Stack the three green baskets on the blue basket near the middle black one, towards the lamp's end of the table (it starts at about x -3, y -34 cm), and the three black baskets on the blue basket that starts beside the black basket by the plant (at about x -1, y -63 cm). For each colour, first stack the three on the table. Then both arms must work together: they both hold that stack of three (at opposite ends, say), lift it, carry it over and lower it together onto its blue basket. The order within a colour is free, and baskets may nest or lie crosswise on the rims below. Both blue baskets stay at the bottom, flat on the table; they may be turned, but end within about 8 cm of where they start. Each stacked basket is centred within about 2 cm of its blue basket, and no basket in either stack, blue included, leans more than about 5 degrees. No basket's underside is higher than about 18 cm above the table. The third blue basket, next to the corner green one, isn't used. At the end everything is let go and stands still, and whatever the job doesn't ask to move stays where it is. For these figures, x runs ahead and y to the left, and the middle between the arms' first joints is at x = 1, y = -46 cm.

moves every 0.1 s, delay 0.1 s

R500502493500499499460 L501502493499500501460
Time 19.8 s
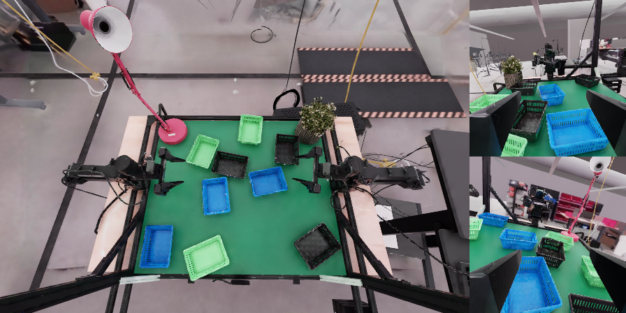C567 R554686318401501512511476596079 L450680314600495501501506400079

R500504485499499499460 L502505487499500501460
R500508472496493493473 L504511474493503508473
R501512462492488486492 L506517464487505515493
R504515457490482480500 L505515459481506521500
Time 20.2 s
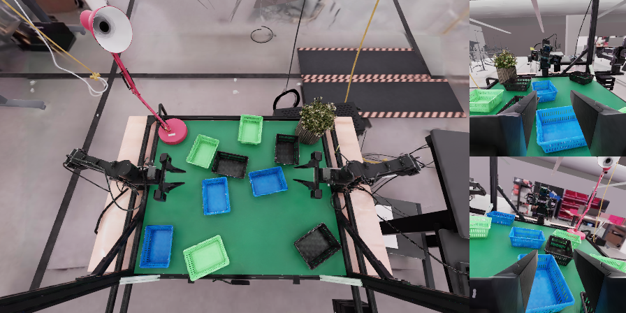C567 R554688313400505509507477597041 L451682308600499498498502400040

R506516457489480476500 L505513461477505525500
R509517458490480473500 L506516458479503529500
R512517458492480472500 L506520456482502531500
R515516459495482473500 L506522454486498532500
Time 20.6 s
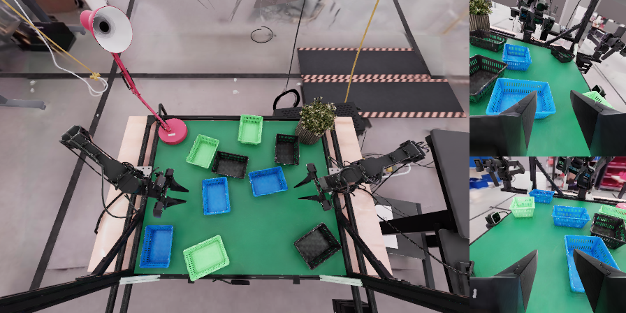C567 R557695293411539476472497596041 L453689289592536485497468405039

R518515459496483473500 L506525453490496533500
R521518461499484471500 L506527447496492532500
R523520463502485469500 L507530445501489531500
R526521463504487473500 L507528447504490523500
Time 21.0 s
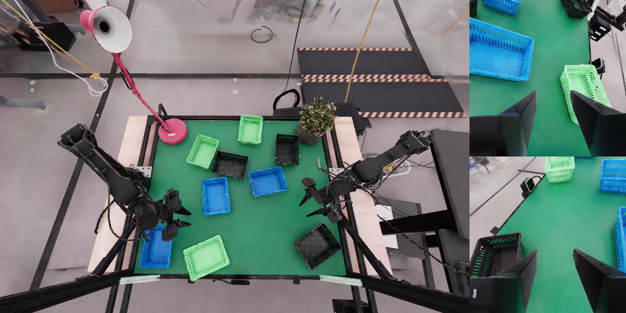C567 R565701277441568456453516587041 L456700268568572486521463409039

R528521465506490478500 L507526454506491515500
R521517474504494487500 L504518468504496507500
R514511484502498495500 L503512480502499502500
R506506494 L502506492
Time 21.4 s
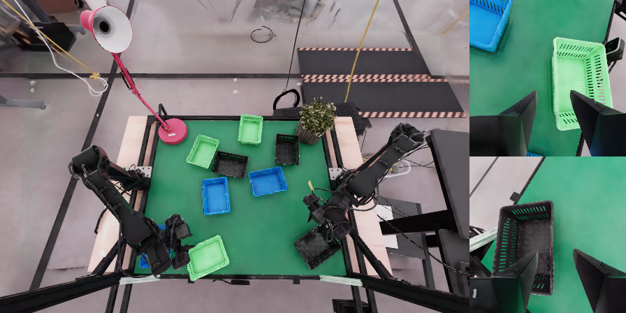C567 R574709266467583455448524582041 L457708253554584497536474411039

R502503498 L501502497
hold
hold
hold
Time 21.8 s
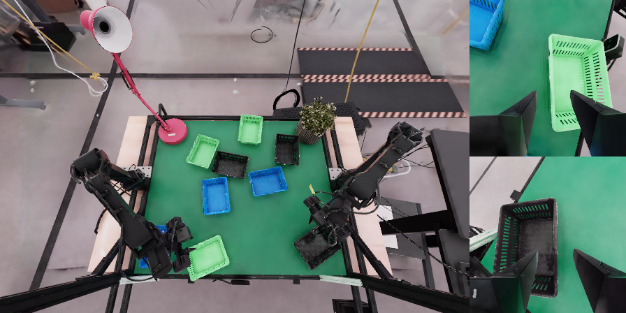C567 R575710264467583456449524583041 L458710251554584497536474410039

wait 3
R498507497500500500491 L505507500500500500492
R496513493499500500491 L511513500500499500492
R494519491500500499487 L515519501500499500487
R493520490500500500491 L517521501500499500491
R495515492500500500495 L513517501500500501495
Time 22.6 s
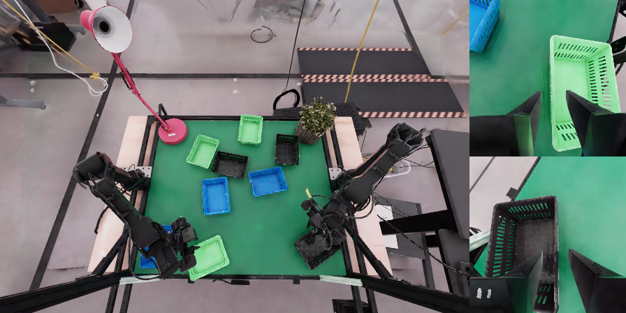C567 R573715262468584456448524582030 L462714251554584498537474411029

R497511495 L508511500
R498505498500500500493 L503506500500500500493
R499502499500500500493 L502503500500500500493
R499500500500500500478 L501501500500500500478
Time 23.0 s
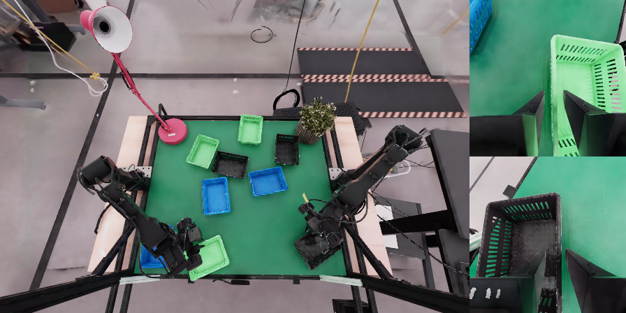C567 R572719259468584455448524582021 L466719251554584498537474411020

R499501500500500500481 L500500500500500500481
R500501500500500500492 L500501500500500500492
L500501500500500500495
L500500500500500500495
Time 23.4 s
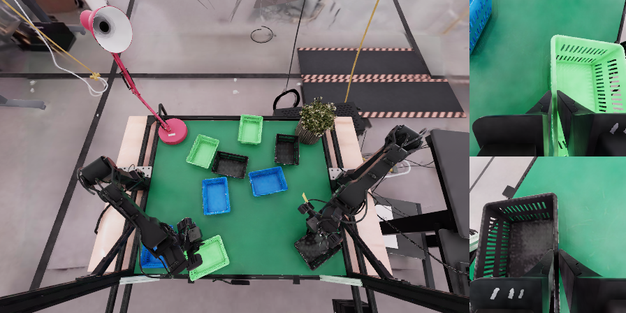C567 R572720259468583455448524582005 L466719251554584498537474411005

L500500500500500500495
L500497500
L500493500
L500480501
L500468502
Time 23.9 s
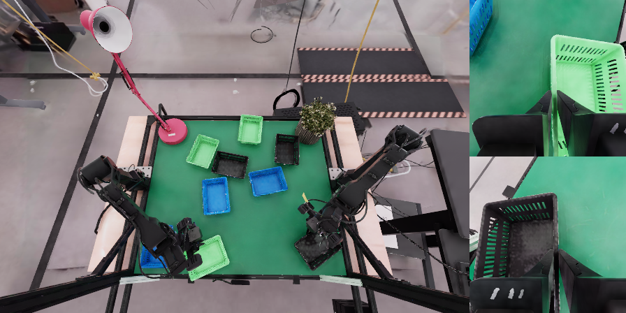C567 R572720259468583455448524582005 L466718251554584498537475411005

L505458520500497500495
L510453538500494500495
L514470556500490500495
L516487565500487500495
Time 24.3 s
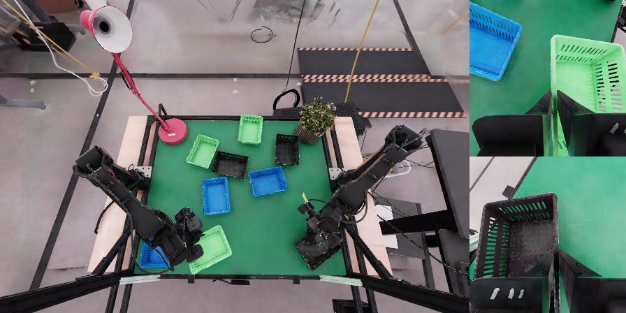C567 R572720259468583455448524582005 L469702262554584502543475413005

L517499570500484500495
L517499570500483500495
L516501570500483500495
L517500570500483500495
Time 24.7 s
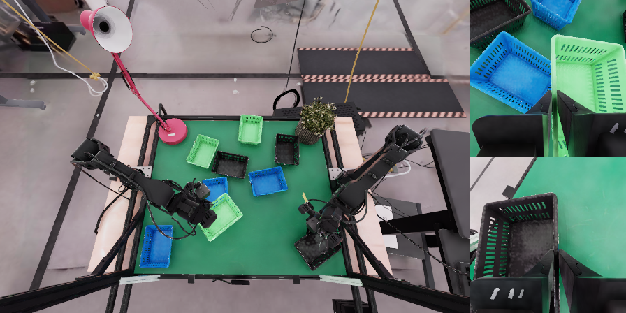C567 R572720259468583455448524582005 L475700286552584512558475423005

L518499570500482500495
L518499569500482500495
L518499569500482500495
L519499569500482500495
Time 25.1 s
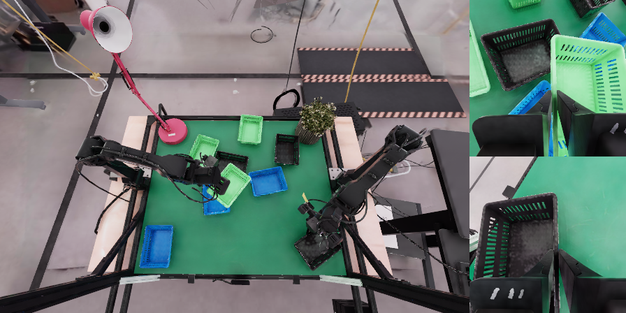C567 R572720259468583455448524582005 L483700318547584526578475442005

L520499569500482499495
L520499569500482499495
L520498569500482500495
L521498569500482500495
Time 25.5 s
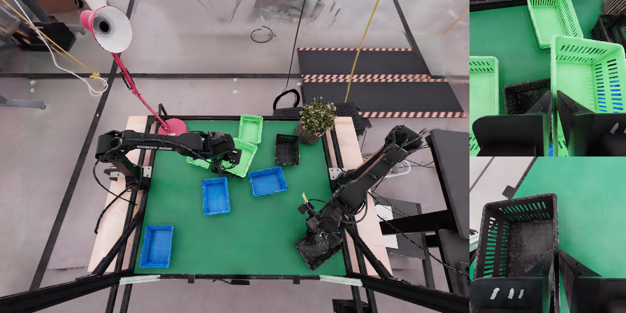C567 R572720259468583455448524582005 L491700342540584536588474461005

L521498568500484499495
L522498568500487499495
L520498561500492500495
L517499552500495500495
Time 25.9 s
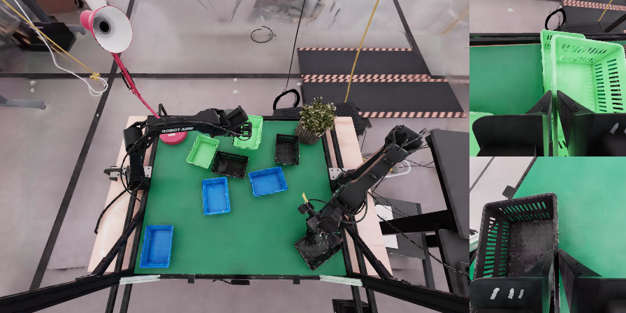C567 R572720259468583455448524582005 L500700373531584545595474483005

L512501535
L507503522
L504502509
L501500503
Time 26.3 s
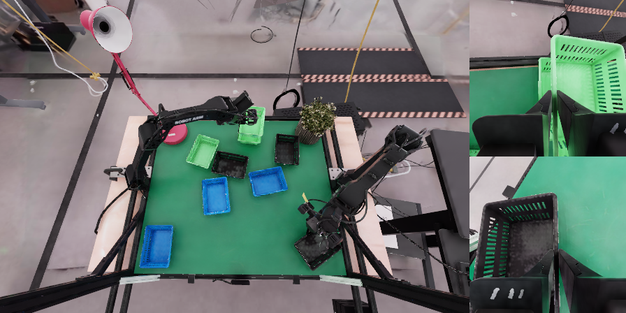C567 R572720259468583455448524582005 L505701386529584546596474486005

hold
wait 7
L500505500
L498511500
L498519500
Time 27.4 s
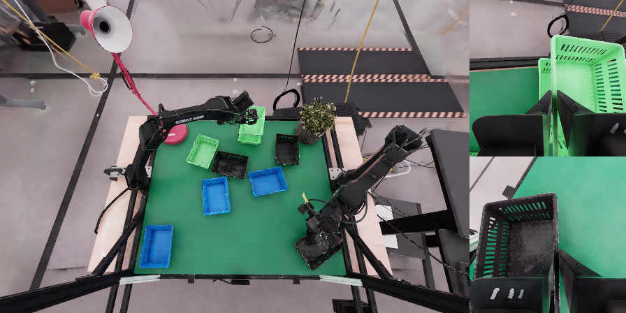C567 R572720259468583455448524582005 L505702386529584545596474486005

L499523500
L500523500
L500523500
L500518500
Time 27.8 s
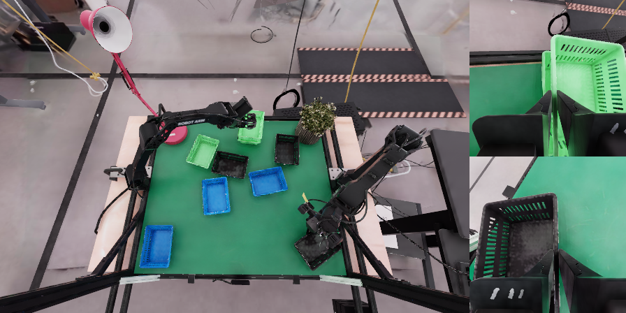C567 R572720259468583455448524582005 L505710386529584545596474486005

L500512500
L500506500500500501515
L499504500499499501515
L499502500499499500512
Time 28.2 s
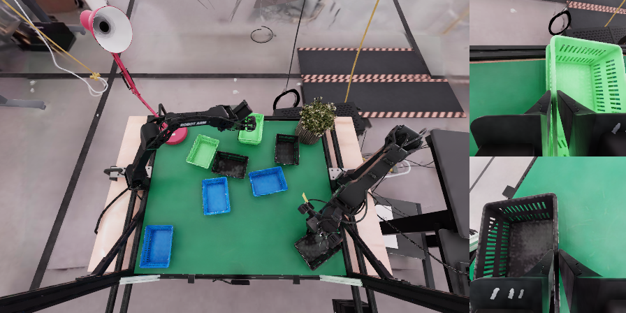C567 R572720259468583455448524582005 L505714386529584545596475486012

hold
hold
hold
hold
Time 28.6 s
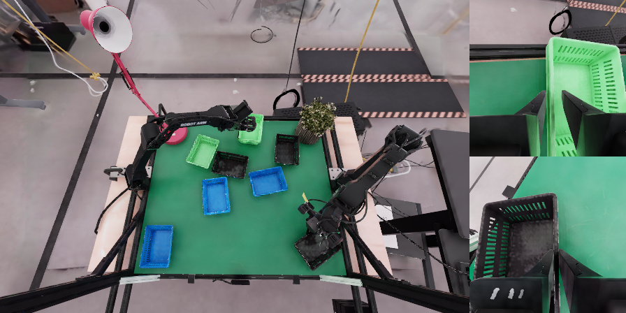C567 R572720259468583455448524582005 L505715386529585545596475486019

R500496500 L498497498
R500492500 L498493497
R498476500 L490481489
R497463501 L483472481
R483454517500504501496 L460479471500503500520
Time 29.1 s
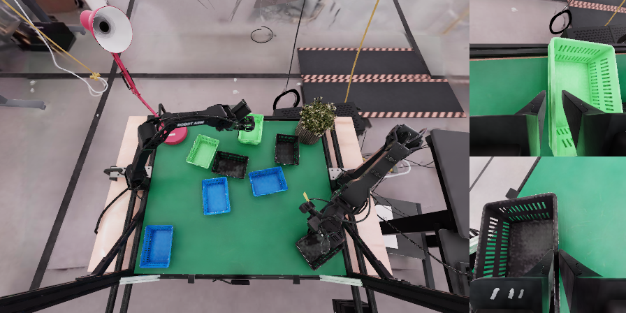C567 R572716260469584456449524582005 L503712384529585544596475486019

R470453532500507501496 L441491466500506501520
R458469546499511501496 L431502466500507501512
R454487553499514501496 L432505467501508500500
R451496556500516501496 L432509466501508500500
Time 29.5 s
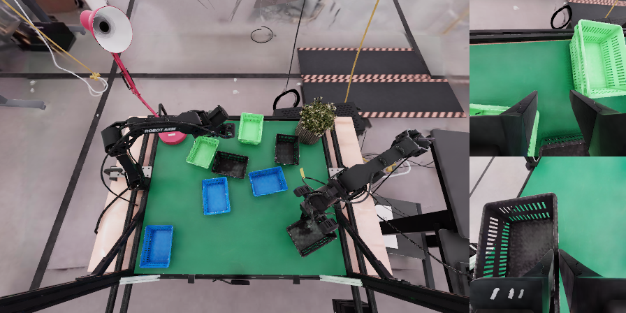C567 R562700271464584459456524587006 L482705372531585543595475481038

R450496556500516501496 L432511465501508500500
R450497556500515501496 L439511468500506500500
R450497556499515501496 L445511472500505501500
R450497555499516501496 L462508481
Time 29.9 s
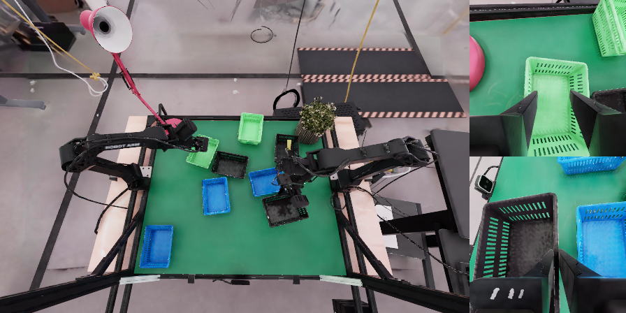C567 R540700297455584469480524595006 L453709357536584540592474470038

R449496556500516501496 L476505488
R449496556500516501496 L489502495
R449496556500516501496 L496501498
R449497556500516501496
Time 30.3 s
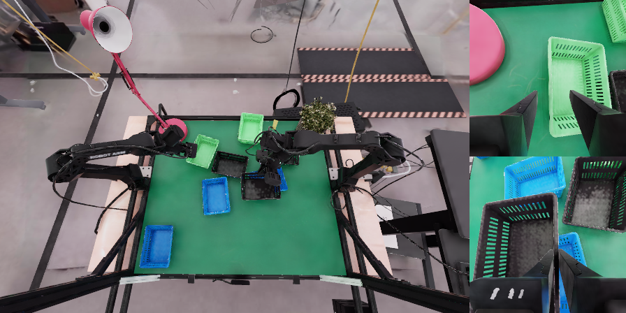C567 R523700317450584478498524597006 L444710353536584539592475468038

R448497555500515501496
R452497549500510502496
R458497543500506501496
R471499528
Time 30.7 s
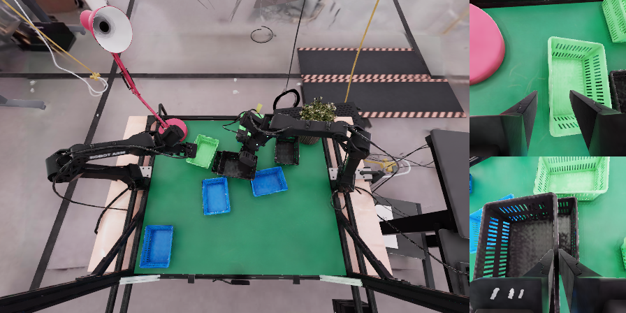C567 R503700339446583489518524595006 L444710353537584539592475468038

R481500517
R491500507
R496498503
R499499501
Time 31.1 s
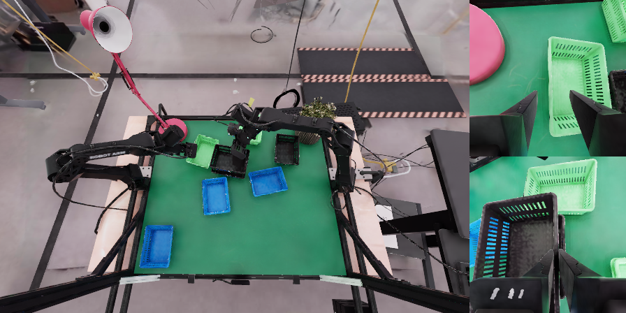C567 R495701347446584489520525595006 L444710353537584539591475468038

R499498500
hold
R499498500
R499498500
hold
R498498500
R498498500
R499498501
hold
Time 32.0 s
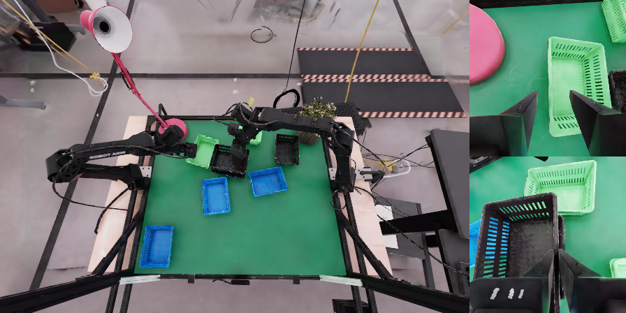C567 R494700347446584490520525595006 L444710353537584539591475468038

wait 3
R499504500 L503506504500500500493
R499509501 L506513507500500500493
R500518502 L507519509500500500487
R500524501 L508520510500500500491
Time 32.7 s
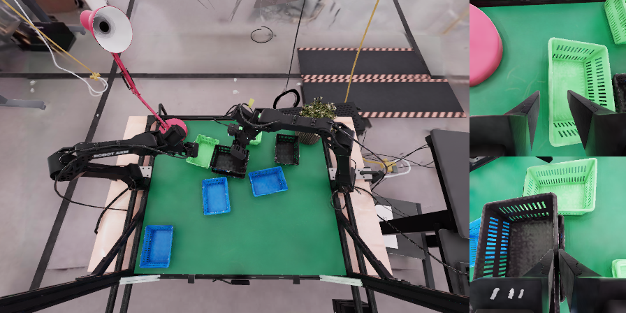C567 R494703347446583489519525595006 L446713355537584539592475469030

R500525501 L506516508500500500495
R500522501 L503511505
R500516500 L501506502500500500493
R500512500 L501503501500500500493
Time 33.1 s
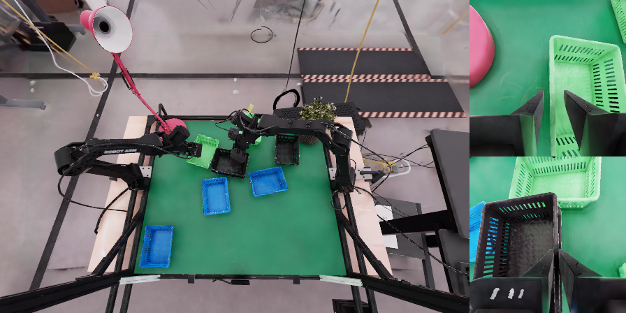C567 R494712347446583489519525595006 L448719357537584539592474469023

R500507500500500500516 L500501500500500500478
R500504500500500500516 L499501500500500500481
R500501500500500500513 L499501500500500500493
L500501500500500501495
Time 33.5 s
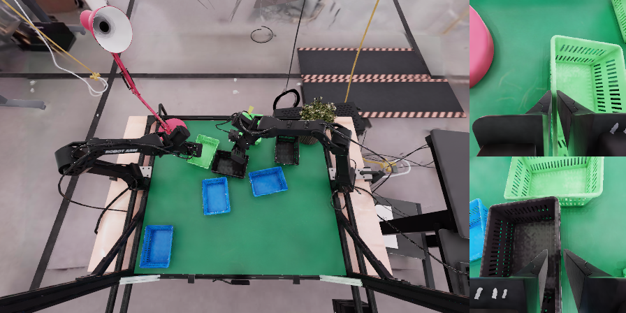C567 R494714347445583489519525595019 L448720357537584540591474469005

L500500500500500501495
L500500500500500500495
hold
hold
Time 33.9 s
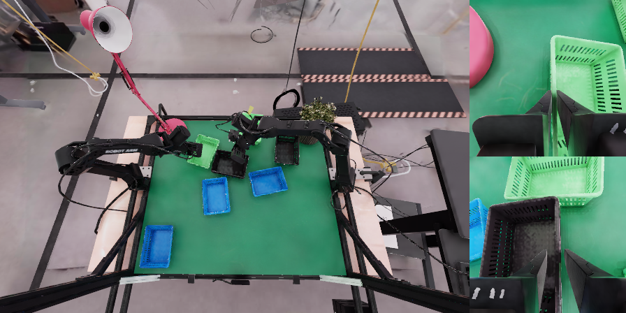C567 R494714347445583489519525595020 L448720357537584540592475469005

R502498501 L500497500
R503494501 L500493500
R514483502 L500478500
R523473503501500499500 L500465500
R546478495506500493520 L509449504
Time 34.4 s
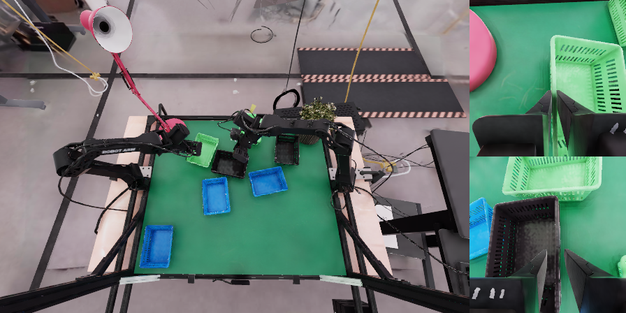C567 R498710347446583489519525595020 L448714357537584539592475469005

R564488487510500487520 L517441509500498500495
R573499482514500483512 L539458520500495499495
R573504481516499481500 L556482529500493500495
R574509482517498481500 L564496533500493500495
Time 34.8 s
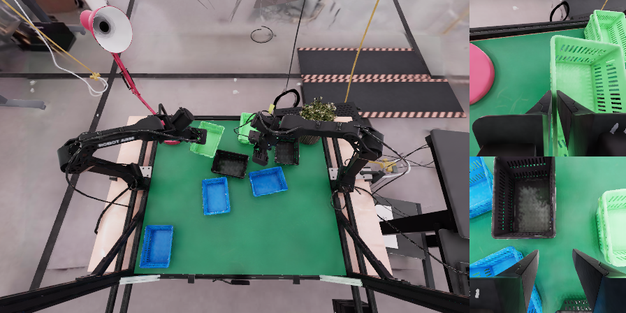C567 R519704343458591499521511597039 L455697361536584540592475471005

R574510484519497482500 L565497534501493499495
R566510485516497485500 L565498534500493499495
R558508486512497489500 L566497533500493499495
R540506491506499494500 L558498530500494500495
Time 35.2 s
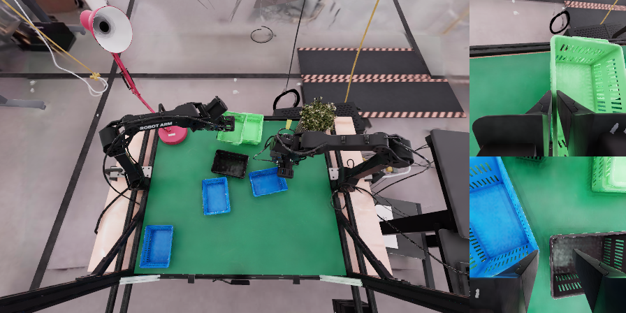C567 R550708335483596523515480597039 L485696376531584544595474482005

R525504494503499498500 L551498527501496500495
R510501498 L535501518
R504500500 L521502512
L509502505
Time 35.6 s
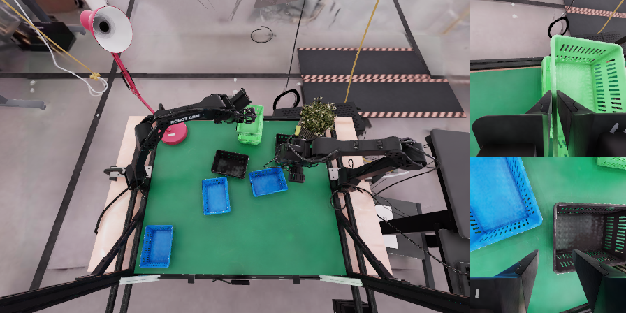C567 R559709333485596526513476596039 L503697385529584546596475486005

L503500502
hold
hold
hold
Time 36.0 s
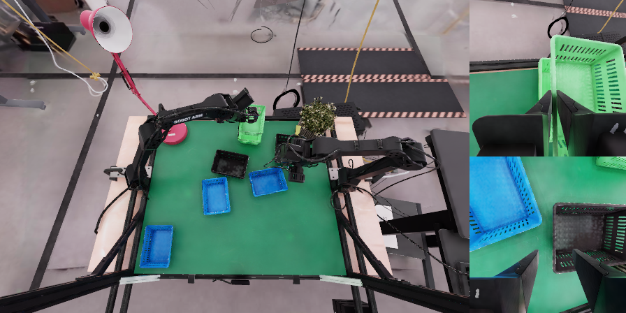C567 R559709333485596526513476596039 L505697386529584546596475486005

hold
R499508502500500499493 L499504501
R497515504500500500493 L500509502
R497521506500500500487 L500518501
R496523507500500500491 L500524500
R497518505500500500495 L500524500499501499495
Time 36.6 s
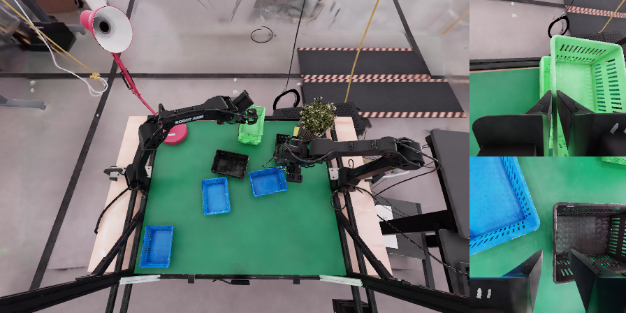C567 R558715335485595526513476596028 L504702386529584546596475486005

R498512503 L500522500
R499506501500499500493 L500516500
R499503501500500500493 L500511500
R499501500500500500478 L500506500500500500515
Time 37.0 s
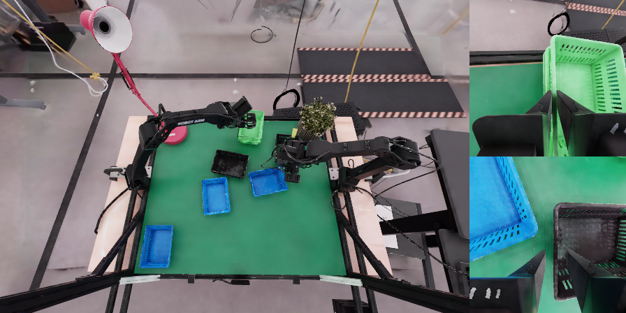C567 R558719336485595526513476596021 L504710386530584545595473486005

R500501500500500500481 L500502500500500500515
R500500500500500500492 L500501500500500500512
hold
hold
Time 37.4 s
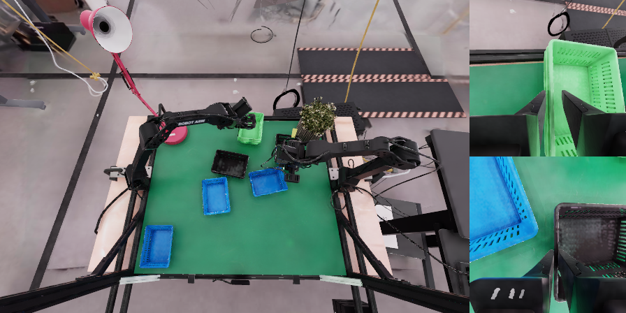C567 R557720336485595526513476596005 L504711386530584545595473486019

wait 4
R500497500 L499498499
R498493499 L498494497
R497479497 L494484491
R495466495500499500496 L491474485
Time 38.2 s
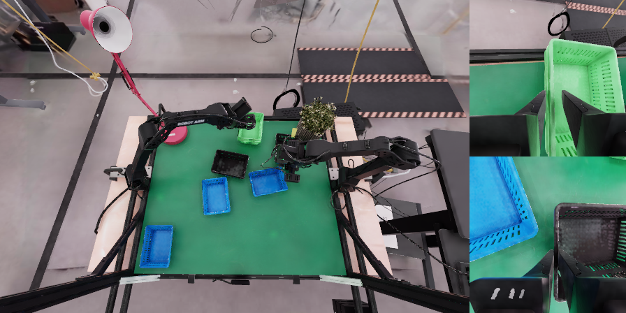C567 R557719336486595526513476596005 L504710386530584545595473486019

R491451486500485500496 L475472471499504499520
R487444478500471499496 L462473459498508499520
R476460474501458500496 L454479454497512498512
R470482472500452500496 L453482453496515498500
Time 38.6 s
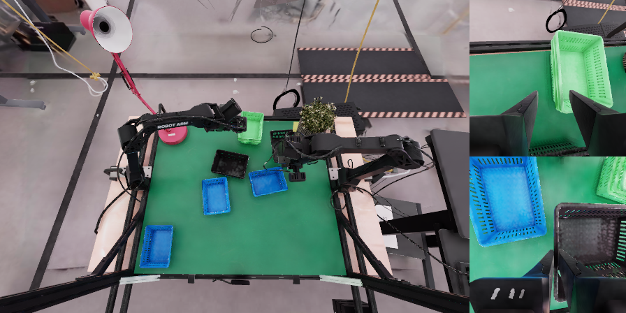C567 R553701331481595523494475597005 L495700376533584543594473482037

R461495482500449500496 L451485452496516498500
R455498493500449501496 L451486452496516498500
R448499508501450501496 L451488451495516497500
R444498516501450501496 L451489451495517497500
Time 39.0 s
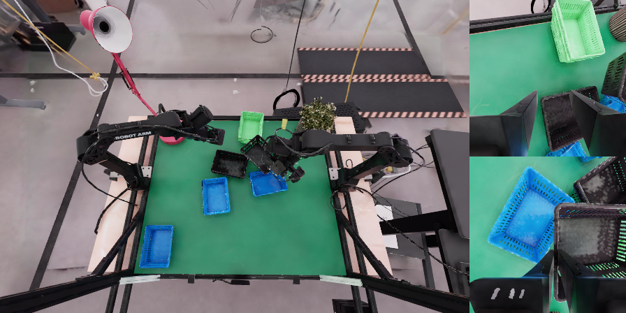C567 R539696324471596506434476571005 L475692356544585530588468464038

R445498516501461500496 L451490450496516498500
R447499512500471500496 L450490450496516498500
R461501505500486500496 L456491457497512498500
R476503502500495500496 L462493463498508499500
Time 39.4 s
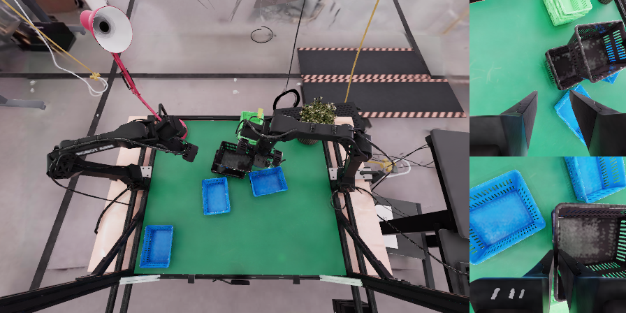C567 R515696331473596489406475523005 L453686335552584513575462446038

R490502499 L474495475499504500500
R497500500 L483497485
L493499493
L498499498
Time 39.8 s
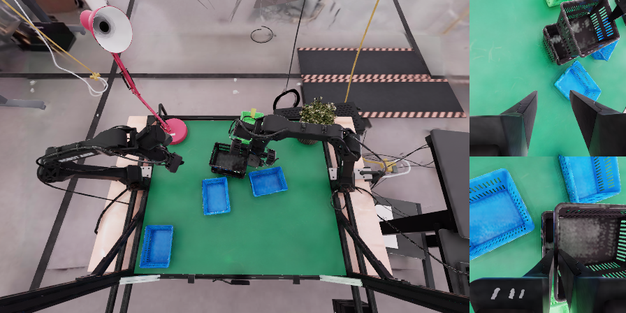C567 R510697331473596488405476521005 L444684326553584508572460443038

L499500500
hold
hold
hold
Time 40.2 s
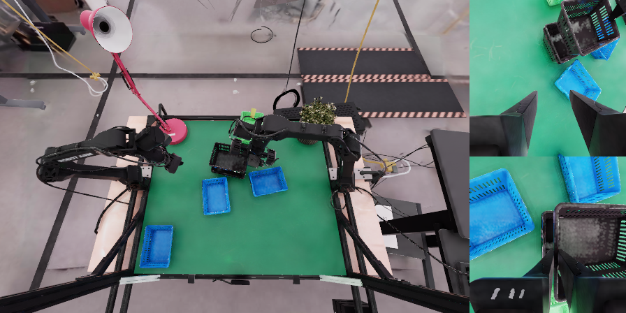C567 R510697331473596488405476521005 L443684325553584508572460443038

hold
R500505500
R500510501
R500518501
R500523501
R500524500500500499496
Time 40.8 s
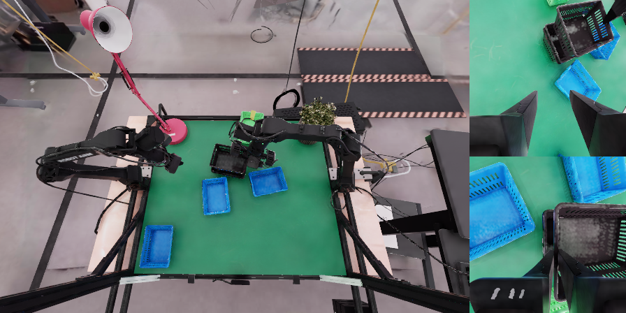C567 R510702331473596488405476521005 L443684325553584508572460443038

R500522500
R500517500
R501513501
R500506501500501499516
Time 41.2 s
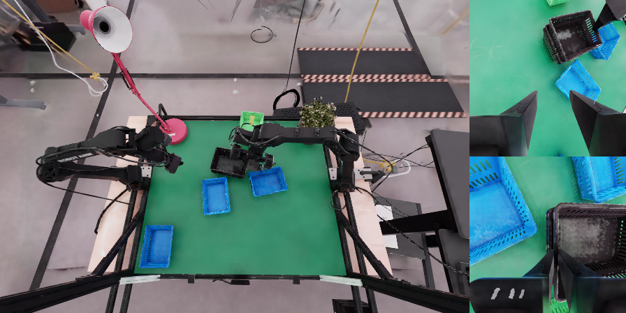C567 R510710331473596488405476521005 L443684325553584508572460443038

R500503500500500499516
R500500500500500500513
hold
hold
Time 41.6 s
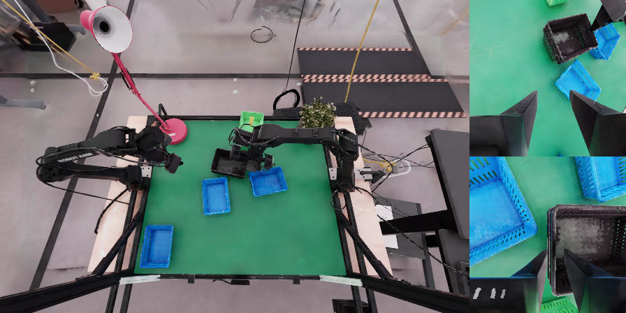C567 R510711331474596488405477521019 L443684325553584508572460443038

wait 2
R501498500 L507504503499499500507
R502495501 L514507506498499500507
R504484502500500501500 L528518513490492503500
R507474503499500502500 L540527518482485506500
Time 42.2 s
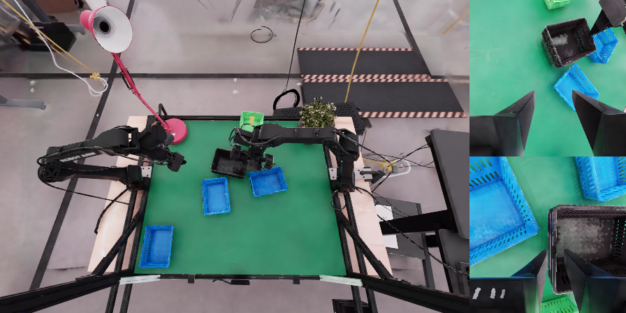C567 R511709331474596488405477521019 L447685327554584508573458446044

R512476509499498511527 L545533521478481507500
R516482514498497519527 L545534520478481507500
R513494513499497516516 L532525515486488504500
R510503510500499509500 L520516509494494502500
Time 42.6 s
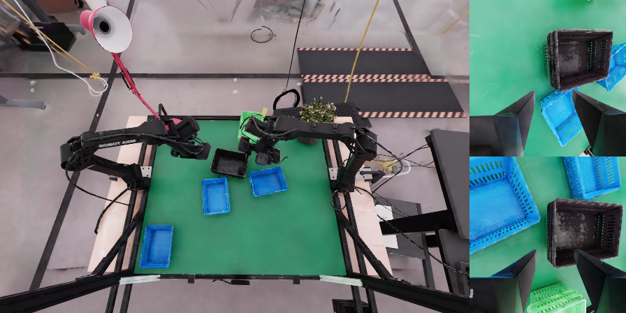C567 R515701335459590486409462519044 L464699335544590495587456477044

R505505504 L509507504
R502502501 L503503502
hold
hold
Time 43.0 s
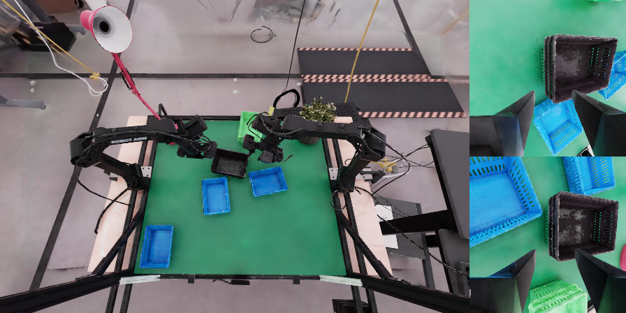C567 R517702337455588486412457519045 L468701336543590493588456481044

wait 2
R495508499 L504509499
R491516497 L508517499
R486526496499500500496 L512527499500500500496
R484531495 L515532498
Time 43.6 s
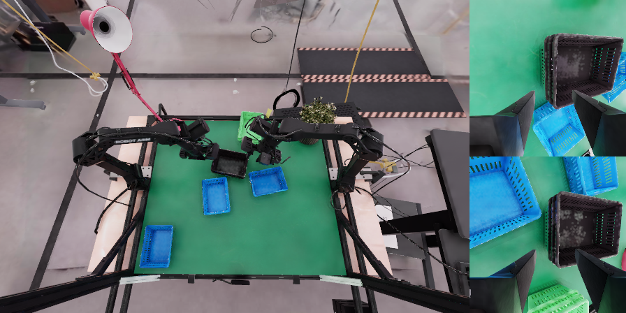C567 R515706336454588486412457518045 L470706336543590493588456481044

R485529496500500499492 L514530498500500500492
R487524496500499500494 L512525498500500500494
R491516498 L507516499
R495510499 L504510500
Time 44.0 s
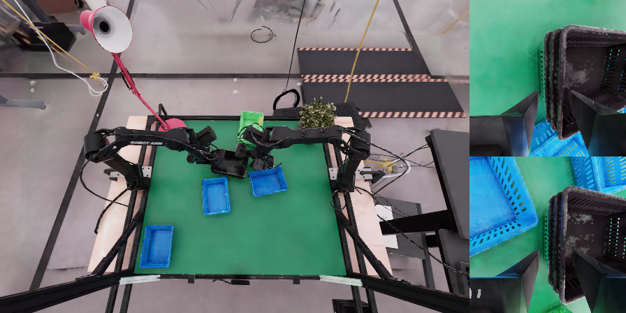C567 R510716334455588485411458518038 L475716335543590493588456481036

R498503500500500500494 L502504500500499500494
R500502500500500499494 L501501500500500500494
R500500501500501500488 L500501500500500501488
R499500500500501500488 L500500500500500500488
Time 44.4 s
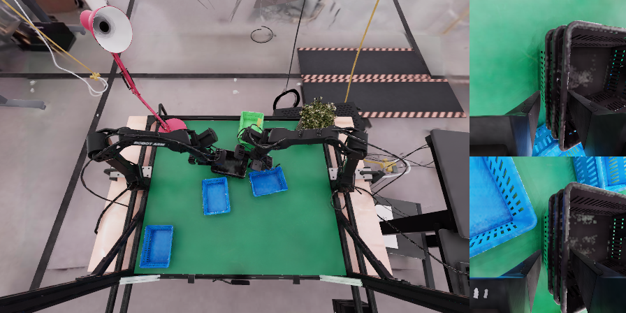C567 R509719334455588485411457518031 L476719335543590493588456482029

R500501500500500500488 L500500500500500500488
R499500501500500500488 L500500501500500500488
R500500500500500500489 L501499500500500500490
R500499500500500500491 L500500500500500500492
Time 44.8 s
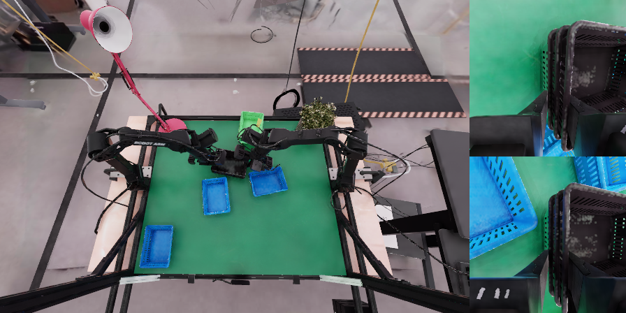C567 R509719334455588485411458519015 L475719335542590493589457482014

R499499500500500500493 L501499500500500499492
R499499500501500500495 L501499500500500499495
R499499501501500500495 L500500500500500500495
R499499501500500501504 L500500500500500500504
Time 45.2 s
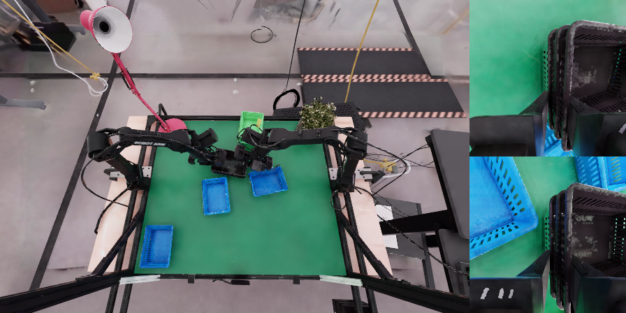C567 R509719334456588485411458519013 L475719335542590493589457482013

hold
hold
hold
hold
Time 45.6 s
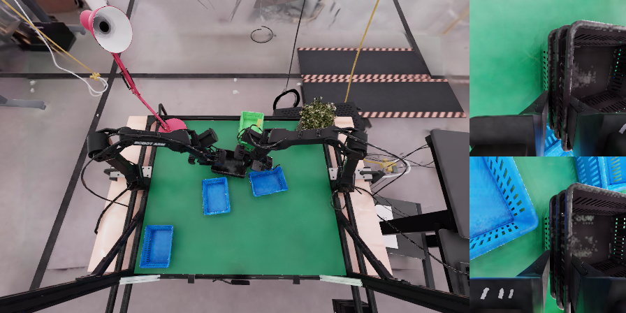C567 R509719334455588485411458519013 L475719335542590493589457482013

R500497500 L500496500
R500493500 L500493500
R499482500 L501483500
R500474500 L500475500
R507462499501495500500 L507462494500495500500
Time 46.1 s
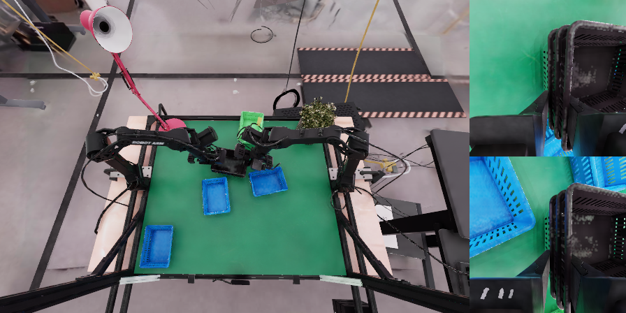C567 R509716334455588485411458519013 L475717335542590493589457482013

R514454498501490500500 L515453488500491500500
R529465493500487500500 L530463479500488499500
R539481488500487500500 L541478475500487499500
R545494485500486500500 L548491471499486499500
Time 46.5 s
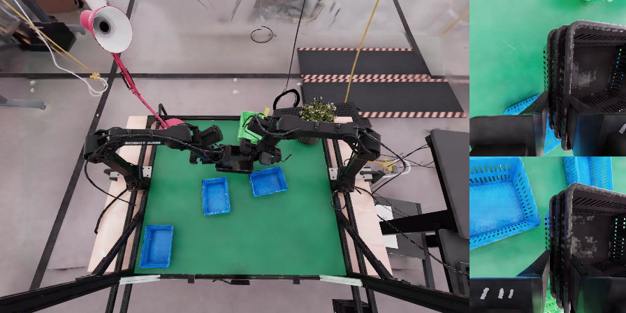C567 R515701333457588481410458509013 L481701331543590498590457491013

R545498485500486500500 L549495471500486499500
R544500485501486500500 L549498471500486499500
R544501485500486500500 L549497471500486499500
R540501485500489500500 L545498475500489500500
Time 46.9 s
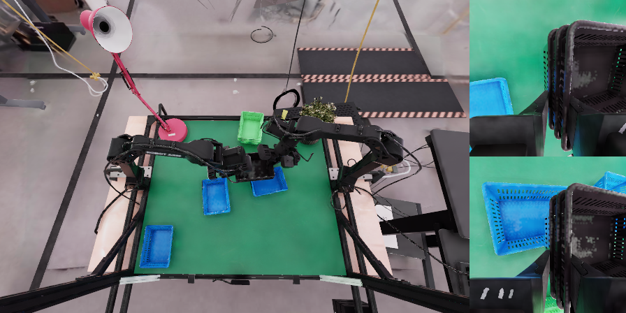C567 R535699326463588472410459489013 L503700317542590507590457511013

R537501486500492500500 L541499479499492500500
R525502489500496501500 L529500486500496499500
R516503492 L518502492
R507502496 L508502497
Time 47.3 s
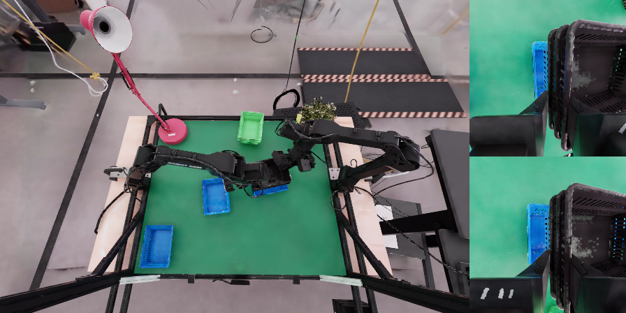C567 R548700321466588468411458481013 L517700309541590511588457519013

R502500499 L503499499
hold
hold
R499504499 L501504501
R499508499 L501509501
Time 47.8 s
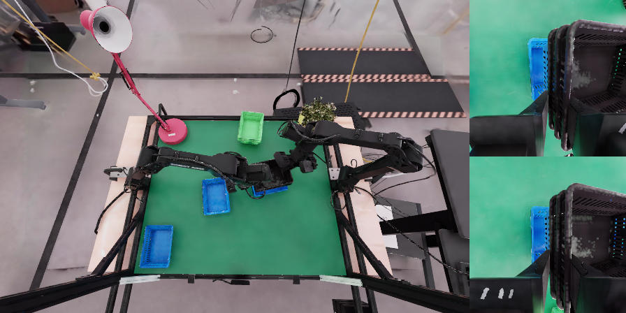C567 R549701321465588468411458481013 L518701309541590511588457519013

R500516499 L501516500
R499521500 L500522500
R499522500 L500522500
R499519500 L501520501
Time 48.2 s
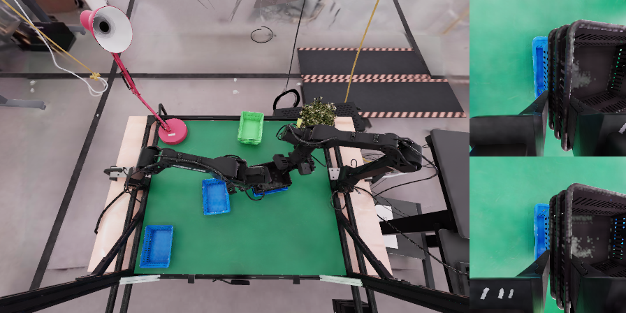C567 R549707321465588468411458481013 L518708309541590511588457519013

R499514500 L501515501
R500510500 L501510500
R499505500500499500519 L500505500500500500519
R499502500500500500519 L500503500500500500519
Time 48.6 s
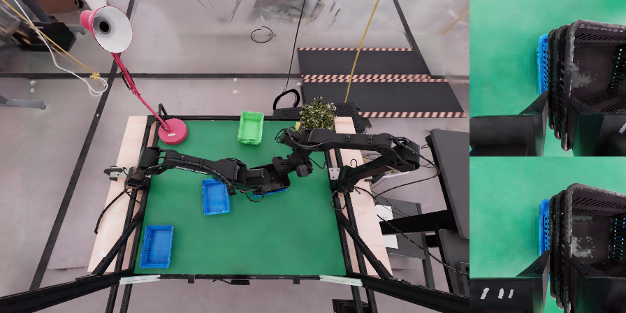C567 R549713321465588468411458481015 L518713309542590511588457519015

R499500500500500500514 L500501500500500500513
hold
hold
hold
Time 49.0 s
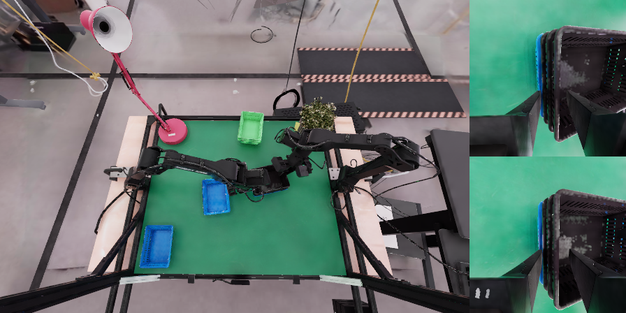C567 R549713321465588468412457480031 L519713309542590511588457519030

hold
R501497501 L498497500
R503494502 L497494499
R508481507 L492482497
R512470511500501500500 L487471496
R507470519497520494515 L482468518500501500519
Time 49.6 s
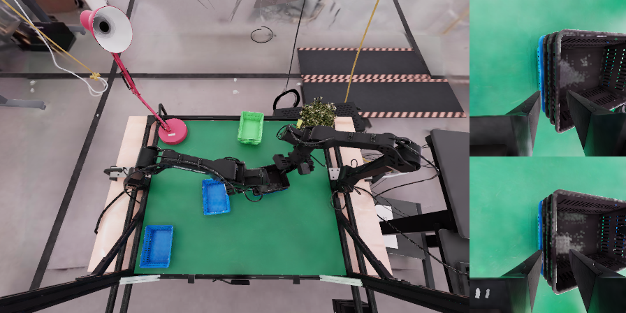C567 R550710322464588468412457481031 L517711309541590511588457519030

R501477526494538489515 L479472542500502499519
R494487526492549488509 L480485561501504498511
R492495522492550489500 L484495566502507497500
R490499519492549492500 L486500569504508496500
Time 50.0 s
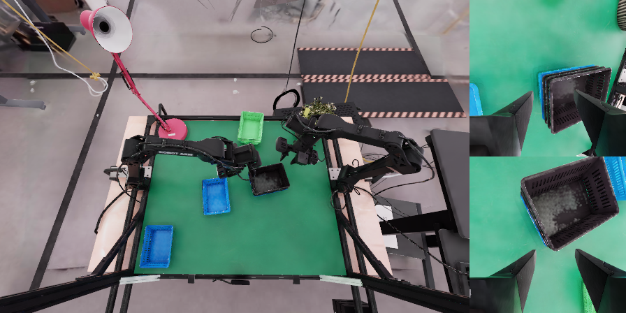C567 R551700332463591480409470531045 L509700326544589510588455516048

R490500519492550494500 L486501569504508495500
R490500519491550496500 L485503569506507495500
R491500519491551497500 L485503569507507494500
R491501519491551500500 L485503569509507494500
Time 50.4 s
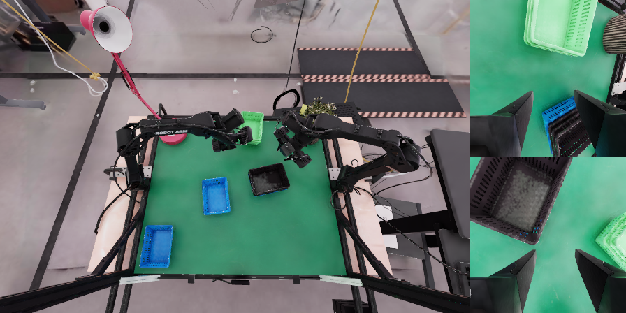C567 R548700338462592494443482580045 L504700351550586510586449506048

R491501519491550502500 L485504568510507494500
R491502519491550504500 L487505560508505495500
R491502519491550506500 L488505553505503497500
R491502519492550508500 L493504535502502499500
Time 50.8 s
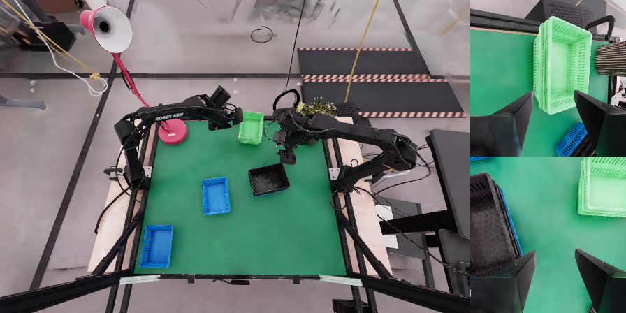C567 R544700346462592512518495598045 L498702380558580515581442491048

R492502520492550509500 L496501523
R492503519491550512500 L498500509
R491502519491549514500 L499500503
R491503519491548516500
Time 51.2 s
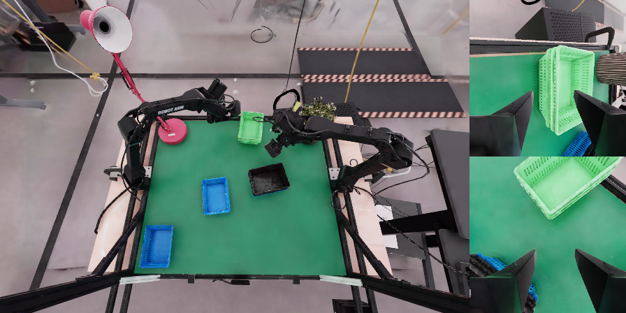C567 R540701354463589528577512563045 L496703389559579515581442490048

R492503519492547517500
R491502520493542516500
R491503521494537516500
R491503519497523511500
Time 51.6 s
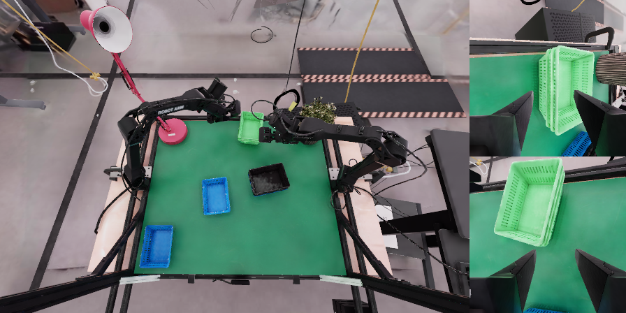C567 R536702362466584542593535505045 L496703389559579515581442490048

R492503517498513506500
R495501510499504502500
R498500503
hold
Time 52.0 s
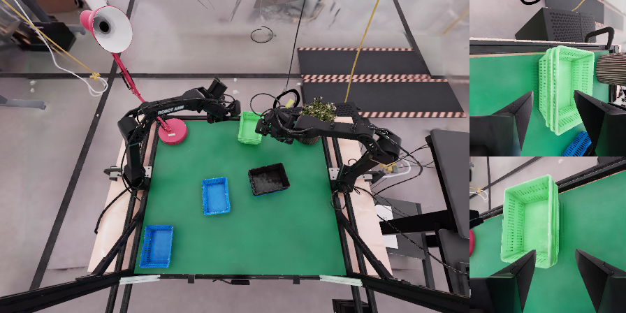C567 R533703367467582546590542489045 L496703389559579515581442490048

hold
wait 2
R497508504 L506507502
R494516509 L512515503
R490525513500501500496 L518524504500501500496
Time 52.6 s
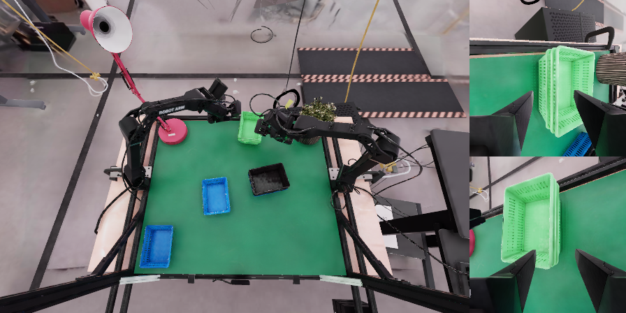C567 R532705368466582546590543489045 L498705389559579515581442490048

R488529515 L521527506
R489527514500501500492 L520525506500500500492
R490523512500500500494 L517521505500500500494
R494514509 L511513504
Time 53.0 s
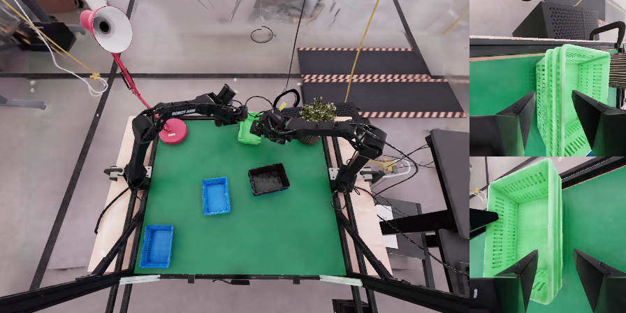C567 R528715374467582546590543488039 L505715391559579514580442489042

R496508505 L506509502
R498503502500500500494 L503504501501500500494
R499501501500500500494 L501501501501500500494
R500500501500500500488 L500501500500500500488
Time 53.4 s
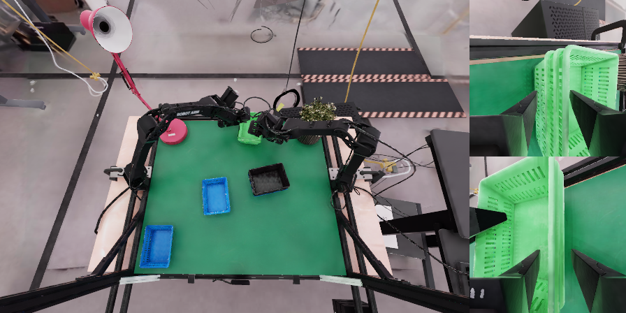C567 R527718376467582546590543488034 L508718391560579515580442488037

R500500500500500500488 L500501500500500500488
R500500500500500500488 L500501500500500500488
R500500500500500500488 L500501500500500500488
R500500500500500500489 L499501500499500500488
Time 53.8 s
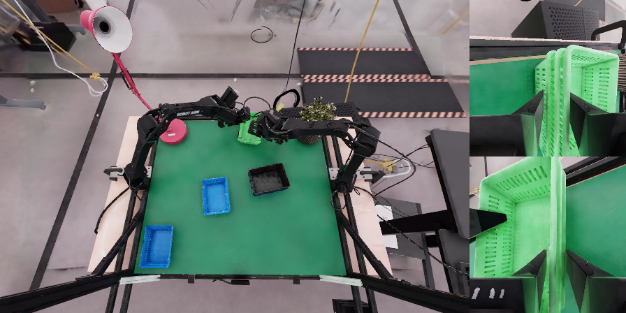C567 R527718376467582546590543488018 L507718392559579515580442488021

R500500500500500500491 L500500499500500500489
R500500500500500500495 L500500500500500500494
R500500500500500500495 L500501499500500500494
R500500500500500500495 L500500500500500500494
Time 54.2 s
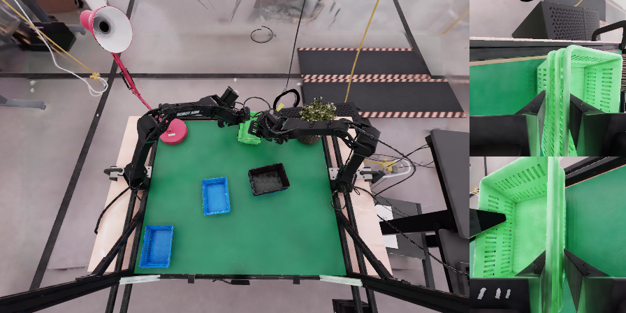C567 R527719376467583546590542488015 L507718392559579515581442488019

R500500500500500500504 L500500500500500500504
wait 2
R500497500 L501497500
R500494500 L501494500
R499483500 L500484499
R499474500 L499475500
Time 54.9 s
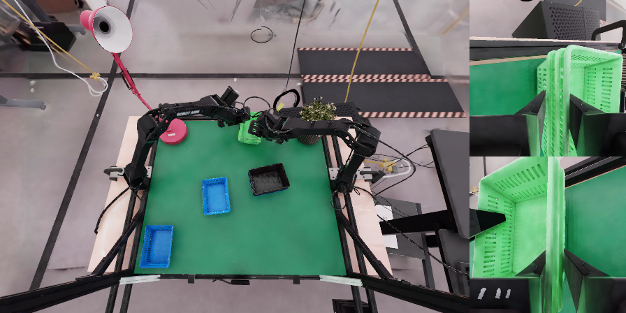C567 R527718375467583546590542488015 L507718391559579515581442488019

R495462491 L494463490500499500500
R492456481500499500500 L490456480500498500500
R485464468500497500500 L483466465500496500500
R481478459500496500500 L479480456499495500500
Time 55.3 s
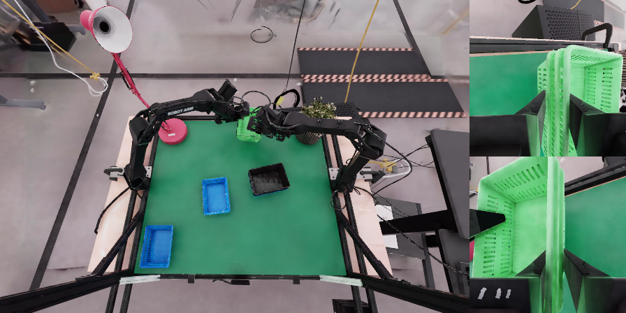C567 R525703370467583545590542490015 L504703386559579516581442489018

R478491454500495501500 L476493451499495500500
R477496453500495501500 L475498451500495499500
R477499453500495500500 L475501449500495499500
R477499453500495500500 L475501449500494500500
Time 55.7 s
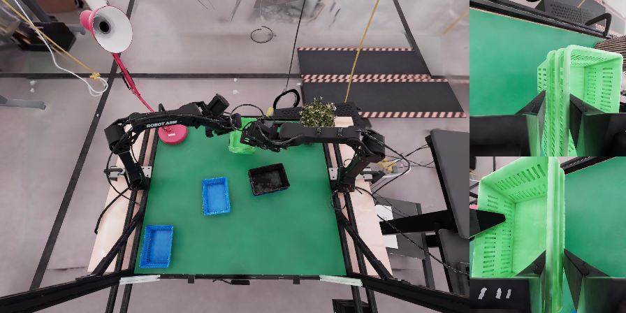C567 R516699352464583543591541496015 L495699366557580519582442495018

R477499453500496501500 L476500450500494500500
R477498453500496501500 L476500450500495499500
R477499453500495501500 L475500450500495499500
R476498453500495501500 L476500450500495500500
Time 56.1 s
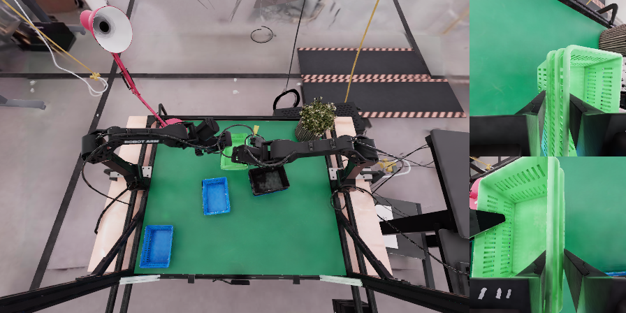C567 R507699333461583540591542502015 L485699346556580523582442500018

R477498453500495501500 L476500450500494500500
R476498453500495500500 L476500449500494500500
R476498453500496500500 L476500450500495499500
R476498452500496501500 L476499451500496499500
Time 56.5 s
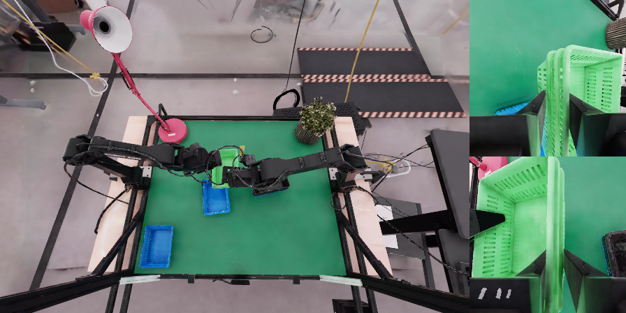C567 R499699316459583538591541509015 L476699328554580527582443506018

R479499456 L479500455500497499500
R481499460 L481500459
R486500473 L487501473499498499500
R491501483 L492502483
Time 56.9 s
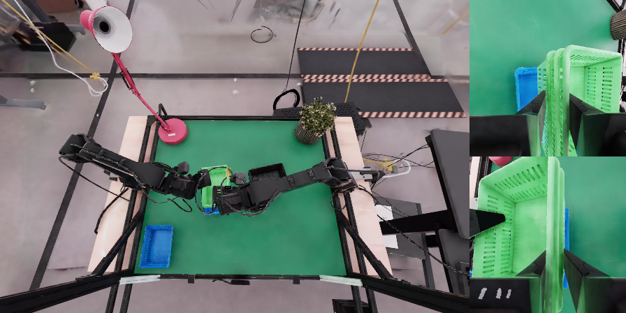C567 R489700297457583536590542512015 L466699307553580529581443508018

R496501493 L497502493
R498500498 L499501498
hold
hold
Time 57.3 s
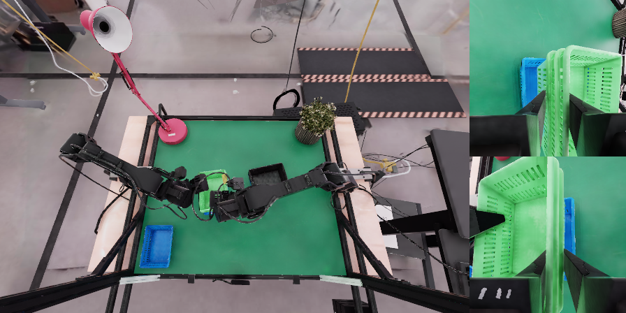C567 R488700294457583536590542512015 L465700304553580529581442509018

hold
R499504501 L501504501
R499509501 L500508501
R500516500500499500500 L500516500
R500521500 L501521500
R500522500 L501522500
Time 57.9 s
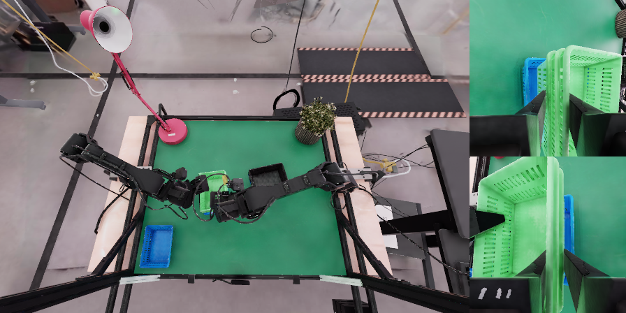C567 R488705295457582537590542512015 L465704305553580530581442510018

R499519500 L501520500
R499514500 L500514500
R499510499 L500510499
R500505499500500500518 L500505500500500500517
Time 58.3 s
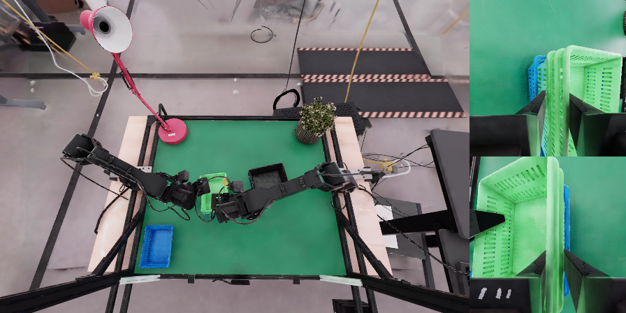C567 R488712295457583536590542512015 L465711305553579530581442510018

R500502499500500500518 L500502500500500500517
R499500500500500500513 L501500500500500500512
hold
hold
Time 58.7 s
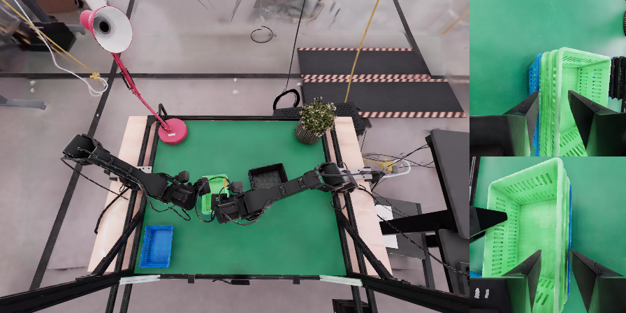C567 R487713294456582536590542512032 L465712305553579530581442510034

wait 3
R502498499 L499498499
R504493496 L497495498
R510481492 L491486494
R516470487500499500500 L486479491
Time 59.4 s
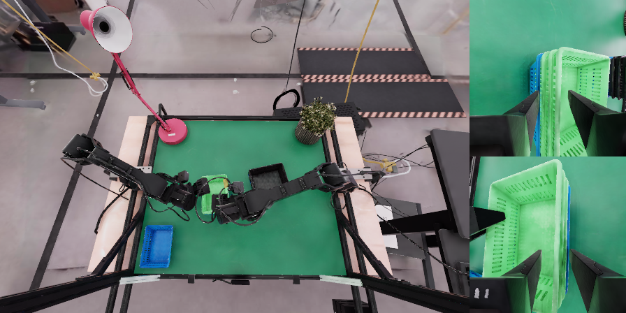C567 R489711293457583537590542512032 L464710304553579530581442510034

R523462488498482497540 L482472490503513505540
R529461492498466493540 L480470490505527510540
R531466499499456494535 L483471495507538511531
R532472504500454498516 L485476499507542510512
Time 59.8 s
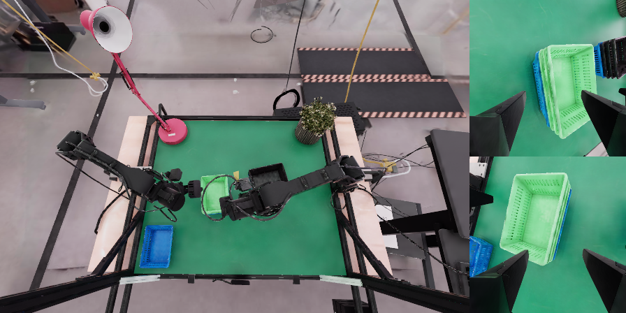C567 R498696290453586521584537538068 L457699301552583521585449488070

R530478505501458502506 L486478502508544506500
R528479504502462504500 L486478502508545502500
R523484502501477503500 L487481501507539499500
R518487502501488502500 L488482500506533497500
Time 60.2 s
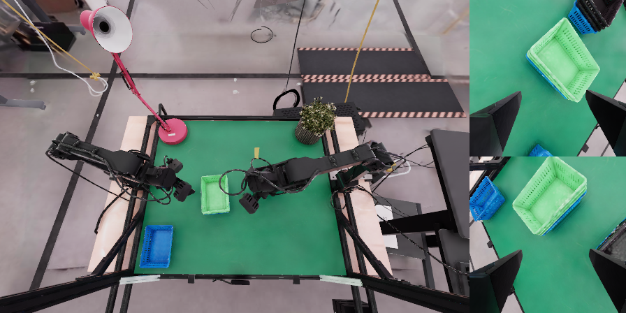C567 R509688291447585496555538575078 L452691301552585500569458441077

R510494501500496501500 L490486500504521498500
R503498501 L491487501502511499500
L495493500501505499500
L498497501
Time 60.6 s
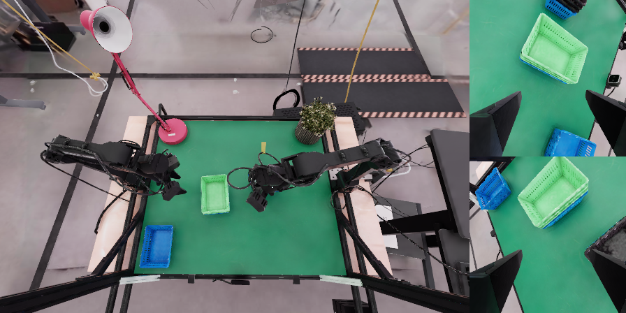C567 R513684292446584490546538580078 L448685301552584488545460420077

hold
hold
hold
hold
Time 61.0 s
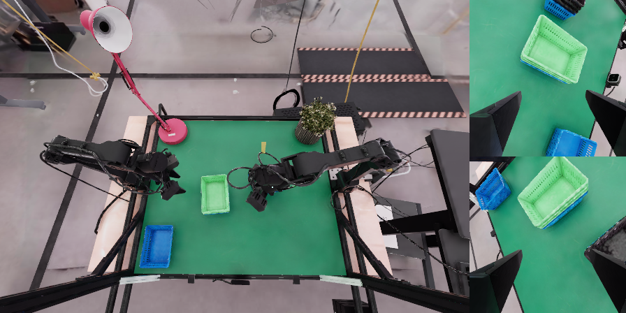C567 R513684292446584490546539580078 L448684302553584488544460419077

hold
hold
hold
hold
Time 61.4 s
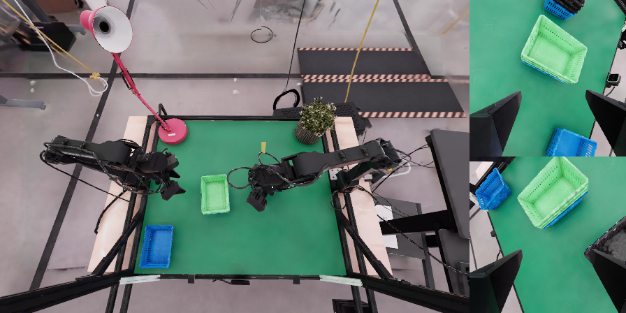C567 R513684292446584490546539580078 L448684302553584488544460419077

hold
hold
hold
hold
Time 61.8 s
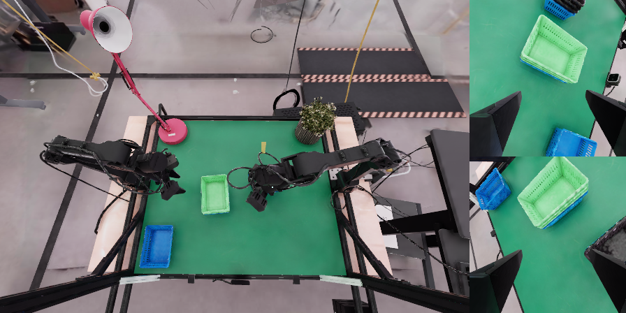C567 R513684292446584490546539580078 L448684302553584487544460419077

hold
hold
hold
hold
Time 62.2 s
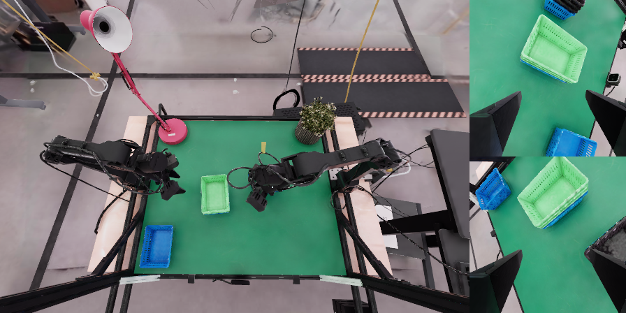C567 R513684292446584490546539580078 L448684302553584487544460419077

done
